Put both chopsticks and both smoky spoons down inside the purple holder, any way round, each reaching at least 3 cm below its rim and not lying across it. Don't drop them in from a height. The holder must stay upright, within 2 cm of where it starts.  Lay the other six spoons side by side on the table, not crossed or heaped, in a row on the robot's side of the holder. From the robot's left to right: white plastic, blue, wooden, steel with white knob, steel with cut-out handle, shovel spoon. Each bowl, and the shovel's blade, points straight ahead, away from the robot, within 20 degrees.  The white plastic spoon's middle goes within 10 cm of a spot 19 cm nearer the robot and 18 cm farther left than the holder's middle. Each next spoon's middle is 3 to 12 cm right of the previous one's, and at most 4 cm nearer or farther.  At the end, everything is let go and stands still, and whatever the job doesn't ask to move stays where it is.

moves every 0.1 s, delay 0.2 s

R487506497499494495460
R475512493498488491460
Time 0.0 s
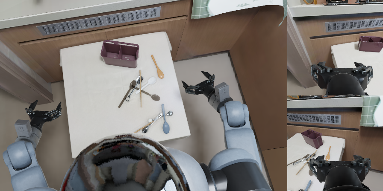C574 R553756351461558572589503545103e586699208 L393756321505558582600501494104e434705180

R467512492499487492460
R467513493500489493460
R466514492499489493462
R479508496500493496474
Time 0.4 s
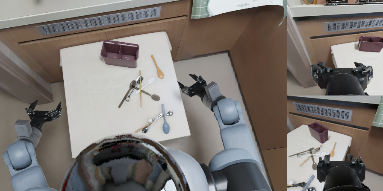C574 R543761348458563565581495558056e590699211 L393756321505558582600501494104e434705180

R479509496500492495489
R473514493499488492500
R478509494499490495500
R479510495500490494500
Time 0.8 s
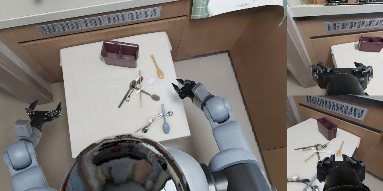C574 R532765346455568559572488568025e592699216 L393756321505558582600501494104e434705180

R474515493500486491500
R467515491500483492500
R469515493501484491500
R469515492501484491500
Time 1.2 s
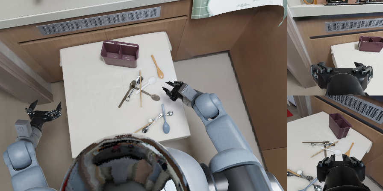C574 R521770343453573550557482580025e595700225 L393756321505558582600501494104e434705180

R468514492500483491500
R470515493501483490500
R469515494502483490500
R469516492501483490500
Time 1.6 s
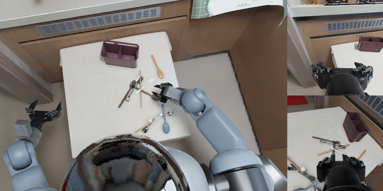C574 R508776339452578539532475591025e596701237 L393756321505558582600501494104e434705180

R469515493501484490500e483509528
R468514493501484491500e479509526
R468514492501483491500
R470514494502483490500
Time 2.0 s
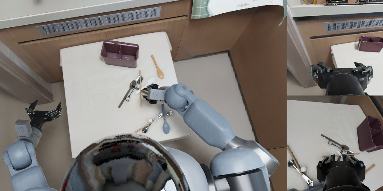C574 R496782336456585529505470595025e591704250 L393756321505558582600501494104e434705180

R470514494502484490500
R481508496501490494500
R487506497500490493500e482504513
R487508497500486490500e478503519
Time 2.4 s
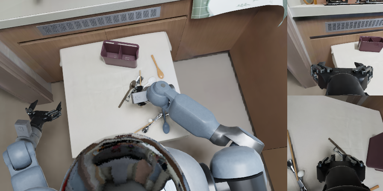C574 R484788333461590522480469593025e583706262 L393756321505558582600501494104e434705180

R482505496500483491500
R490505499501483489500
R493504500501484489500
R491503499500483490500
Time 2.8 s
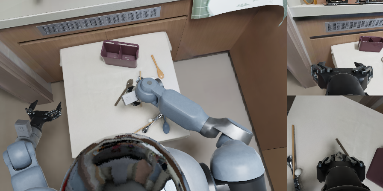C574 R479790331470594514457473586025e576706270 L393756321505558582600501494104e434705180

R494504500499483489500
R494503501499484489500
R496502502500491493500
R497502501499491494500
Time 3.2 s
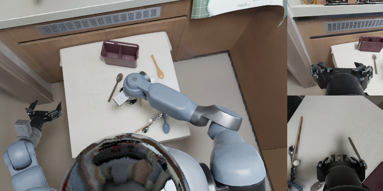C574 R475791330482598508433482572025e568703282 L393756321505558582600501494104e434705180

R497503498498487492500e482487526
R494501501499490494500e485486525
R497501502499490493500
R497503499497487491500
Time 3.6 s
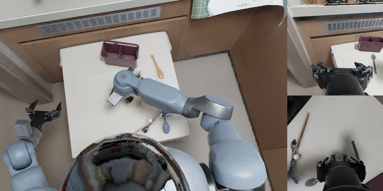C574 R473792329491599504422490561025e561700290 L393756321505558582600501494104e434705180

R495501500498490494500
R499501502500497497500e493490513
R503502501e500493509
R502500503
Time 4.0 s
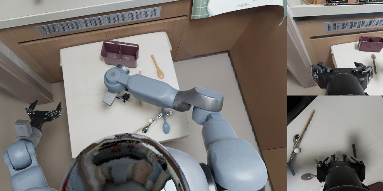C574 R471792329499600500413499550025e554697296 L393756321505558582600501494104e434705180

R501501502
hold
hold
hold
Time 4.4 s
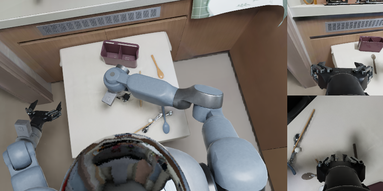C574 R472793329500600501413500550025e554695298 L393756321505558582600501494104e434705180

hold
Le488494494
Le475488488
L500501498e470485487
L501501499e468483488
Le464481489
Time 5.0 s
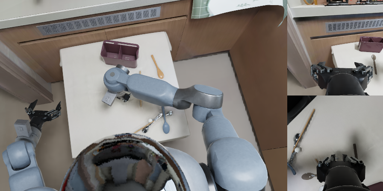C574 R472793329500600501413500550025e553695298 L393756321504557582600501494104e428702177

L501502499e461478489
L501503498e459476491
L500503498e458474493
L500503498e457473495
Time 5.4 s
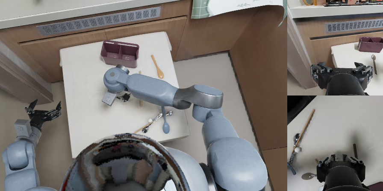C574 R472793329500600501413500550025e553695298 L393755321505557582600501494104e418697174

L500503497e457471497
L500503497e458470500
L500503498e458470503
L499502498e458469505
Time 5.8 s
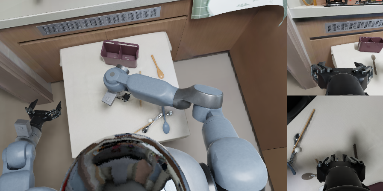C574 R472793329500600501413500550025e553695298 L393755321505557582600501493104e406689173

L499503497e459468507
L499503497e460468510
L499503497e461468513
L498502498e462467515
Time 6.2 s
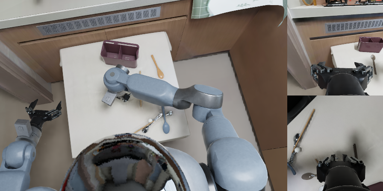C574 R472793329500600501413500550025e553695298 L394755321505557582600501493104e394681175

L497502498e464467518
L497502497e465467520
L497501498e467467522
L496501498e468467525
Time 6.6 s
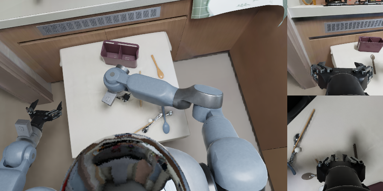C574 R472793329500600501413500550025e553695298 L394756321505557582600501493104e383671179

L496501498e470467527
L496501497e472467528
L495501497e473467530
L494501497e475467532
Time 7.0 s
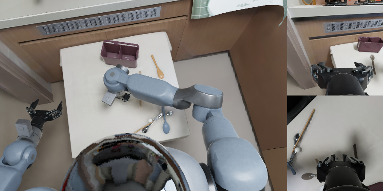C574 R472793329500600501413500550025e553695298 L395756321506557582600500493104e374662186

L494501497e477467533
L492501496e479467535
L490500496e482467535
L488500495e483467537
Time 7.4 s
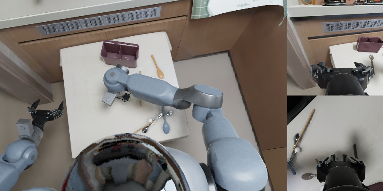C574 R472793329500600501413500550025e553695298 L396756322507557582600500492104e367654196

L488500494e484466541
L484500493499497502500e484462545
L480500492499496502500e484458549
L476500490499496502500e484454555
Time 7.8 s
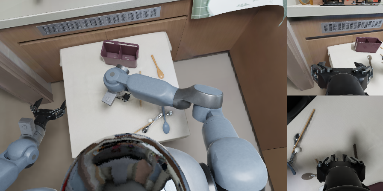C574 R472793329500600501413500550025e553695298 L399756323509557582600499490104e364651202

L472500489499495503500e484448563
L469500487499495503500e485443572
L466500486498494503500e486439581
L463500485498493504500e488435590
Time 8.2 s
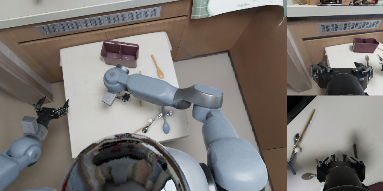C574 R472793329500600501413500550025e553695298 L402756324511556582599498488104e362649207

L460500484498493504500e491431599
L458500484498492504500e493430605
L457500483498492504500e494431600
L455499482498492504500e495433596
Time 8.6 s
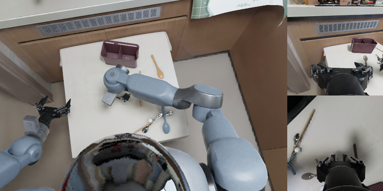C574 R472793329500600501413500550025e553695298 L404756325512556582599497487104e361647212

L453499482498491504500e496435592
L465499487499494503500e498442590
L473498490499496503500e499448587
L476498492499496503500e500451584
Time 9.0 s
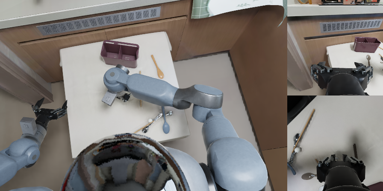C574 R472793329500600501413500550025e553695298 L400757323509557582600498490104e360643215

L475498492499496503500e500454579
L473497492499496504500e501455573
L469496492499496504500e501457566
L466495491499496505500e502458558
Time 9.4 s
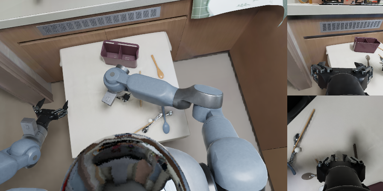C574 R472793329500600501413500550025e553695298 L401757323510557582599497491104e359641221

L461494491499496506500e502460550
L458493491499496507500e502462541
L457492492499496507500e501465532
L459492492499496507500e501470523
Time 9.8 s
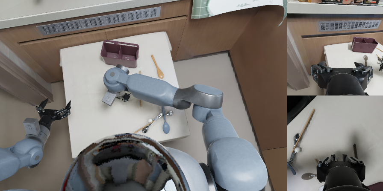C574 R472793329500600501413500550025e553695298 L404758323511557582599495490104e359639229

L462493493500496506500
L468494493500496504500
L475497493499496503500e501486507
L479499493499497503500e501488510
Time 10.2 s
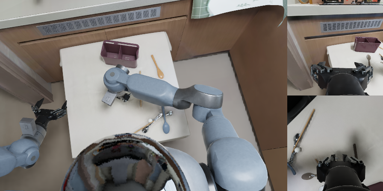C574 R472793329500600501413500550025e553695298 L399756323509557582600498491104e360634235

L480497494500497503500
L478498492500496502500
L479498492499496502500
L484500494499498502500
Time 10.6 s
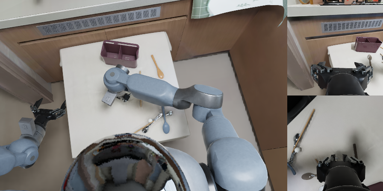C574 R472793329500600501413500550025e553695298 L398756322508557582600499491104e360633237

L490501494
L494502495
L496501498
L497500499
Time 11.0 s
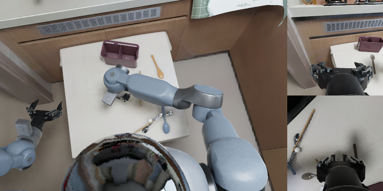C574 R472793329500600501413500550025e553695298 L394756321505557582600500493104e360631236

L498500500
hold
hold
hold
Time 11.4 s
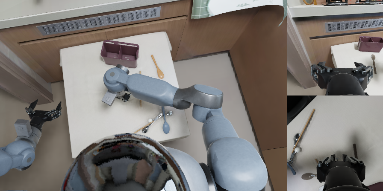C574 R472793329500600501413500550025e553695298 L393756321505558582600501494104e360631236

hold
R496499510500499501500
R491498521501498502500
R489497530501498502500
R489498532501498502500e485484517
R491500530501498502500e486484517
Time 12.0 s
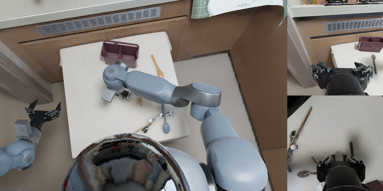C574 R469792334498600501412498548025e551694300 L393756321505558582600501494104e360631236

R495501528502497501500
R498502515
R499502509500499501500
R497502509500498502500
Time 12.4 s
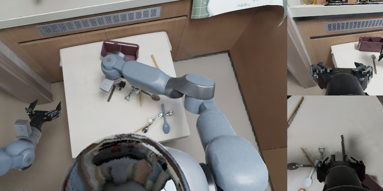C574 R465792345495600503411494544025e545689304 L393756321505558582600501494104e360631236

R497501511501498502500
R497501510501498502500e498493506
R497502509501498502500e499493507
R499502509502497501500
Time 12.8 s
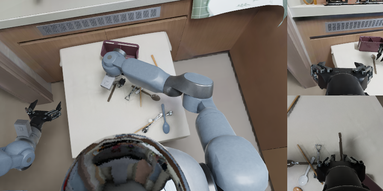C574 R463793348492600503410491542025e544688305 L393756321505558582600501494104e360631236

R500501505
R499501504501498501500
R498502506
R500502506501499501500
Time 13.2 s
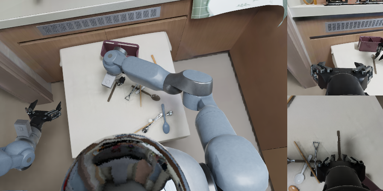C574 R462793351490599504409489539025e543686307 L393756321505558582600501494104e360631236

R499502506501498501500
R499503506501498501500
R500503506
R501501503
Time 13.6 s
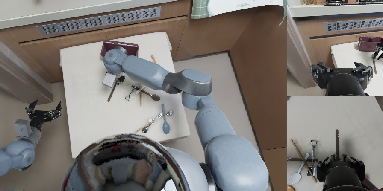C574 R461794353488599505408487537025e543686307 L393756321505558582600501494104e360631236

hold
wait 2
R501503500
R501506499
R501506499
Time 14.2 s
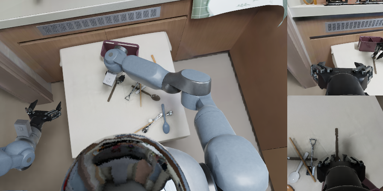C574 R461795354487599506408486536025e542686307 L393756321505558582600501494104e360631236

R501507498
R501507498
R502507497
R501507498
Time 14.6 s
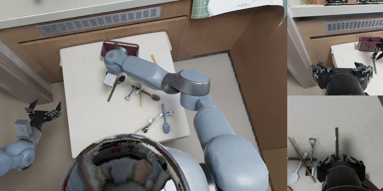C574 R462797354487599506408486536025e541686307 L393756321505558582600501494104e360631236

R500508499
R500506499
R501507499
R501508499
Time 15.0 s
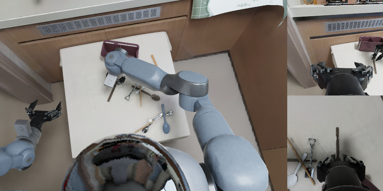C574 R462799354487599506408486536025e540687306 L393756321505558582600501494104e360631236

R501507498e499498502
R501505498e500497502
R501505499
R500500500
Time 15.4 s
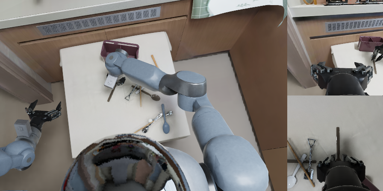C574 R461801354487599506408486536025e539686306 L393756321505558582600501494104e360631236

R500500500
hold
hold
R501501499500500500488
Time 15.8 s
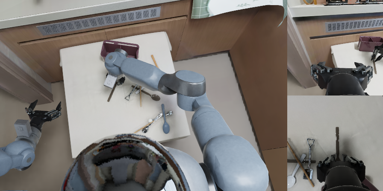C574 R461801354487599506408486536025e538686307 L393756321505558582600501494104e360631236

R501502499500500500488
R500501500500500500478
R500501499500500500484
R500501499500500500489
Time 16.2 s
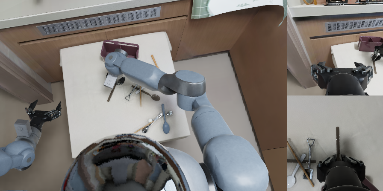C574 R461801354487599506408486536014e538686307 L393756321505558582600501494104e360631236

R500501499500500500489
R500501500500500500489
R500492500
R500482499
R498485501
R496492502
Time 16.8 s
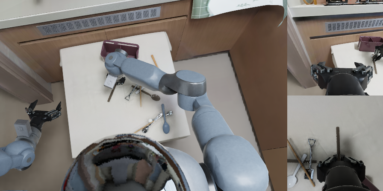C574 R462800354488599506408487536012e539686307 L393756321505558582600501494104e360631236

R498498500
hold
hold
hold
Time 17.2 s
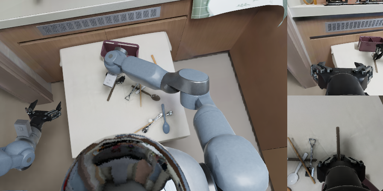C574 R461797354487599506408486536012e542685308 L393756321505558582600501494104e360631236

R499486502503498501490
R499473504506497502490
R498460512512493503490
R495454515516490503490
R493452517517489503490
R493453518517489502490
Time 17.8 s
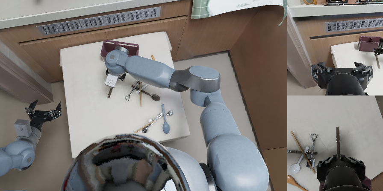C574 R462786358485597517406480528012e551682310 L393756321505558582600501494104e360631236

R495460518517489501490
R495467516518490501490
R496471514518491501490
R496473513517490500490
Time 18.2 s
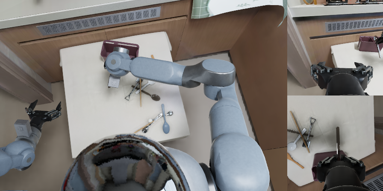C574 R461768367479590539404474508012e560677314 L393756321505558582600501494104e360631236

R497473516518491499490
R498474518518492499490
R497476519518492498490
R497477521518493498490
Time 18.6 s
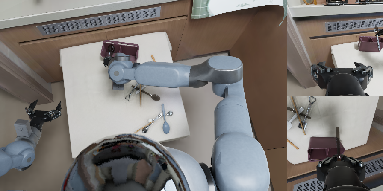C574 R460757374473577558404475489012e565673315 L393756321505558582600501494104e360631236

R497481523518493497490
R499484526518494496490
R499491530518495496490e494504499
R498496532519495496490e490508498
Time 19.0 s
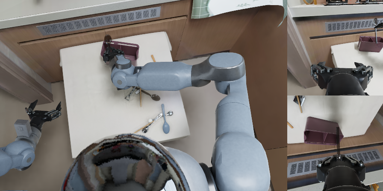C574 R458748383469560574405483474012e565670316 L393756321505558582600501494104e360631236

R501509530517496496490
R501516528515497495490
R502527518508499497490
R502535508
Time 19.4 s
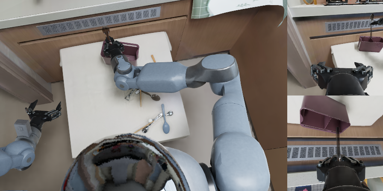C574 R457747396465540585407496464012e561673316 L393756321505558582600501494104e360631236

R503536502
R503532500
R502520500
R502514500e496512491
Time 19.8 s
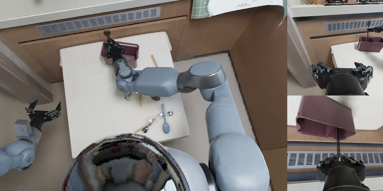C574 R457759398465537586407498463012e554679312 L393756321505558582600501494104e360631236

R500513500e495513490
R501516499
R502512500
R501509501
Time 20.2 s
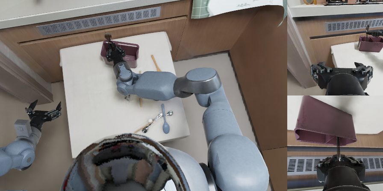C574 R457766398465537586407499463012e552684309 L393756321505558582600501494104e360631236

R500509500
R500509499
R500508500
R500506500
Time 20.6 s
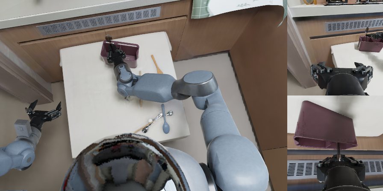C574 R457770398466537586407499463012e550686307 L393756321505558582600501494104e360631236

R500506500e498508492
R500507500e498510491
R502509499
R501504500500500499519
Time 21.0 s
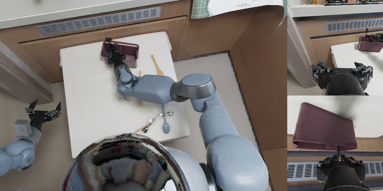C574 R457772398465537586407499463012e549688306 L393756321505558582600501494104e360631236

R500501500500500499519
R499500500500500500515
R499500500501500500505
hold
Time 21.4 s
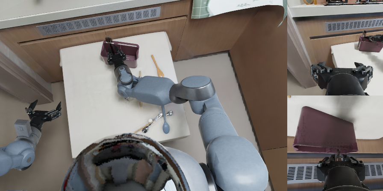C574 R457774397466537586407499464026e548689304 L393756321505558582600501494104e360631236

hold
hold
hold
R505495489
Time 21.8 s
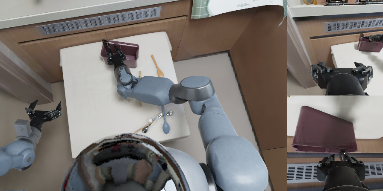C574 R457773397466537587407499464029e549689304 L393756321505558582600501494104e360631236

R509490477
R510490469494500500500
R508491465489500500500
R509493467488500500490
R511498468487500500490
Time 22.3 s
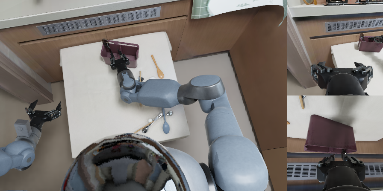C574 R463772389468542585406500465029e557688305 L393756321505558582600501494104e360631236

R514505470487501499493
R515507472488502499500e522500493
R516510472488502499500e520501492
R518513471487502499500
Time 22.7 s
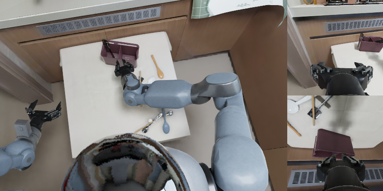C574 R469773376471557576406495467020e568684306 L393756321505558582600501494104e360631236

R518512473487502499500
R517511474488502499500
R518512473488502499500
R518513473488503498500
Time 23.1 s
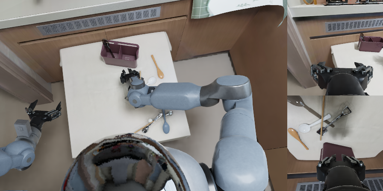C574 R477779365475571565404492472020e576684303 L393756321505558582600501494104e360631236

R518512474488503498500
R517512473488502498500
R519512475488503497500
R516511478488503498500
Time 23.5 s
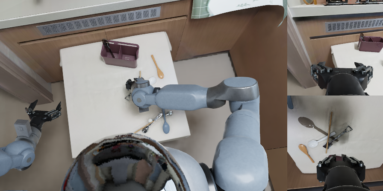C574 R485785354480583552403491477020e581683302 L393756321505558582600501494104e360631236

R508506488493502499500
R506504492493502498500
R506505488489502498500
R506504493489503497500e496502500
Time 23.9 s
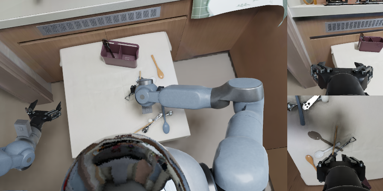C574 R491789346484590540402491482020e583683301 L393756321505558582600501494104e360631236

R506503497489504497500e493503501
R504503495489504497500
R506504496489504496500
R502501500494502498500
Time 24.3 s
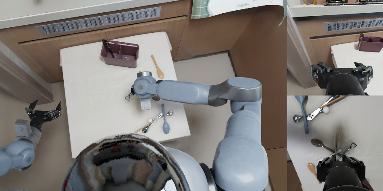C574 R494791341490596525401493487020e581683301 L393756321505558582600501494104e360631236

R502501501495502498500
R504503496492503497500
R502501500493503498500
R503501500493502498500
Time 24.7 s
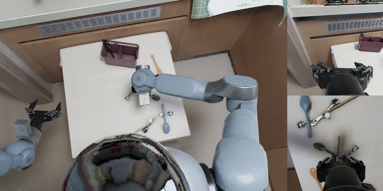C574 R495792339495599513400496492020e578683303 L393756321505558582600501494104e360631236

R504502497492503497500
R503502499493503497500
R501501501497501499500
R501500503
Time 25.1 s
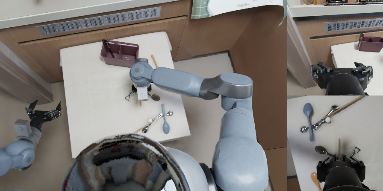C574 R497793337499600502400499495020e575684304 L393756321505558582600501494104e360631236

hold
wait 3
R499502500
R497504500
R496505499
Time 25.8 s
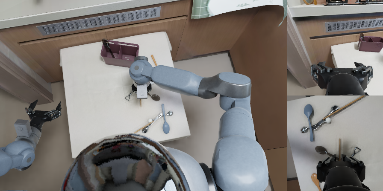C574 R497793338499600500400499496020e573684305 L393756321505558582600501494104e360631236

R497507497
R498508498
R498507498
R498507498
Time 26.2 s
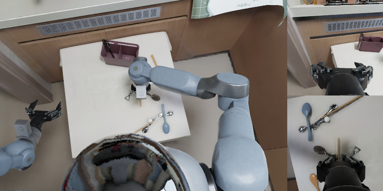C574 R496795338499600501400499496020e572684304 L393756321505558582600501494104e360631236

R500508498
R500507498
R500507499
R499508499
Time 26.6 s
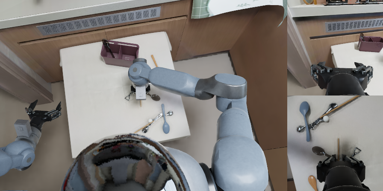C574 R495798338499600501400499496020e571685304 L393756321505558582600501494104e360631236

R500507498
R500506498
R499505499
R500505498
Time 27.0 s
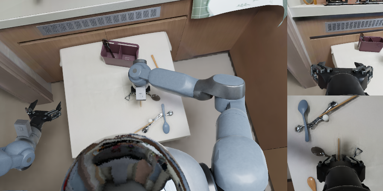C574 R495800338499600501400499496020e570686304 L393756321505558582600501494104e360631236

R500504498
R500504498
R500500500
hold
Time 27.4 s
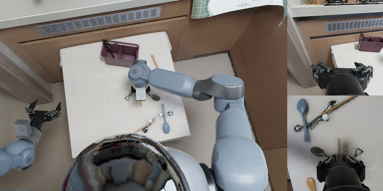C574 R495801338499600501400499496020e569686304 L393756321505558582600501494104e360631236

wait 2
R500500500500500500479
R500500500500500500479
R500500499500500500489
hold
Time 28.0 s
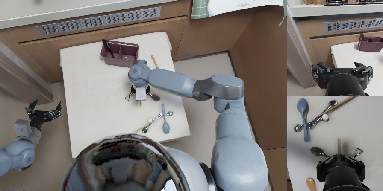C574 R495801338499600501400499496008e569686304 L393756321505558582600501494104e360631236

R500492500
R500483500
R498486501
R496494501
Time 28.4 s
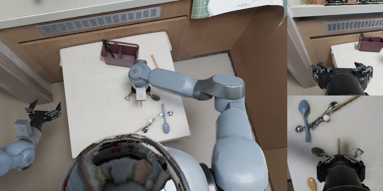C574 R496800337500600500400500496005e570686304 L393756321505558582600501494104e360631236

hold
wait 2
R499488501502503504496
R498476503504505507496
R497473506505508511496
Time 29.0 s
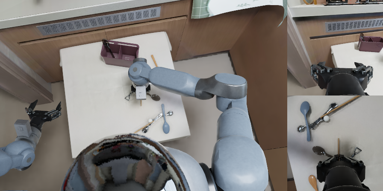C574 R496797338498600501400498497005e572685304 L393756321505558582600501494104e360631236

R492474506506509514496
R495476509506509514496
R494475512506509515496
R494475515506510515496
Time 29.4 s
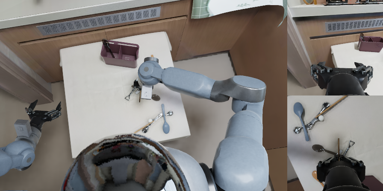C574 R495787341483598510402482509005e585682300 L393756321505558582600501494104e360631236

R495476516506510515496
R494475516505510515496
R495475517504510515496
R494474517503510515496
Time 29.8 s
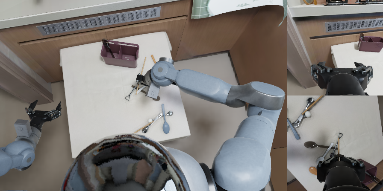C574 R492777348465591522411460521005e596680294 L393756321505558582600501494104e360631236

R495475517503510515496
R494474519503510515496e512504482
R495474519503511515496e510505483
R495475517502511515496
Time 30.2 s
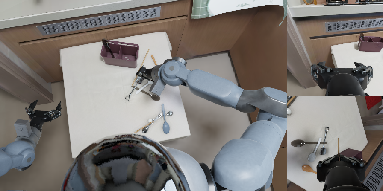C574 R490766356450580533426440530005e602679288 L393756321505558582600501494104e360631236

R497478515501511515496
R497480516501512515496
R497482516501512514496
R496483514501512513496
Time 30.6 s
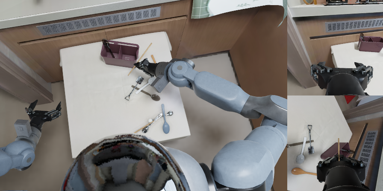C574 R488755364440566545447425539005e605681282 L393756321505558582600501494104e360631236

R496484513500512513496
R496492506485520521496
R499498501471527528496
R500501499467528529496
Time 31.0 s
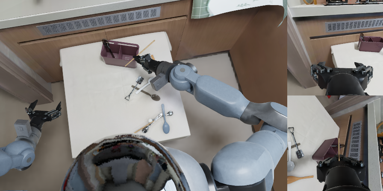C574 R486749370437554555474418551005e605685277 L393756321505558582600501494104e360631236

R501500501467528529496
R500500501467529529496e474532466
R502501501467529529496e468533463
R499493507481522522496
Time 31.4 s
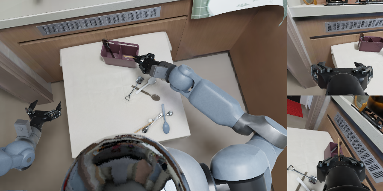C574 R486748370437554555533454582005e599695267 L393756321505558582600501494104e360631236

R499485517496517513496
R495480522500516510496
R494481523499516509496
R493481527500516508496
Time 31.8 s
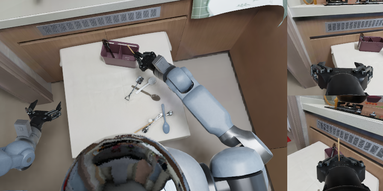C574 R485745375440549563567487573005e587705256 L393756321505558582600501494104e360631236

R493484528501517507496
R493491530501517506496
R493497531501517505496e465507511
R494508531502515505496e473503516
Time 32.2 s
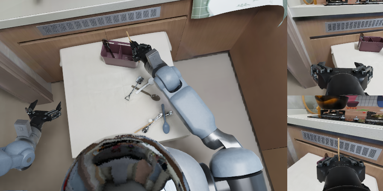C574 R483738386452543577584495555005e572711255 L393756321505558582600501494104e360631236

R492517528502513504496
R496532514500507501496
R497537502e502498509
R503538499e511497510
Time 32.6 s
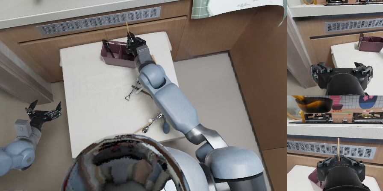C574 R480740398466537586593500537005e560713259 L393756321505558582600501494104e360631236

R502532499
R501527498
R500520498
R499515498e507497509
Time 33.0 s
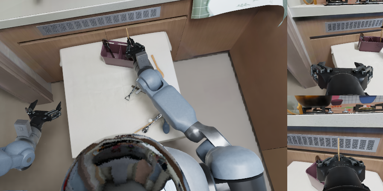C574 R480754398467538586593500536005e560712262 L393756321505558582600501494104e360631236

R499513499e509496512
R502508501
R501508500
R501508500
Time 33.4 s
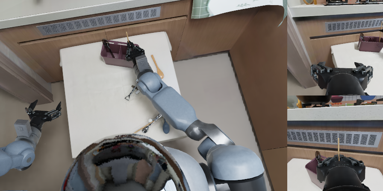C574 R480760397467538586593500536005e562712264 L393756321505558582600501494104e360631236

R500509499e505497508
R499508499e506496510
R501507501
R501508501
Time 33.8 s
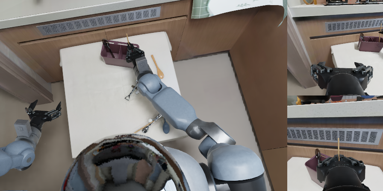C574 R479763396467538586593500536005e563711265 L393756321505558582600501494104e360631236

R501506500
R499503500500500500519
R499500500500500500519e506496508
R499499500500500500515e507496508
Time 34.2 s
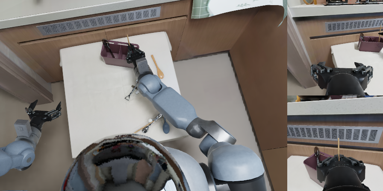C574 R480765397467538586593500536006e563711267 L393756321505558582600501494104e360631236

R501498501501500500505
R499498501
hold
hold
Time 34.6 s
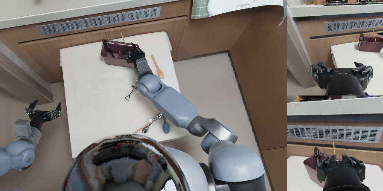C574 R480765397467538586593500536022e564710269 L393756321505558582600501494104e360631236

hold
R502501501
hold
hold
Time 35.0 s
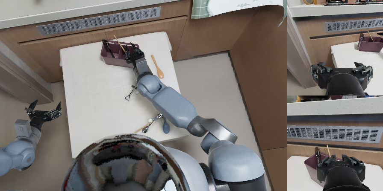C574 R479765396467538586593500536022e564710268 L393756321505558582600501494104e360631236

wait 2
R504495489
R508490478
R508489474498495495500
R506488476496491490500
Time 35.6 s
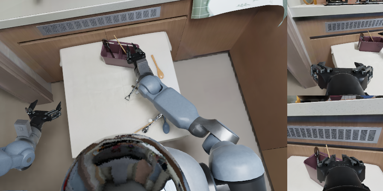C574 R481764394467538587594500535022e567710267 L393756321505558582600501494104e360631236

R505486479496488488494
R501488476496486487494
R503493477496486487500
R502496478497486488500
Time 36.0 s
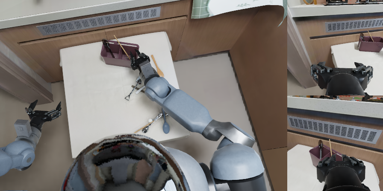C574 R485762384463549579587488548019e579706265 L393756321505558582600501494104e360631236

R502504479497486488500
R501510479497485488500
R501513483498484489500
R502516485498485489500
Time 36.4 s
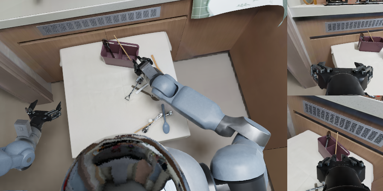C574 R487763375459561568572477565017e589700270 L393756321505558582600501494104e360631236

R503519486498485488500
R502520486498484488500e508481526
R503520488499485488500e505481526
R503519489499485488500
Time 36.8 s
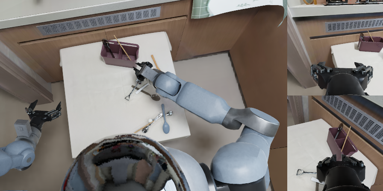C574 R487771368455570555551469580017e594694277 L393756321505558582600501494104e360631236

R502520488499484488500
R504519489499484488500
R504517490499485489500
R502515492500485489500
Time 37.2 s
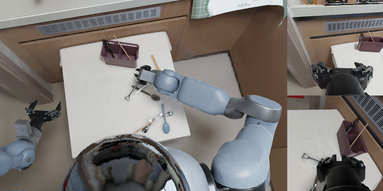C574 R488779362456579544525464590017e595687287 L393756321505558582600501494104e360631236

R501512494500484489500
R499509494499484489500
R501506498499484489500
R500505498499484489500
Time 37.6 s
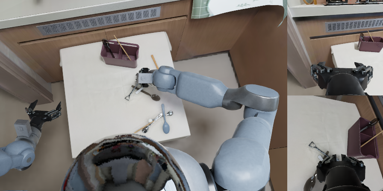C574 R489785358461586533497463593017e592683295 L393756321505558582600501494104e360631236

R501504499500484489500
R500504498500484490500
R500504498499484489500
R500505499499484489500
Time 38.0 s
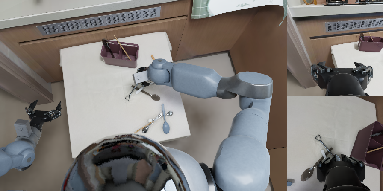C574 R489787356468592523470467590017e586677304 L393756321505558582600501494104e360631236

R499504500499484490500
R502505499498484489500
R502504499498484489500
R501504500498484490500
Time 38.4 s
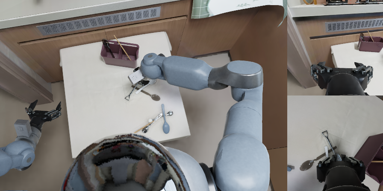C574 R490790354478597514445476580017e578673311 L393756321505558582600501494104e360631236

R502505499497484490500
R502504500497484490500
R501504500497484490500
R502505500496485490500e471501504
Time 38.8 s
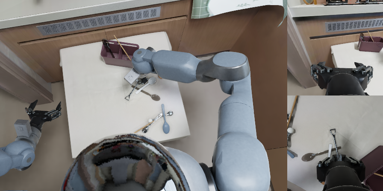C574 R490791353490599505425489565017e568669316 L393756321505558582600501494104e360631236

R501503501498491494500e484503501
R501501503
hold
hold
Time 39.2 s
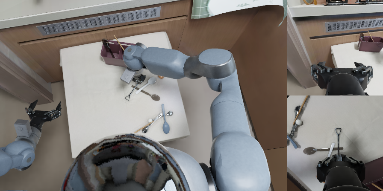C574 R490793353500600501414499551017e559669318 L393756321505558582600501494104e360631236

hold
R498501496
R496501493
R493500490
R492500489
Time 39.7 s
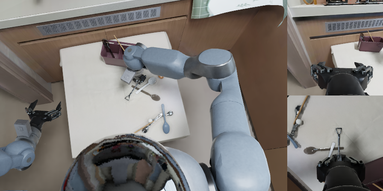C574 R491793352500600501414500551017e559669318 L393756321505558582600501494104e360631236

R492500490
R493501490
R492501490
R492501489
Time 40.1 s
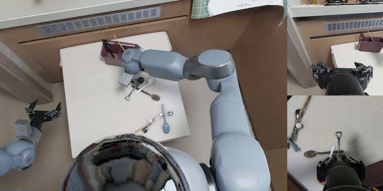C574 R488793349500600501414500551017e558670318 L393756321505558582600501494104e360631236

R493502490
R494503490
R495505492
R495507494e498510495
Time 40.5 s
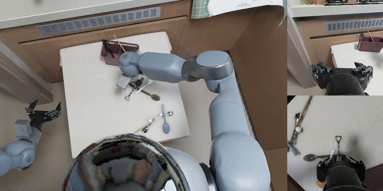C574 R486794346500600501414500551017e557671318 L393756321505558582600501494104e360631236

R497509497e497511494
R499510498
R499510500
R499510500
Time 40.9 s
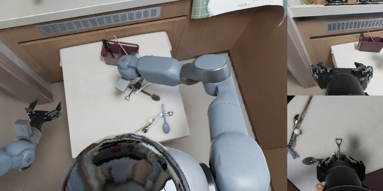C574 R485797344500600501414500551017e556674316 L393756321505558582600501494104e360631236

R499510500
R499510500
R499506500500500500482
R499502499500500500482
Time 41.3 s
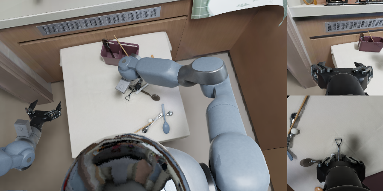C574 R485800344500600501414500551017e555676315 L393756321505558582600501494104e360631236

R499500500500500500491
hold
hold
hold
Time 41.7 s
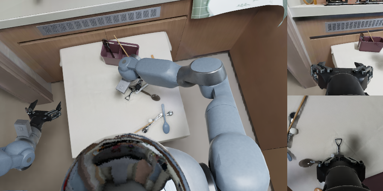C574 R485801344500600501414500551005e554676315 L393756321505558582600501494104e360631236

R499496499
R499492500
R500490500
R499489501
R499493500
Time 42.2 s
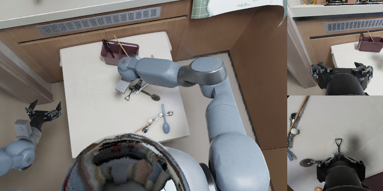C574 R485800344501600500414500551005e555676315 L393756321505558582600501494104e360631236

R499497500e504502498
Re503503498
hold
hold
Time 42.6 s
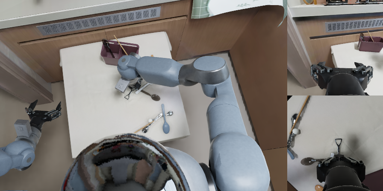C574 R485798344500600501414500551005e556675315 L393756321505558582600501494104e360631236

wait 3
R503488499500498500496
R506477499500496500496
R516477498501492501496
R525484494500488501496
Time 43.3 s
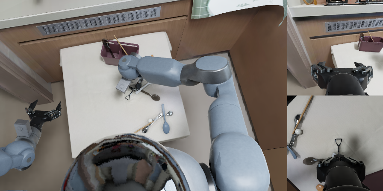C574 R486795344501600500413500550005e559674316 L393756321505558582600501494104e360631236

R532493491500487500496
R530496493501487500496
R531499491500487500496
R532499492500487500496e529493493
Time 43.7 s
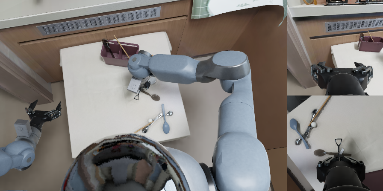C574 R497790342500600501406500535005e570668316 L393756321505558582600501494104e360631236

R533499492500487500496e529494491
R532500490500488501496
R532502490500488500496
R532502491500488500496
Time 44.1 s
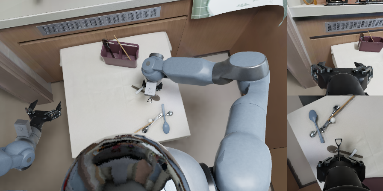C574 R511789339500600501401500517005e582664314 L393756321505558582600501494104e360631236

R528505493500487500496
R526508494500488500496
R515505496500493500496
R510505498500493500496
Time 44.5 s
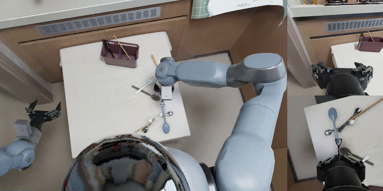C574 R524791335500600501400500499005e591661311 L393756321505558582600501494104e360631236

R507507499500489500496
R509509499500490500496
R508508501500493500496
R506508501500497499496
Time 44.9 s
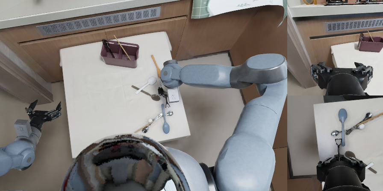C574 R528794334499600500401499486005e592660310 L393756321505558582600501494104e360631236

R504509501
R501509500
R502509501e499507497
R501507502
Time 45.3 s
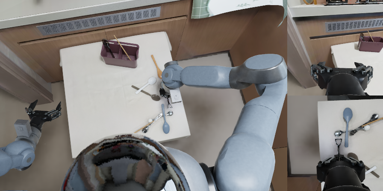C574 R530797334500600500402500481005e592661310 L393756321505558582600501494104e360631236

R500506501
R499507501
R500506501
R500503501500500500516
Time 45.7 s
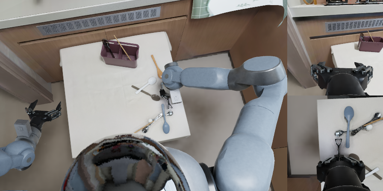C574 R530800334500600500402500481005e591663310 L393756321505558582600501494104e360631236

R500501501500500500516
R500501501500500500512
hold
hold
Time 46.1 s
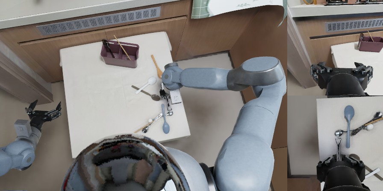C574 R530801334500600500402500482017e591663310 L393756321505558582600501494104e360631236

hold
hold
R500488499
R500476498
R497472489
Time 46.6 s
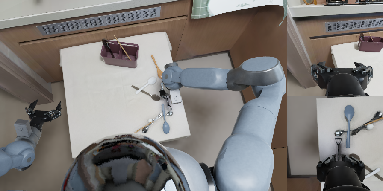C574 R531800334500600500402500482018e591663310 L393756321505558582600501494104e360631236

R494474479
R493484468500500501500
R493491466
R496498463499501501500
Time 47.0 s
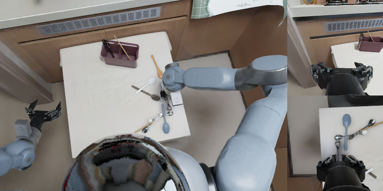C574 R530791329500600501402500482018e596659308 L393756321505558582600501494104e360631236

R496500467e508508490
R499501480
R497501486
R498501488501502500500
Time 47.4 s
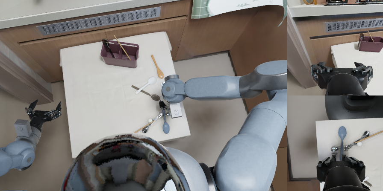C574 R528790316499600500401500483018e599660305 L393756321505558582600501494104e360631236

R499501487
R500501488
R500502491
R500503490500501499500
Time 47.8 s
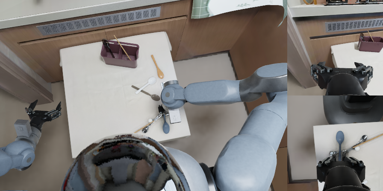C574 R527791311499600501401499485018e600662304 L393756321505558582600501494104e360631236

R500501494
R499501494
R499502493500501500500
R499502493
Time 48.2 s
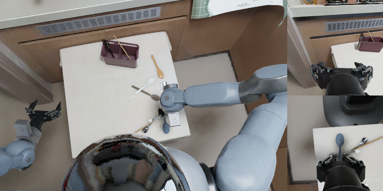C574 R527791309500600501401500486018e600663304 L393756321505558582600501494104e360631236

R499502493
R499502493500501500500
R499502493
R500501496
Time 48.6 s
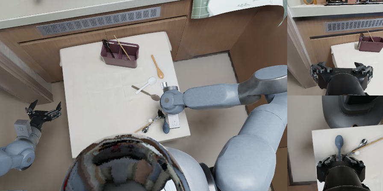C574 R527792306500600501401500487018e600663303 L393756321505558582600501494104e360631236

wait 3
R499503500
R498507500
R498509501
R500509502
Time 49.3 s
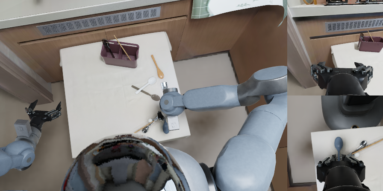C574 R527794305500600500401500487018e599664303 L393756321505558582600501494104e360631236

R501509502
R501509501
R501509501
R500509501
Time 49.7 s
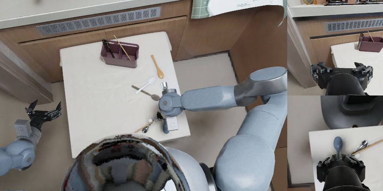C574 R526797305500600500401500487018e598666303 L393756321505558582600501494104e360631236

R501509501
R501509501
R501506501500500500481
R501503501500499500481
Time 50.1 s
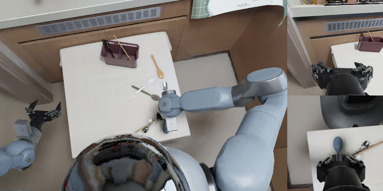C574 R526800305500600500401500487018e596668303 L393756321505558582600501494104e360631236

R501501501500500500489
R501501501500500500491
R501500501500500500491
R501500501500500500491
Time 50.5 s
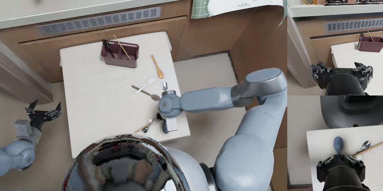C574 R526801305499600500401499486009e596668303 L393756321505558582600501494104e360631236

R501497501
R501493501
R500489500
R498488499
R498492500
R498496500
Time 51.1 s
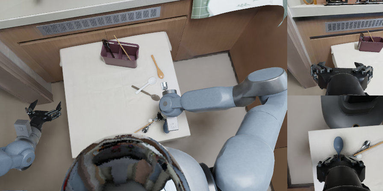C574 R527799305500600501401500487009e597667303 L393756321505558582600501494104e360631236

R499498500
hold
hold
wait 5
R499488500500504503491
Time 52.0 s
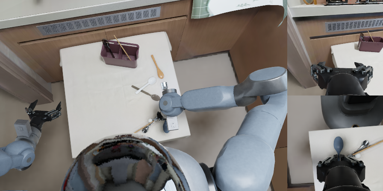C574 R526798305499600500401500486009e598666303 L393756321505558582600501494104e360631236

R499477500501508507491
R494474502501511511491
R490476502500513513491
R484482507500514514491
R480488508499514514491
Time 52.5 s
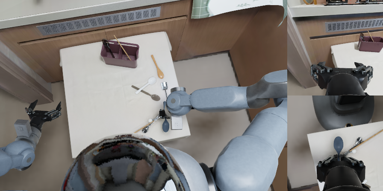C574 R525789306488599502401488499009e606661299 L393756321505558582600501494104e360631236

R479494508498514514491
R481498509498514513491
R483502511497514512491
R481502512497515512491
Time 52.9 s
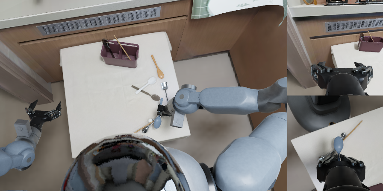C574 R516784309468595504407468520009e612660293 L393756321505558582600501494104e360631236

R482503513496516510491
R482503511495516509491
R490502508487529506491e501516486
R499502502477542504491e504518480
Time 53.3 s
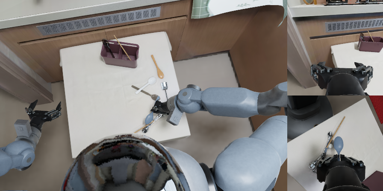C574 R507784314454588508421455541009e613663290 L393756321505558582600501494104e360631236

R502502500475546504491
R503503501475546504491
R502503500475546504491
R502503500475546503491
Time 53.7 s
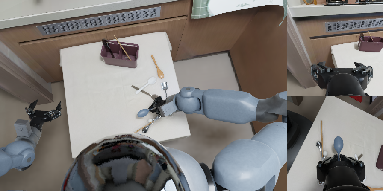C574 R505784315452587508466473590009e614669283 L393756321505558582600501494104e360631236

R501502499475546503491
R500502499475545504491
R499501498475545505491
R501502498475546504491
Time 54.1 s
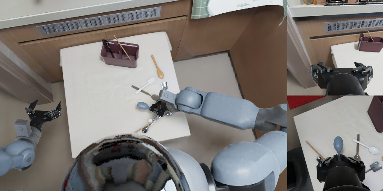C574 R506784316453588508535510593009e614676274 L393756321505558582600501494104e360631236

R489503504483533502491
R473502511491520501492
R479501509496510501492e485511511
R483502510496508496492e482510518
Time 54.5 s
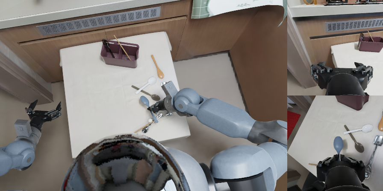C574 R502784318453588509576535554009e610686265 L393756321505558582600501494104e360631236

R479503515495511491492
R470499512497509494492
R473501513497507492492e465514524
R473503515496508489492e456512533
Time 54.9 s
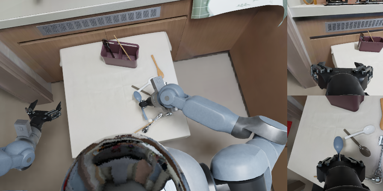C574 R493784322460591510586533539009e599694270 L393756321505558582600501494104e360631236

R472499516497506491492
R473503514496505492492
R473507516496505491492
R469506517496505492492e452495535
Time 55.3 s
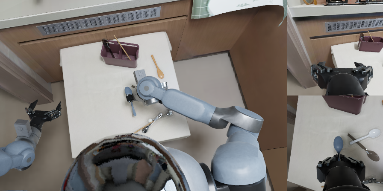C574 R481784328473596508593524528009e582699280 L393756321505558582600501494104e360631236

R475514515495504495492e462488536
R483519516495502497492
R489520510495502498492
R494518505494501501492
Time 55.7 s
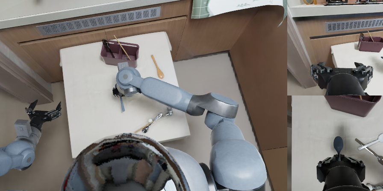C574 R469787334481598503596518521008e565698291 L393756321505558582600501494104e360631236

R498517501494500503492e498486518
R504512502496501501492e503484520
R507510505
R503510502
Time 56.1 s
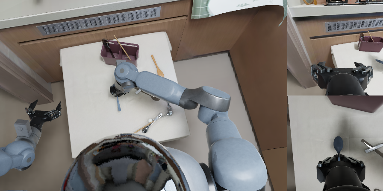C574 R465793335477597495596523518008e559696296 L393756321505558582600501494104e360631236

R502510499e499491510
R501509498e499488513
R504509502
R504509502
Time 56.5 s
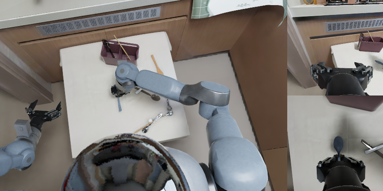C574 R465797335477597495596523518008e558693300 L393756321505558582600501494104e360631236

R502509500e497492508
R500507499e497489511
R502504502501499499514
R502501501501499499514
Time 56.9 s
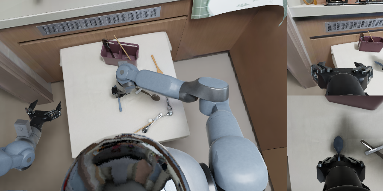C574 R466800335478597495596523518008e558690303 L393756321505558582600501494104e360631236

R501501499500500500511
Re500495505
Re499495505
R502500501
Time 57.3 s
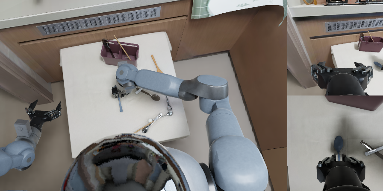C574 R466800335478597495596523518020e557688304 L393756321505558582600501494104e360631236

hold
hold
hold
hold
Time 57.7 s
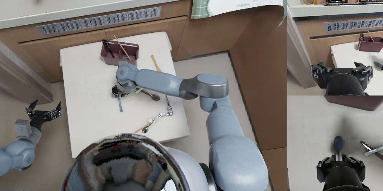C574 R466800336478597495596522518021e558687305 L393756321505558582600501494104e360631236

R500489501
R501477502
R508473506500505499500
R515475509499511497500e516488507
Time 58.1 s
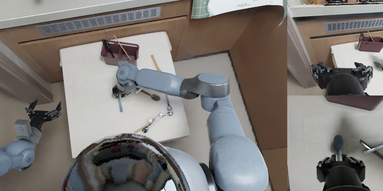C574 R467798335479598495596522518021e559686306 L393756321505558582600501494104e360631236

R523485511498514497500e517489505
R527491514498513497500
R531498513498514496500
R528499514498514497500
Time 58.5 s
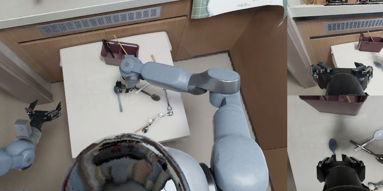C574 R475790339482598496598518502021e566683308 L393756321505558582600501494104e360631236

R528501512498514497500
R530501513499515496500
R527502511498515496500
R523503509498514497500
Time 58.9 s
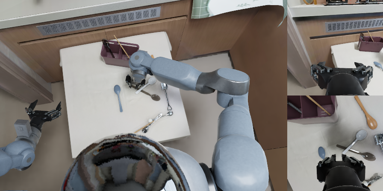C574 R487789345486599497597513481021e571682307 L393756321505558582600501494104e360631236

R513503506499508498500e504505494
R510503504499509498500e501507494
R508502503499513498500
R509503503499514497500
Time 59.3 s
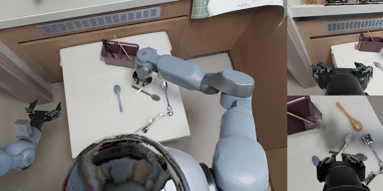C574 R495790349489599497593509464021e574683305 L393756321505558582600501494104e360631236

R509503503499514496500
R507503502499515497500
R506503502500515497500
R505503500500508498500
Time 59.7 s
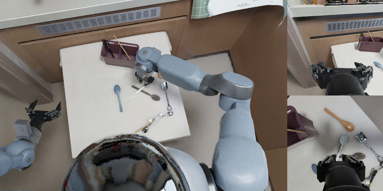C574 R499791351493600498584505446021e574684304 L393756321505558582600501494104e360631236

R503503500499507499500
R505503502499511498500
R505503502500509498500
R504503501500509498500
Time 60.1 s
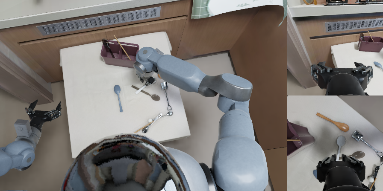C574 R501791351496600499575502434021e573686303 L393756321505558582600501494104e360631236

R505504501500511497500
R504503501500509498500
R502502499500504499500
hold
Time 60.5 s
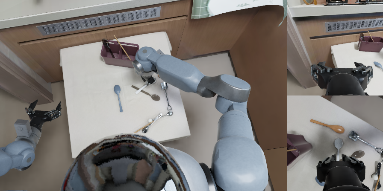C574 R503792352499600500565500424021e572687302 L393756321505558582600501494104e360631236

hold
hold
R500504500
R499507501
R499509501
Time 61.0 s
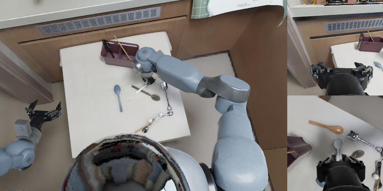C574 R503793352500600500563500422021e571687302 L393756321505558582600501494104e360631236

R500510501
R500510500
R500510500
R501510500
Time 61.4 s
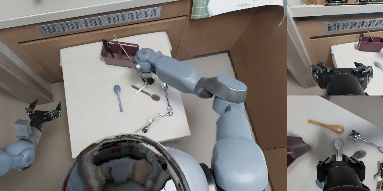C574 R503796353500600500563500422021e570688302 L393756321505558582600501494104e360631236

R501509500
R501509499
R500510499
R501507499499500500479
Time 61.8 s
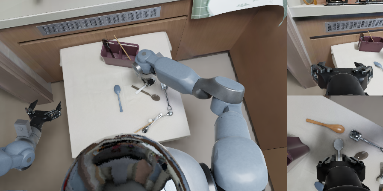C574 R503799353500600500563500422021e568689301 L393756321505558582600501494104e360631236

R501503500499500500479
R500500501500500500488
R499500500500500500494
R499500500500500500494
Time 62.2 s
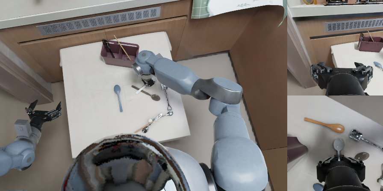C574 R503802352500600499563499422006e567690301 L393756321505558582600501494104e360631236

R499499500500500500494
R500496500
R500492500
R499489501
R499489501
R499493501
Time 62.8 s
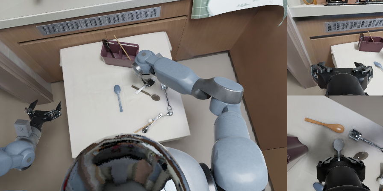C574 R503800352500600499563499422006e568689301 L393756321505558582600501494104e360631236

R500497500
hold
hold
hold
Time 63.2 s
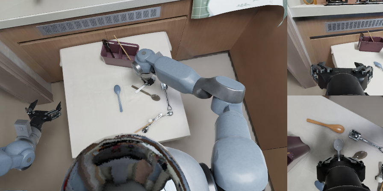C574 R503798353500600499563499422006e569688302 L393756321505558582600501494104e360631236

hold
R496489499500497501494
R493477498500495502494
R481477495500489504494
R471484491500484505494
R467493488500483505494
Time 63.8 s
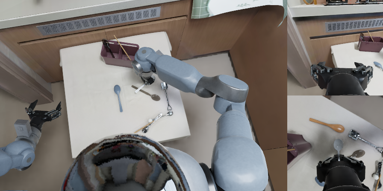C574 R501792352498600499567500426006e570687303 L393756321505558582600501494104e360631236

R466497488500483505494
R466499488501483505494
R467500489501483505494
R467501489501483505494
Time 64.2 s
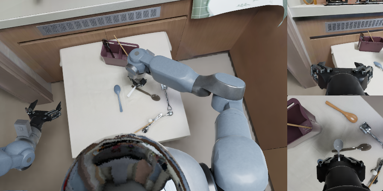C574 R488789347491600497582506444006e568686304 L393756321505558582600501494104e360631236

R468500490502484505494
R469500489502484505494
R468501489502484505494
R468502489503484505494
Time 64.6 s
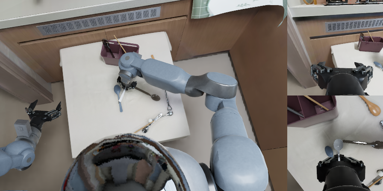C574 R474789342484599496593513466006e562687305 L393756321505558582600501494104e360631236

R469503489503484505494
R472506490503484505494
R475508492503485504494e484503499
R487506496501491502494e490502499
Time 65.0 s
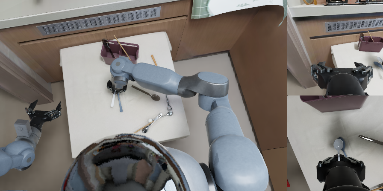C574 R460790337477597495597522489006e556687306 L393756321505558582600501494104e360631236

R492507496501491503494
R493509498503486504494
R494509497503488504494
R495508499503491503494
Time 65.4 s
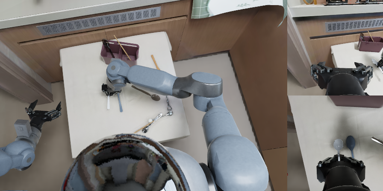C574 R454792335473596494596528507006e552687306 L393756321505558582600501494104e360631236

R497509499501495501494e494493507
R498509499e492492507
R499508502
R500508501
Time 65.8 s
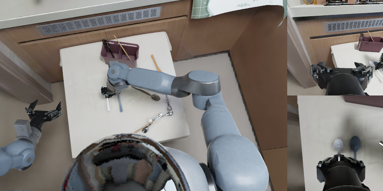C574 R451795334470595493593531518006e551686307 L393756321505558582600501494104e360631236

R500506500
R500507499
R500509499e495496503
R501508499e495494505
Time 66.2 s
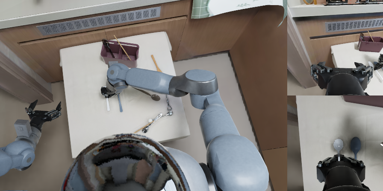C574 R451798334470595493593531518006e549685308 L393756321505558582600501494104e360631236

R502503502501500499514
R500500502501500500514
R499500500500500500511
hold
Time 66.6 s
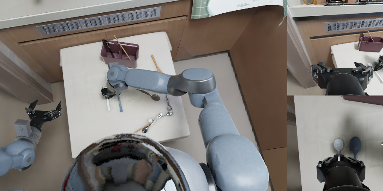C574 R451800334470595493594531518012e547684309 L393756321505558582600501494104e360631236

hold
hold
hold
R502489501
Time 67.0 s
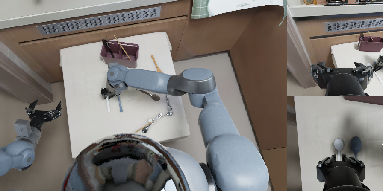C574 R451800334470595493593531518019e548684309 L393756321505558582600501494104e360631236

R503477501
R510473504502495500500
R517475504504491499500
R527485505504489497505
R529493504504488497505e517481511
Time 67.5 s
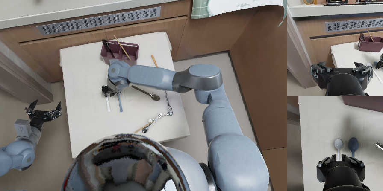C574 R454792335471596494593529522019e553680312 L393756321505558582600501494104e360631236

R531498506504489497500e516480511
R533499507504489496500
R532499506503489496500
R531499505503489497500
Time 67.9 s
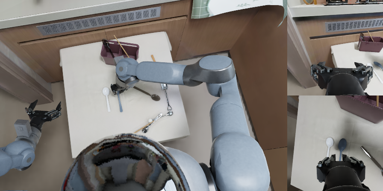C574 R467790338477597495590523538023e560673316 L393756321505558582600501494104e360631236

R532499506503489497500e511476510
R533500506502489497500e508473512
R529500508503488496500
R526502506503489496500
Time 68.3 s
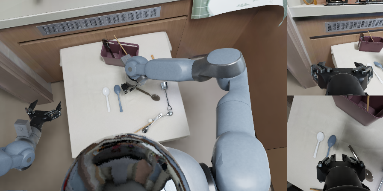C574 R480790340482598496583517553023e566666319 L393756321505558582600501494104e360631236

R513501500501494498500
R510501500501494498500e491481509
R509501501502490497500e485476512
R510501504502488496500
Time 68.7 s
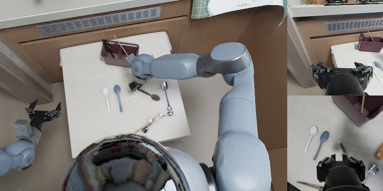C574 R489790342487599497576512563023e567661321 L393756321505558582600501494104e360631236

R509502502502488497500
R510503502502489496500
R509502501501489496500e480481508
R506502501501490497500e475478509
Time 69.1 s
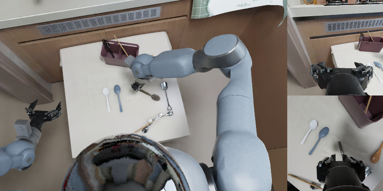C574 R493791343492600498565506575023e562654324 L393756321505558582600501494104e360631236

R509501506502490496500
R507502504501493497500
R505502502501493498500
R507503502501491497500e481487504
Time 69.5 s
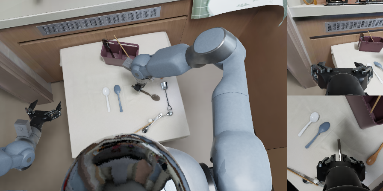C574 R495792343497600499554502584023e555648327 L393756321505558582600501494104e360631236

R506502501501493497500e478486504
R502500503501497499500
hold
hold
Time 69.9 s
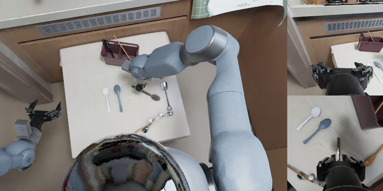C574 R497793344501600500546500589023e549645328 L393756321505558582600501494104e360631236

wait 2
R500504500
R500507501
R500509500
R498509500e489503499
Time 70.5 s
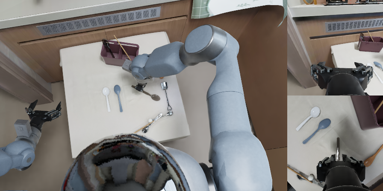C574 R498794344500600500546500589023e549645328 L393756321505558582600501494104e360631236

R499509500e488502499
R500508500
R500508501
R499509499
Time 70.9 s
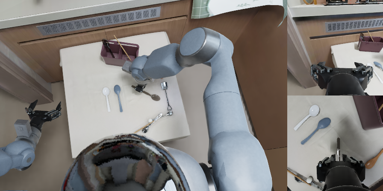C574 R497797344500600500546500589023e546647327 L393756321505558582600501494104e360631236

R499509499
R500509499
R500506499500499500476
R499502500500499500476
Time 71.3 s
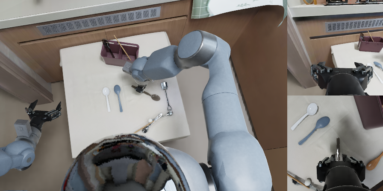C574 R497800344500600500546500589023e545649327 L393756321505558582600501494104e360631236

R499501500500499500486
R499501499500499500490
R500500499500500500490
R500500499500500500490
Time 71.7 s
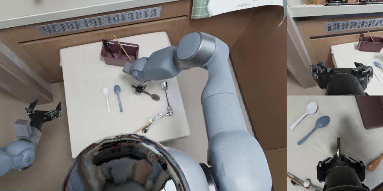C574 R497801345500600500545500589010e544650326 L393756321505558582600501494104e360631236

R499496499
R499492499
R500490500
R500490500
R500493499
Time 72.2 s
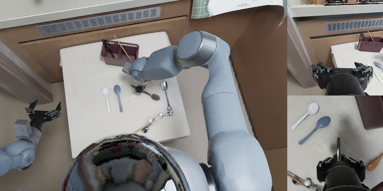C574 R497800344500600500545500589010e544649327 L393756321505558582600501494104e360631236

R500497499
hold
hold
R500486502502502501490
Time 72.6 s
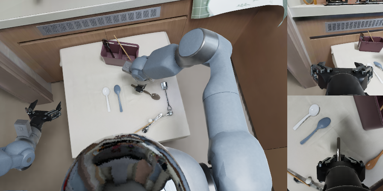C574 R497798344500600500545500589010e546646327 L393756321505558582600501494104e360631236

R499474503505503502490
R492463511510506505490
R487459513513508507490
R485458518514509508490
R483460520514509509490
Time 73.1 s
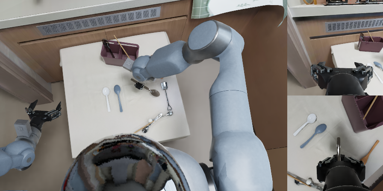C574 R496787349497599512552491585010e552639328 L393756321505558582600501494104e360631236

R484463521514508509490
R485466519513508509490e523500497
R487471517513508510490e523507496
R488476514513509511490
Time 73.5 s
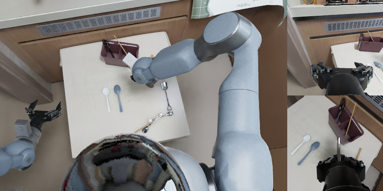C574 R490770360488593535564481574010e560633328 L393756321505558582600501494104e360631236

R489479512513508511490
R488479514513507512490
R490480515513507512490
R490480516513507512490
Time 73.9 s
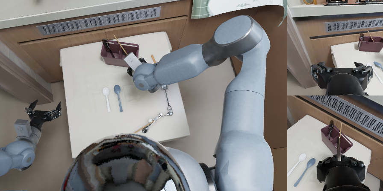C574 R485759368479581556576478561010e566636327 L393756321505558582600501494104e360631236

R489482517512506512490
R489482518512506513490e505521495
R489484522513506513490e503525495
R490488523512506513490
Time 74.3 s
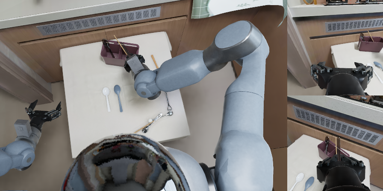C574 R481750376472563572585482549010e568642326 L393756321505558582600501494104e360631236

R488492525512505514490
R487494527513505514490
R489505526511504512490
R489512525510503511490e493548482
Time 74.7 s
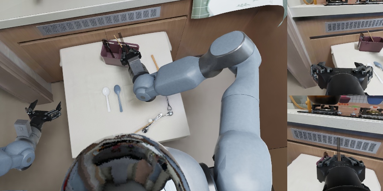C574 R475745385467542584592493540010e567653323 L393756321505558582600501494104e360631236

R495524516506502506490e498549478
R503537506501503501490
R501535500
R499529499e498531480
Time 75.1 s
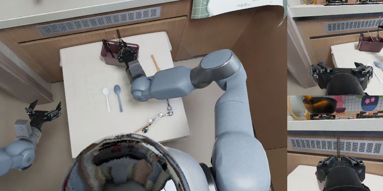C574 R471751392465528589593500536010e563669318 L393756321505558582600501494104e360631236

R502518500e506526482
R506515501
R502513502
R500512500e501515488
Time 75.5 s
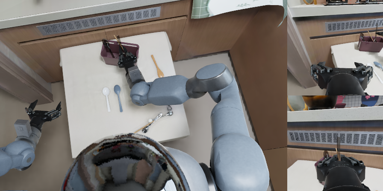C574 R471761391466528590593500536010e561680311 L393756321505558582600501494104e360631236

R500511499e504516486
R503511500
R503510500
R500508500
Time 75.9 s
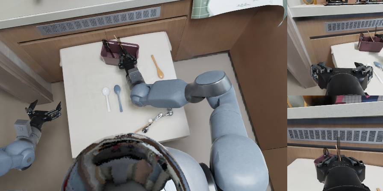C574 R471766391466528590593500536010e561685307 L393756321505558582600501494104e360631236

R499507500e501512489
R500506500e503512488
R502508499
R501508500
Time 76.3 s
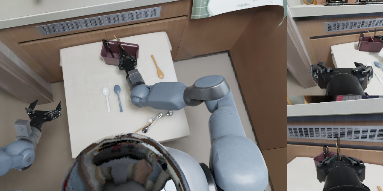C574 R470769391466528590593500536010e560688305 L393756321505558582600501494104e360631236

R499505500
R500502500500500500519e503507492
R501500501500500500519e505508491
R502502500499500500515
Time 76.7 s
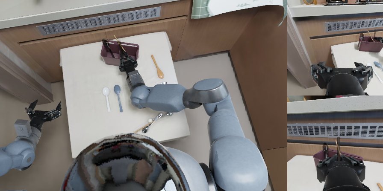C574 R470771391466528590593500536011e560690302 L393756321505558582600501494104e360631236

R501501500500500500505
hold
hold
hold
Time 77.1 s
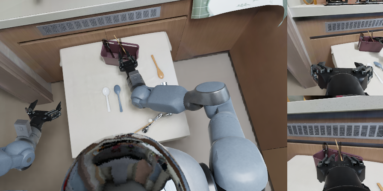C574 R471772391466528590593500536027e561692300 L393756321505558582600501494104e360631236

R505496489
R510493477
R510495466495500502500
R506497462491501504500e531503486
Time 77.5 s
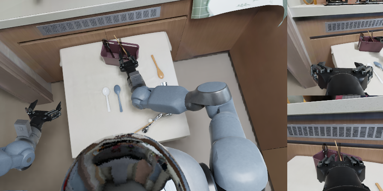C574 R473770389467528590594499535028e564692300 L393756321505558582600501494104e360631236

R505496462490502505500e530505482
R505500461490502506491
R505503462491502505491
R505506463491503504494
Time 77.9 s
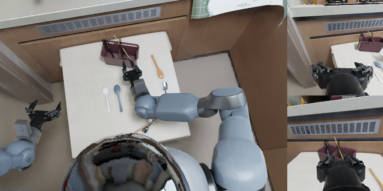C574 R477769375467536587594507532027e575692295 L393756321505558582600501494104e360631236

R502503476494501503500
R502504477492502504500e511505486
R505508471489504505500e513507482
R502506474491503504500
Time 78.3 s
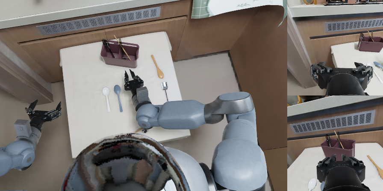C574 R479771362468544584595515528020e580693291 L393756321505558582600501494104e360631236

R503505476491504504500
R505506473488506505500
R504509465486506505500
R503507466487506505500
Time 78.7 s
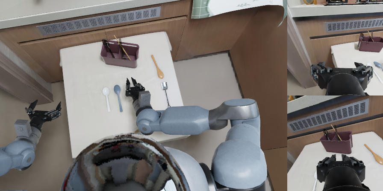C574 R481775352470554579595525519020e584694286 L393756321505558582600501494104e360631236

R504507466487507505500e508507481
R505507466487507505500e508508479
R505508465486507504500
R505508467487508504500
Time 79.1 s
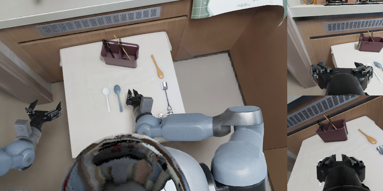C574 R483778338474567570594533504020e587696281 L393756321505558582600501494104e360631236

R504507467487509504500
R505508466487509503500
R504506467488509503500e502508479
R503507467488509503500e501509476
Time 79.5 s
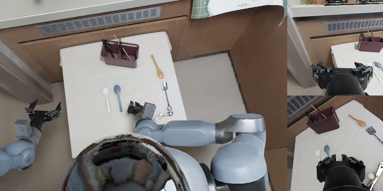C574 R486783324478578558592537485020e589698274 L393756321505558582600501494104e360631236

R504508465487509503500
R504508466487510502500
R504507470488510502500
R502506474489510502500e496509478
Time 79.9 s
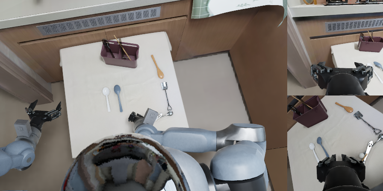C574 R489787310483587546587535466020e589701267 L393756321505558582600501494104e360631236

R502504486493506501500e497507481
R500503488492506501500
R502503489490510500500
R500502490489511500500
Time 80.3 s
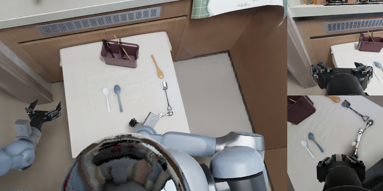C574 R490789301486593535582530451020e588704260 L393756321505558582600501494104e360631236

R501503491489511499500
R502504494490512498500e485509490
R501504493489512498500e484509489
R502504492490511498500
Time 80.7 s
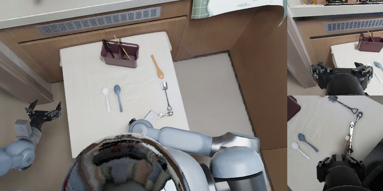C574 R491790297492597521573521435020e584706259 L393756321505558582600501494104e360631236

R502504494491510498500
R501503495493507499500
R501503497494507498500
R502503495493509497500
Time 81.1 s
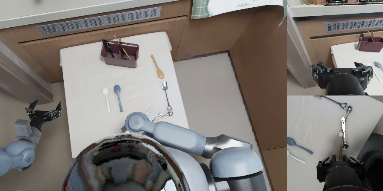C574 R491792293496600508563509423020e578709257 L393756321505558582600501494104e360631236

R500502497494508498500
R501502500497503499500
hold
hold
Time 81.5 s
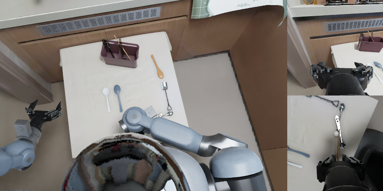C574 R492793292500600500555500417020e575710257 L393756321505558582600501494104e360631236

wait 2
R500503500
R501506500500501500500
R501508500
R501509499500502500500
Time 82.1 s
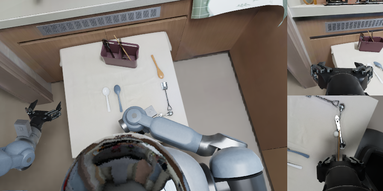C574 R492794292500600500555500417020e574710257 L393756321505558582600501494104e360631236

R500510499
R500510499
R501509499
R501509499
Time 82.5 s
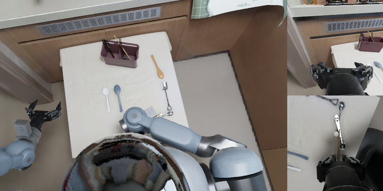C574 R492797292500600500554500416020e574711256 L393756321505558582600501494104e360631236

R500509499
R500509499
R500506499500500500479
R500502499500500500479
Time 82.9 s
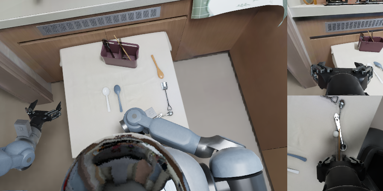C574 R492801292500600500554500416020e573711255 L393756321505558582600501494104e360631236

R500500499500500500489
hold
hold
hold
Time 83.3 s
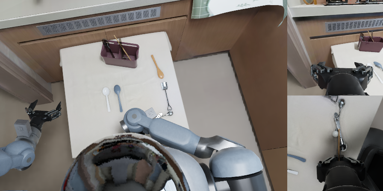C574 R493801292500600500554500416004e573711255 L393756321505558582600501494104e360631236

R500496499
R500492500
R500490501
R500490502
R500494502
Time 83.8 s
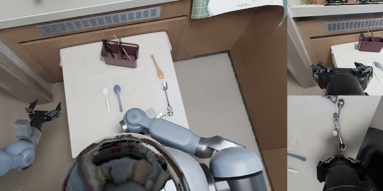C574 R492800291500600499554499416004e573711255 L393756321505558582600501494104e360631236

R500497502
hold
hold
hold
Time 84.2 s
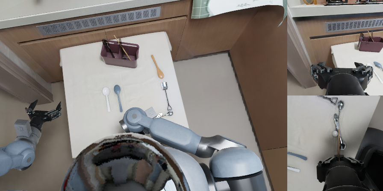C574 R492798292500600499554500416004e574711256 L393756321505558582600501494104e360631236

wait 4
R499487503501498502496
R499474506503495503496
R496466519508489505496
R494464530510485506496
R493466539511484506496
R492469543512485506496
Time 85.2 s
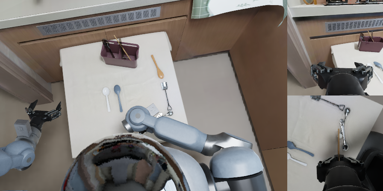C574 R492788297495600506563508422004e579708259 L393756321505558582600501494104e360631236

R493471543512485506496
R494472542512485505496
R495471543513486504496
R494471543513486503496
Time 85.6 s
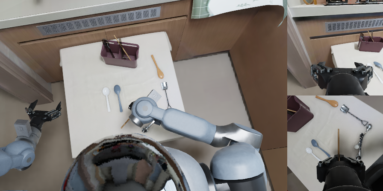C574 R490775314484596521577525442004e585703266 L393756321505558582600501494104e360631236

R494471543514485502496
R494471544514486502496
R495473543514486502496
R495473544515487501496
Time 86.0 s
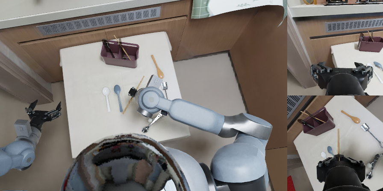C574 R487763332474590535586538466004e591698274 L393756321505558582600501494104e360631236

R497479539513489500496
R496484534512490500496
R499489527510492499496
R499491525511491499496
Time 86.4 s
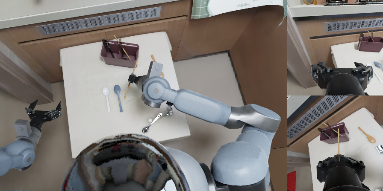C574 R485753349465581547589544490004e595692280 L393756321505558582600501494104e360631236

R498490528514489499496
R499492530515490498496e505495501
R498494529516490497496e503497501
R498496529516490497496
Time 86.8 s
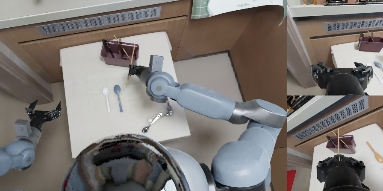C574 R483747361458571557589543512004e598688282 L393756321505558582600501494104e360631236

R500498529516491497496
R500499531516492496496
R500501531516492496496
R499501532517493496496
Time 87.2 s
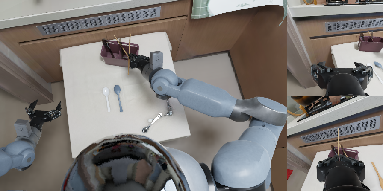C574 R481744373451557566587533535004e598687284 L393756321505558582600501494104e360631236

R499502532517493496496e491505504
R498503531517494495496e488507504
R501505532517496495496
R500513528515496496496
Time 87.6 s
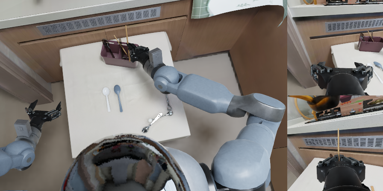C574 R480742386446541573584517552004e595687287 L393756321505558582600501494104e360631236

R501521527512497496496
R504533516506499497496
R505538506
R505540499
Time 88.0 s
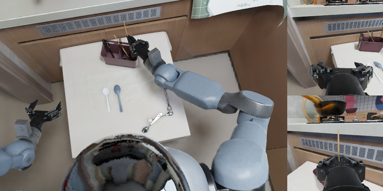C574 R478746397443528577581501559004e589690289 L393756321505558582600501494104e360631236

R504536497
R503523498e491510493
R503517498e493509493
R502516499
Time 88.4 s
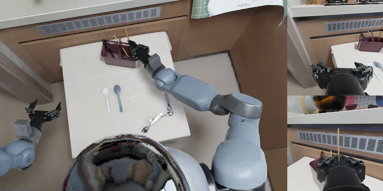C574 R479759397443527578581500559004e583693289 L393756321505558582600501494104e360631236

R502516498
R502514499
R501513499
R501513498
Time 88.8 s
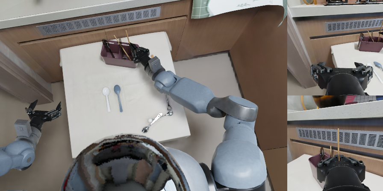C574 R480764397444527578581500559004e580696287 L393756321505558582600501494104e360631236

R501512497
R501511498
R500509498
R500509498
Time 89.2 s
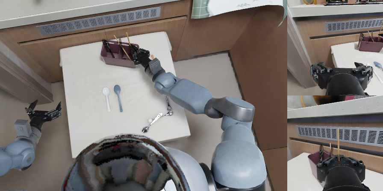C574 R480768396444528578581500559004e578697287 L393756321505558582600501494104e360631236

R501510498
R501510498
R501506498499500499519
R500503498499500500519
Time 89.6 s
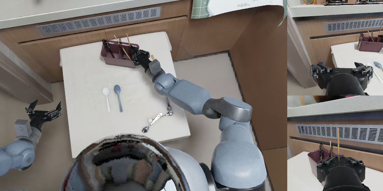C574 R480770396444528578581500559004e577698287 L393756321505558582600501494104e360631236

R499501499500500500515
R500502499500500500505
R500502499
R500502499
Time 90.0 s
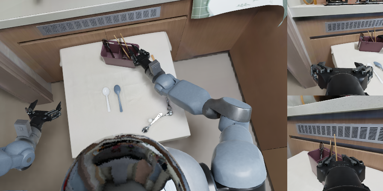C574 R480771396444528578581500559021e576698287 L393756321505558582600501494104e360631236

hold
hold
R508497489
R515492478
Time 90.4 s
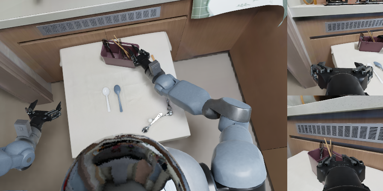C574 R480771396444528578581500559021e577698286 L393756321505558582600501494104e360631236

R518493471492498496500
R513494468485496493500
R508489468485495493500
R505492466485494493500
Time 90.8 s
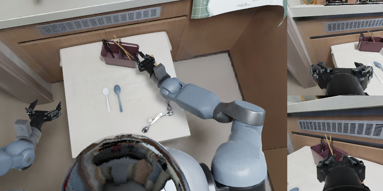C574 R488772387445538574580501559021e587695283 L393756321505558582600501494104e360631236

R501493479491496497500e515491495
R500497478492496496500e511495495
R504506468488495493500
R503501478491496495500
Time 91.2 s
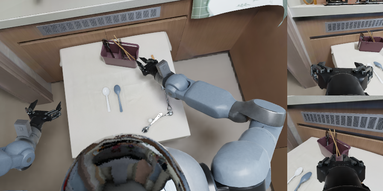C574 R491771376445556562577505564021e598688282 L393756321505558582600501494104e360631236

R501500481491495495500
R502504474487493492500
R504504473486491491500
R503503474487490492500
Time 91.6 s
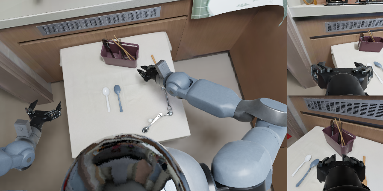C574 R493774364447571547573509568021e602684283 L393756321505558582600501494104e360631236

R505504474488490492500
R505505472487489491500
R505506470488487492500e496481524
R505506471490487493500e494474531
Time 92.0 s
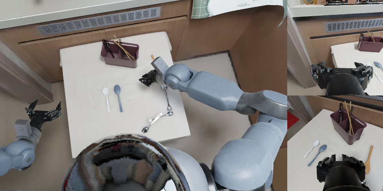C574 R495777352452585524564515576021e602679288 L393756321505558582600501494104e360631236

R510509470491486492500
R510508471492485492500
R508508470494484493500e488473529
R508508470495484495500
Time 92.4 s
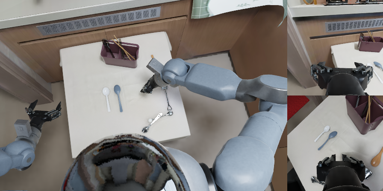C574 R497780338459591500549522584021e599671299 L393756321505558582600501494104e360631236

R508509470497484496500
R508509469498484496500
R506508467499483496500e487484517
R505507466500483497500e485483519
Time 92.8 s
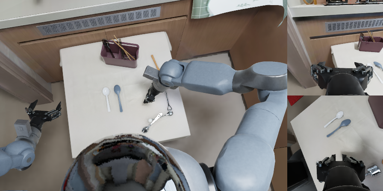C574 R500784324468594485530525592021e595664307 L393756321505558582600501494104e360631236

R506507468502482498500
R506507471503482498500
R502504480501489499500
R499502486502488499500e483487514
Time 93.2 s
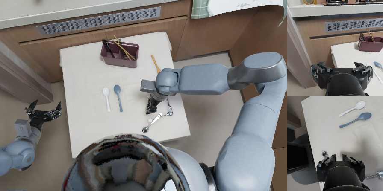C574 R503788311477595480507522597021e590659312 L393756321505558582600501494104e360631236

R502503488505483498500e477483519
R501502489506481498500
R502502491507482498500
R501502492507482498500
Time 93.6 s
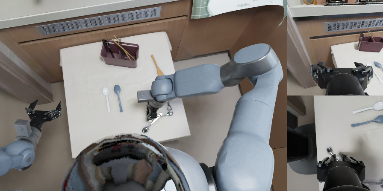C574 R504790305483597480487517598022e583655317 L393756321505558582600501494104e360631236

R501502491506481498500e472485515
R501502492507481498500e468484515
R502501494507482498500
R502500495504490498500
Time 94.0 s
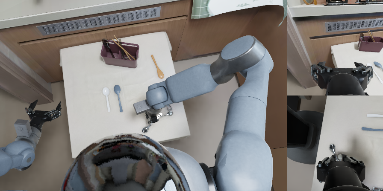C574 R505791302491599487461509592022e575652322 L393756321505558582600501494104e360631236

R501501496504490498500
R501502496507484497500e467489509
R501502493507481497500e459488509
R502502493507481496500
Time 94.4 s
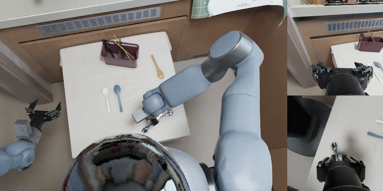C574 R505792300496600494444503583022e566649325 L393756321505558582600501494104e360631236

R503501497504490497500
R500499497
hold
hold
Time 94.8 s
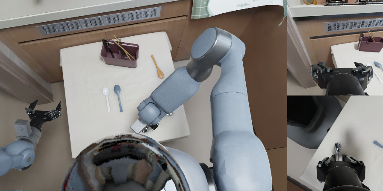C574 R505793298500600500429500571022e554647327 L393756321505558582600501494104e360631236

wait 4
R501503499
R502507498
R503509498
R501509500
R499509501
R498510501500501501500
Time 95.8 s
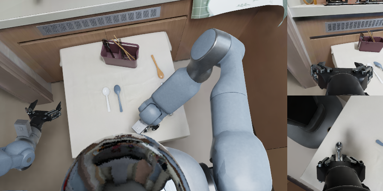C574 R507795297501600500430501571022e554648327 L393756321505558582600501494104e360631236

R499510500e492504499
R499510501e490503500
R499509502
R498509502
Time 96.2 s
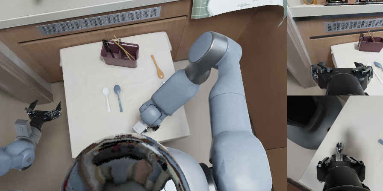C574 R507799297500600500430500572022e552650326 L393756321505558582600501494104e360631236

R499506500500500500478
R498502500501499500478
R498501500500499500487
R498501500500500501493
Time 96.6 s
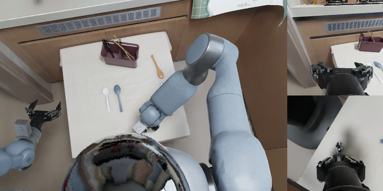C574 R507801297501600500430500572010e551652326 L393756321505558582600501494104e360631236

R499501501500500501493
R499501500500500500493
R499497500
R499493500
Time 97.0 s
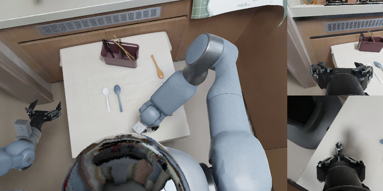C574 R507801297500600500430500571007e551652326 L393756321505558582600501494104e360631236

R499490500
R500489499
R500493499
R499497499
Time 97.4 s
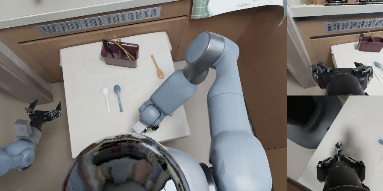C574 R507799298501600501430500571007e551650326 L393756321505558582600501494104e360631236

hold
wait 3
R500489504501501502493
R500477508503502504493
R501478517505507508493
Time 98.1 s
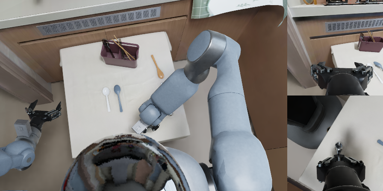C574 R507797297500600501430500572007e553648327 L393756321505558582600501494104e360631236

R501485522505512511493
R505493524504515510493e533494496
R502497524503516510493e524497495
R503500523501517508493
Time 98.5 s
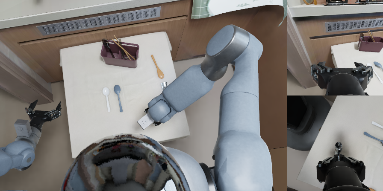C574 R507790306489599508441487580007e565644326 L393756321505558582600501494104e360631236

R505501523500518507493
R502501523499518506493
R503501521498518505493e515503494
R501501521498519505493e511502495
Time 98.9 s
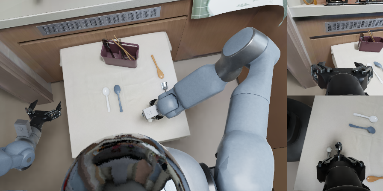C574 R509789315480597513465480592007e576644323 L393756321505558582600501494104e360631236

R503501521498519504493
R503501520497518504493
R502501519496518503493
R502501518496519502493
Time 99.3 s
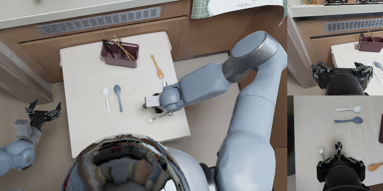C574 R509789323478596515493483598007e582645321 L393756321505558582600501494104e360631236

R502501518496519502493
R504502517495518501493e500502499
R504503518495518500493e497501501
R501502519497518500493
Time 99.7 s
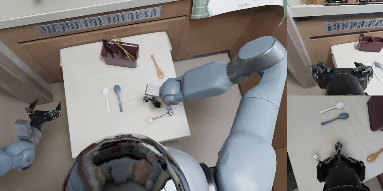C574 R510789329479597513521491597007e586648318 L393756321505558582600501494104e360631236

R502503517496518500493
R503505513495518499493
R504505516496519498493e492503503
R502505512496518498493e489502504
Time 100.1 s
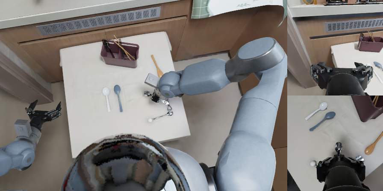C574 R511790335482598511546498589007e585650318 L393756321505558582600501494104e360631236

R502505513496518498493
R502505511496518498493
R502505508496518498493
R501505506496518497493e490504503
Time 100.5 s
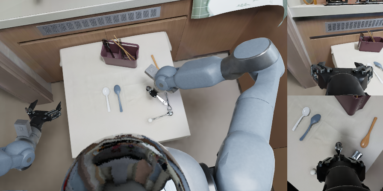C574 R512792339488599508569503572007e583652319 L393756321505558582600501494104e360631236

R501505506496518497493e487503504
R501503506497518497493
R502503507497519496493
R500504504497518496493
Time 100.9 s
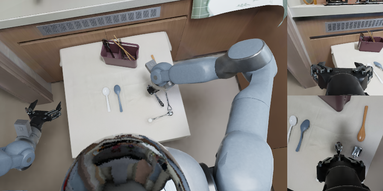C574 R512793340493600504586504551007e579654319 L393756321505558582600501494104e360631236

R500504504498518496493
R501505504498515497493
R501506504499511498493
R502508505500506498493
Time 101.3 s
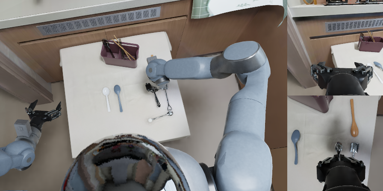C574 R512794341499600500596501526007e577657319 L393756321505558582600501494104e360631236

R501509504
R501509503
R501509502
R502507501
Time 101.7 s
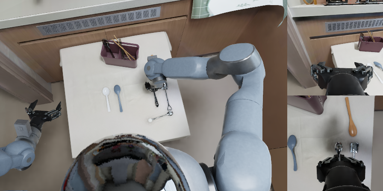C574 R512797343500600499598500519007e574660319 L393756321505558582600501494104e360631236

R502507500
R502508500e494500502
R501508500e493499502
R501504502501500500514
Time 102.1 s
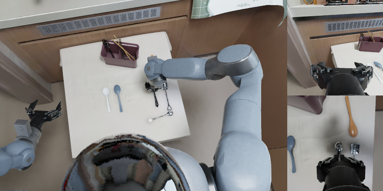C574 R512800343500600499598500519007e573661319 L393756321505558582600501494104e360631236

R501501503501500500513
R502500502500500500510
hold
R502500501
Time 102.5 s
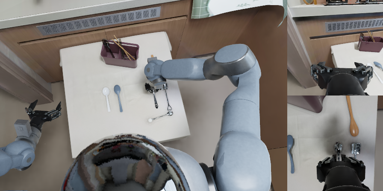C574 R512801343500600499598500519017e572661319 L393756321505558582600501494104e360631236

R501501501
hold
hold
hold
hold
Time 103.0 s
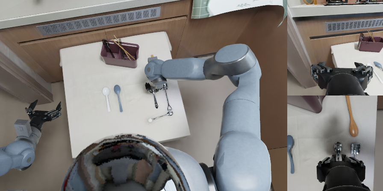C574 R513801343500600499598500519018e572661319 L393756321505558582600501494104e360631236

R500488499
R501476498
R500474492500492500500
R499477485500483501500
R501485477499480501500
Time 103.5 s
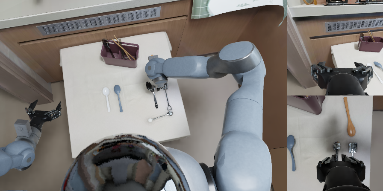C574 R514795343501600500598499521018e575658320 L393756321505558582600501494104e360631236

R503490474499481500500
R503495471499481500500
R503497471499480500500
R504499471499480500500
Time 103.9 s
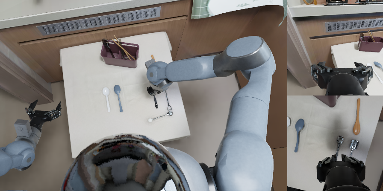C574 R515790335501600500588499547018e578652321 L393756321505558582600501494104e360631236

R503499472499481500500e494486506
R504500473499481500500e489484508
R503500476500480500500
R503501479500481500500
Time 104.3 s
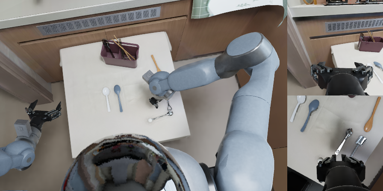C574 R516790324501600500571499570018e578648322 L393756321505558582600501494104e360631236

R502501482499481500500
R501500487499481500500e478484509
R501500490499481500500e473481511
R502500493500480500500
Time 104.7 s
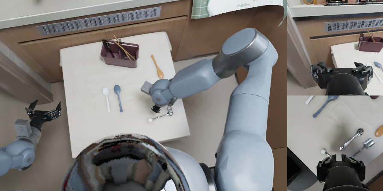C574 R517791317501600500549500587018e574644324 L393756321505558582600501494104e360631236

R503501493500481500500
R501501492500481500500e476489506
R500501492500481500500e473488506
R502501493500480499500
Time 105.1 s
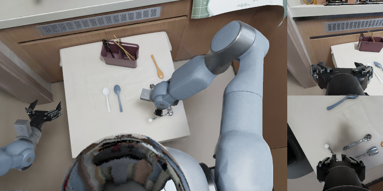C574 R518791314500600500522500598018e565639327 L393756321505558582600501494104e360631236

R503501492499481499500
R501501492499481500500
R501502493500481500500
R502502492500481500500
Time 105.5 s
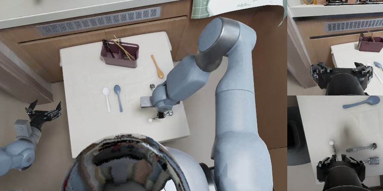C574 R518792312501600500493500600018e556636329 L393756321505558582600501494104e360631236

R502502492499481500500e494501500
R502501495499490499500e502502500
R501500497
hold
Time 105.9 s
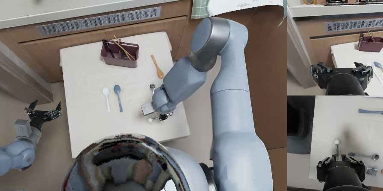C574 R519793310500600501467500594018e551635329 L393756321505558582600501494104e360631236

hold
hold
R501504498
R501507497
R500509498
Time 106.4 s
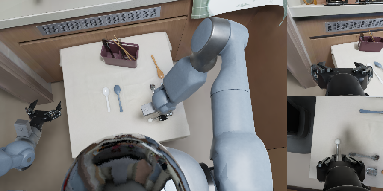C574 R519793309501600500466500594018e551635329 L393756321505558582600501494104e360631236

R499509500501499501500
R499509501e507511498
R501509500e508511498
R500509501
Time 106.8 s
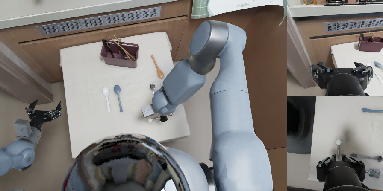C574 R519796308500600500466500594018e551638329 L393756321505558582600501494104e360631236

R499508501
R499508501
R499509500
R499506501500499500481
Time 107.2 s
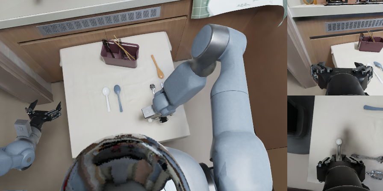C574 R519800308500600501466500594018e553642328 L393756321505558582600501494104e360631236

R499502501500499500481e505504499
R499500501500500500489e506503499
hold
hold
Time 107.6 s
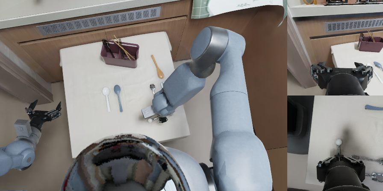C574 R519801308500600501465500594003e553644328 L393756321505558582600501494104e360631236

hold
R500496500
R500492500
R500490500
R499490499
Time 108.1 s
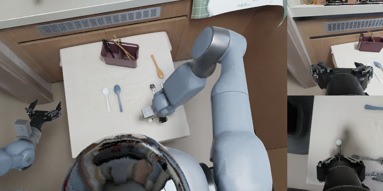C574 R519801308501600500466500594003e554644328 L393756321505558582600501494104e360631236

R499493499
R499497500
hold
hold
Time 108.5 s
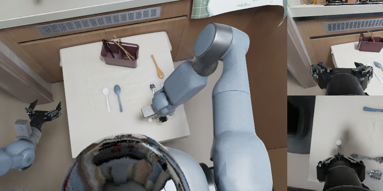C574 R519798308501600500466500594003e554641328 L393756321505558582600501494104e360631236

R499491501499497501497
R498482502498494501497
R496483505497488503497
R495488505495483505497
R496491507495482504497e505489500
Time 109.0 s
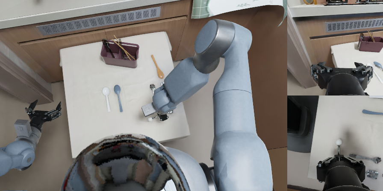C574 R518794309499600498459501591003e554637329 L393756321505558582600501494104e360631236

R495493512496482504497e509493500
R491495513497483506497
R491496514497483506497
R492498514497483506497
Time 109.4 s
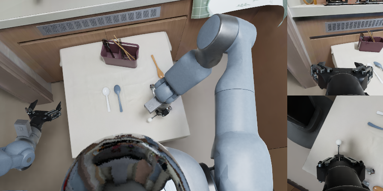C574 R516790311493599489436504577003e555632329 L393756321505558582600501494104e360631236

R492499516498483506497e508504499
R492500516499482506497e511507499
R490501515499483507497
R489501515499483506497
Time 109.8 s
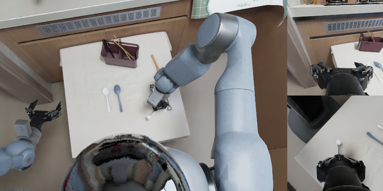C574 R512789315488598482418500557003e554631329 L393756321505558582600501494104e360631236

R490501516500482505497
R489502517502482505497e503509499
R488502518503482505497e506512499
R486503517504483504497
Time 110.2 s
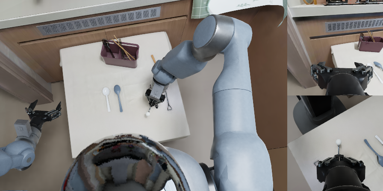C574 R508789321485596477406493533003e552633329 L393756321505558582600501494104e360631236

R486505519506482503497
R486506516508482501497e492509499
R491508515509484498497e496511499
R490508510510486497497
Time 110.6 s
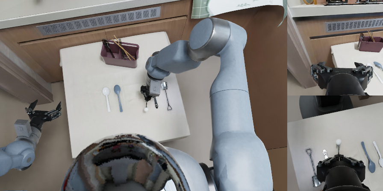C574 R503791328486597481401487505003e550636329 L393756321505558582600501494104e360631236

R492508508512487495497
R495507502511491494497e493509499
R497507501509495494497e501514498
R496509498503499498497
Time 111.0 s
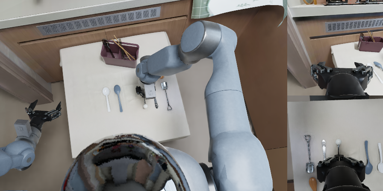C574 R500794333495600495401494484003e545639328 L393756321505558582600501494104e360631236

R496509498
R499508502e510516497
R499508502e513517497
R499507500
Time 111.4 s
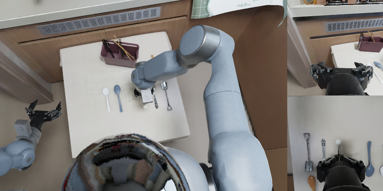C574 R499797333499600500402499481003e546644328 L393756321505558582600501494104e360631236

R499506500
R500506501
R499506500e510514496
R499503500500499500517e514514496
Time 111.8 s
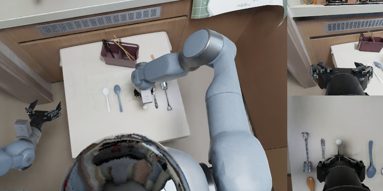C574 R499800334499600500402499482003e549649327 L393756321505558582600501494104e360631236

R500501499500500500517
R500500500500500500513
hold
hold
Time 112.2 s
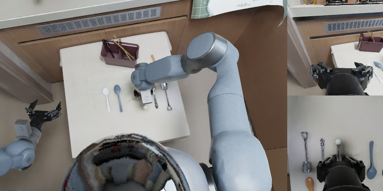C574 R499801334499600500402499481016e552652326 L393756321505558582600501494104e360631236

hold
R500488501
R501476503
R502472512501499501500
R506475518502498501500e520486501
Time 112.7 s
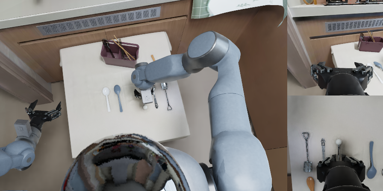C574 R499798334499600500402499481018e553650326 L393756321505558582600501494104e360631236

R510484526502498500505e519494499
R510492529501498501505
R511497534502498501500
R514498537503498500500
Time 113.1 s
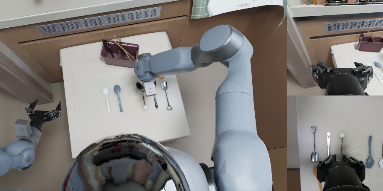C574 R502790342498600502402498478020e559645327 L393756321505558582600501494104e360631236

R515499536502498500500
R515499536502498500500e506505498
R516500538503498500500e505506498
R513501534
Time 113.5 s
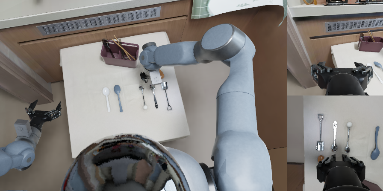C574 R507789355497600504403498474022e560645327 L393756321505558582600501494104e360631236

R513501532502499500500
R512502530503498500500
R508502518
R505502512501499500500
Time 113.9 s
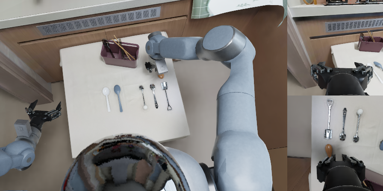C574 R512790369496600507404498471022e561646326 L393756321505558582600501494104e360631236

R503502512501498500500
R505503512502497500500
R505502510502497500500
R504503508502498500500
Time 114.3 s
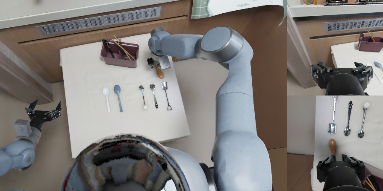C574 R514790374495600509405498469022e560648326 L393756321505558582600501494104e360631236

R503503509502498500500
R502502505
R502501505
R502502506501498500500
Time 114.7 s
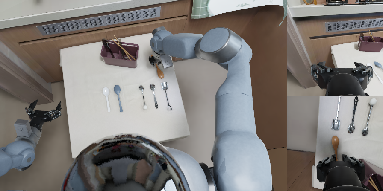C574 R516791377495599511406499466022e559649326 L393756321505558582600501494104e360631236

R502502506
R502503505501498500500
R502503506502498500500
R503503505
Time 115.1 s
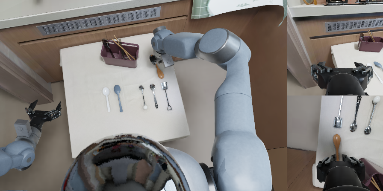C574 R516792380494599512407499464022e559649326 L393756321505558582600501494104e360631236

R501502502
Re495497501
Re495497501
R499499502
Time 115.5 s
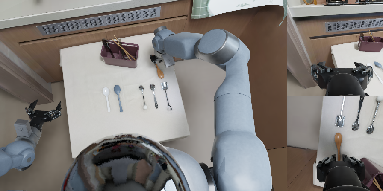C574 R517793381494599513407499463022e558650326 L393756321505558582600501494104e360631236

hold
hold
hold
hold
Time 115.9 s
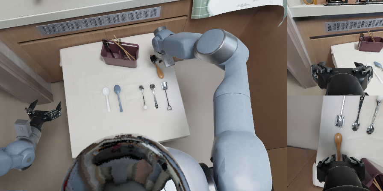C574 R517793381494599513407500463022e558649326 L393756321505558582600501494104e360631236

hold
hold
R500503500
R500506500
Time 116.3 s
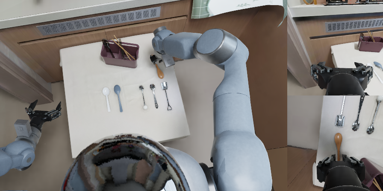C574 R517793381494599513407500463022e557650326 L393756321505558582600501494104e360631236

R500509499500499500500
R501510499
R501510500
R501510500
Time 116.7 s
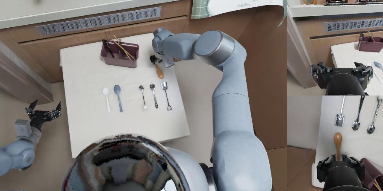C574 R517795381494599513407499462022e556651326 L393756321505558582600501494104e360631236

R501510499
R502509499
R502509499
R502509499
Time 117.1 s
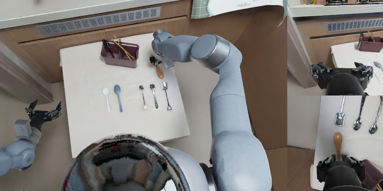C574 R516799381494599514407499462022e554655325 L393756321505558582600501494104e360631236

R502507498500499499477
R502503498500499499477
R501501499500500500486
R501501499500500500491
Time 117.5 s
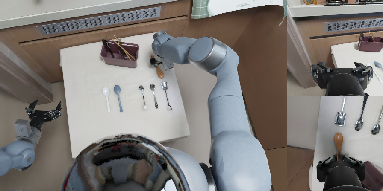C574 R517801381494599514408500462011e553657324 L393756321505558582600501494104e360631236

R501501499499500500491
R501501499499500500491
R501497499
R500493498
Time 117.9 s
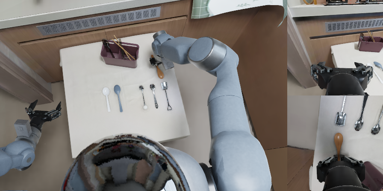C574 R517801382494599513408499462009e553657324 L393756321505558582600501494104e360631236

R500490500
R499489501
R499494499
R498498499
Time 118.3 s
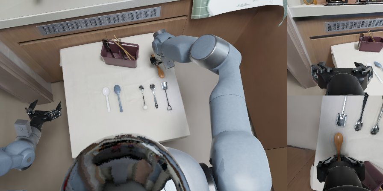C574 R517799381494599513408500461009e554655325 L393756321505558582600501494104e360631236

hold
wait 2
R498490498501502502491
R497481497502505504491
R494481492502509508491
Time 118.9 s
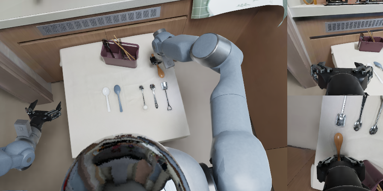C574 R517797381494599514408499462009e556653325 L393756321505558582600501494104e360631236

R490487487503512511491
R489493482502513512491
R487495481502513513491
R487497482502513513491
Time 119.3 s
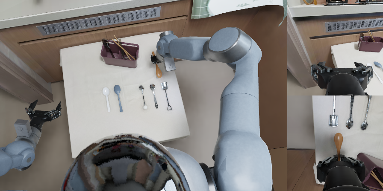C574 R515791379485597520403490476009e567647325 L393756321505558582600501494104e360631236

R488500478500513513491
R486500478500513513491
R486500479500513513491
R485499477498513514491e524515485
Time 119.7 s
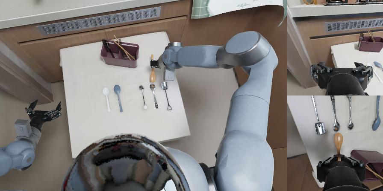C574 R510789374472592528404472495009e578649321 L393756321505558582600501494104e360631236

R486497477497513514491e524515484
R485497478497513513491
R483497476496513513491
R483498477494513512491
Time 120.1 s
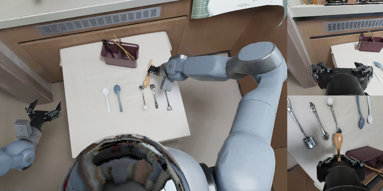C574 R505788366461586534412454515009e587654316 L393756321505558582600501494104e360631236

R486500479493514511491
R491499488486527515491
R498500494477539518491
R500500500476542518491
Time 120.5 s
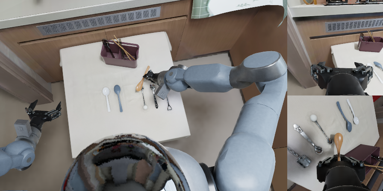C574 R499787358454581536429442540009e592660311 L393756321505558582600501494104e360631236

R499500501476543518491e514528472
R500501500476543519491e513530469
R502501499476543519491
R502501500476543518491
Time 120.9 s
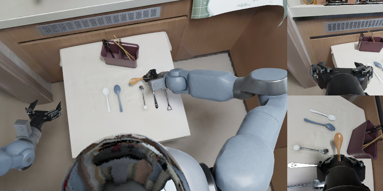C574 R498787358454582535487455588009e597669301 L393756321505558582600501494104e360631236

R501500500476543518491
R500500500476543519491
R498501499476542519491
R493502489481530513491
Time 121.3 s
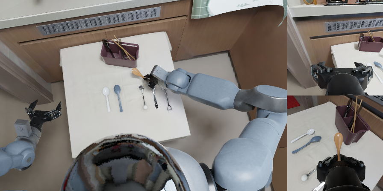C574 R499787358454582535554495584009e600679290 L393756321505558582600501494104e360631236

R487504480487518507491
R480504473488513503491
R478503470486513500491
R477502471486511497491
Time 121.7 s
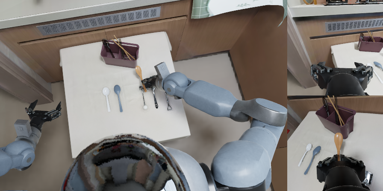C574 R496788353455583532582524553009e598688282 L393756321505558582600501494104e360631236

R478502472486510495491e477510509
R481504477486509492491e473506518
R486505484487507490491
R490507490487505489491
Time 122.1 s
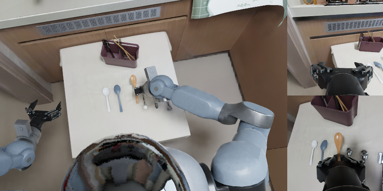C574 R488790340465592520591528532009e589694282 L393756321505558582600501494104e360631236

R496509494486504487491
R498507499489503488491e467492530
R498507500492502490491e474487531
R503508502497501493491
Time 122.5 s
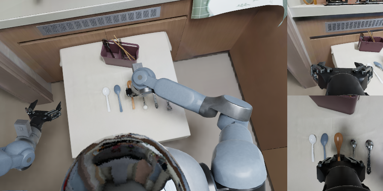C574 R483793334482598502596518521009e575697289 L393756321505558582600501494104e360631236

R500508500
R502510498e500491511
R500509498e500488514
R503507502
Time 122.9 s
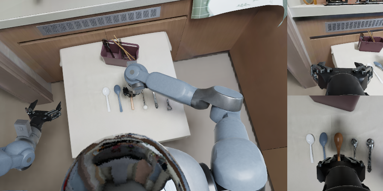C574 R482795334488599497597512519009e569694296 L393756321505558582600501494104e360631236

R503508502
R502509500e498492509
R501507500e498489512
R503503503501500499514
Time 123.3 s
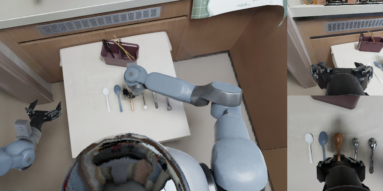C574 R482798333488599497598512519009e568691299 L393756321505558582600501494104e360631236

R504502503500500499513
R503501501500500500510
R502500501e501494505
Re500495505
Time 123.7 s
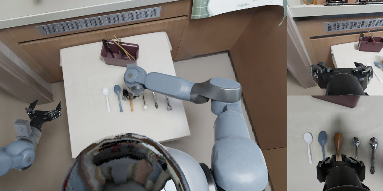C574 R482799333489599497597512519019e567689302 L393756321505558582600501494104e360631236

hold
hold
hold
hold
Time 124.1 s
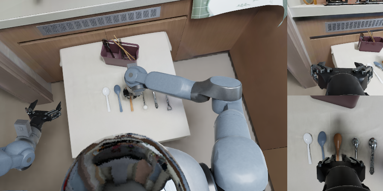C574 R483799334488599497598512519020e568688303 L393756321505558582600501494104e360631236

R502481500
R503460501
R510452503
R517454501
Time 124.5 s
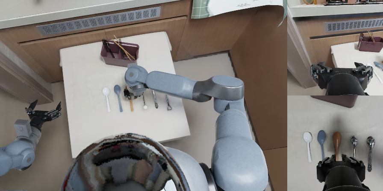C574 R484795333490599497598511518020e571686303 L393756321505558582600501494104e360631236

R528460501500500500529e535472506
R530462502500499501529e535469505
R534465503501499500520
R535466500501500500506
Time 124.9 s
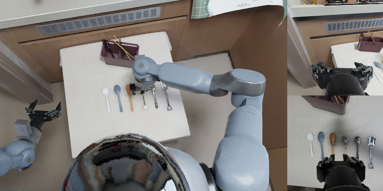C574 R493777334489599497598512518036e583677305 L393756321505558582600501494104e360631236

R531466500
R531467501e530468496
R526471501e525468498
R523476501
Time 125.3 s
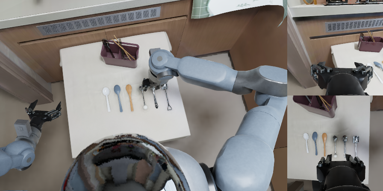C574 R508764335489599497598511518049e597667303 L393756321505558582600501494104e360631236

R511487499
R503496499
R499499499
hold
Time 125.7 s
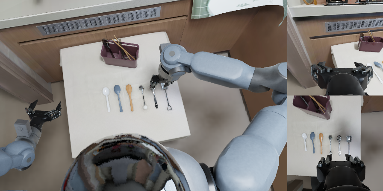C574 R516756335489599498598511518049e605658302 L393756321505558582600501494104e360631236

hold
hold
hold
hold
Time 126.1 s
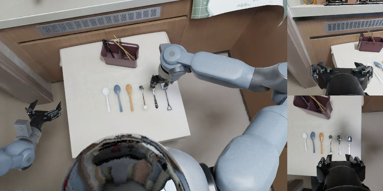C574 R516756335489599498598512518049e605658302 L393756321505558582600501494104e360631236

hold
hold
hold
hold
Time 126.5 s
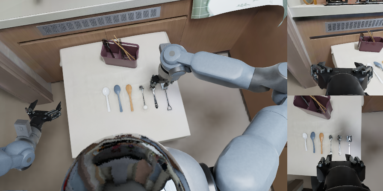C574 R516756335489599498598512518049e605658302 L393756321505558582600501494104e360631236

hold
hold
hold
hold
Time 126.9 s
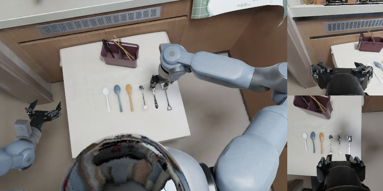C574 R516756335489599498598512518049e605658302 L393756321505558582600501494104e360631236

done
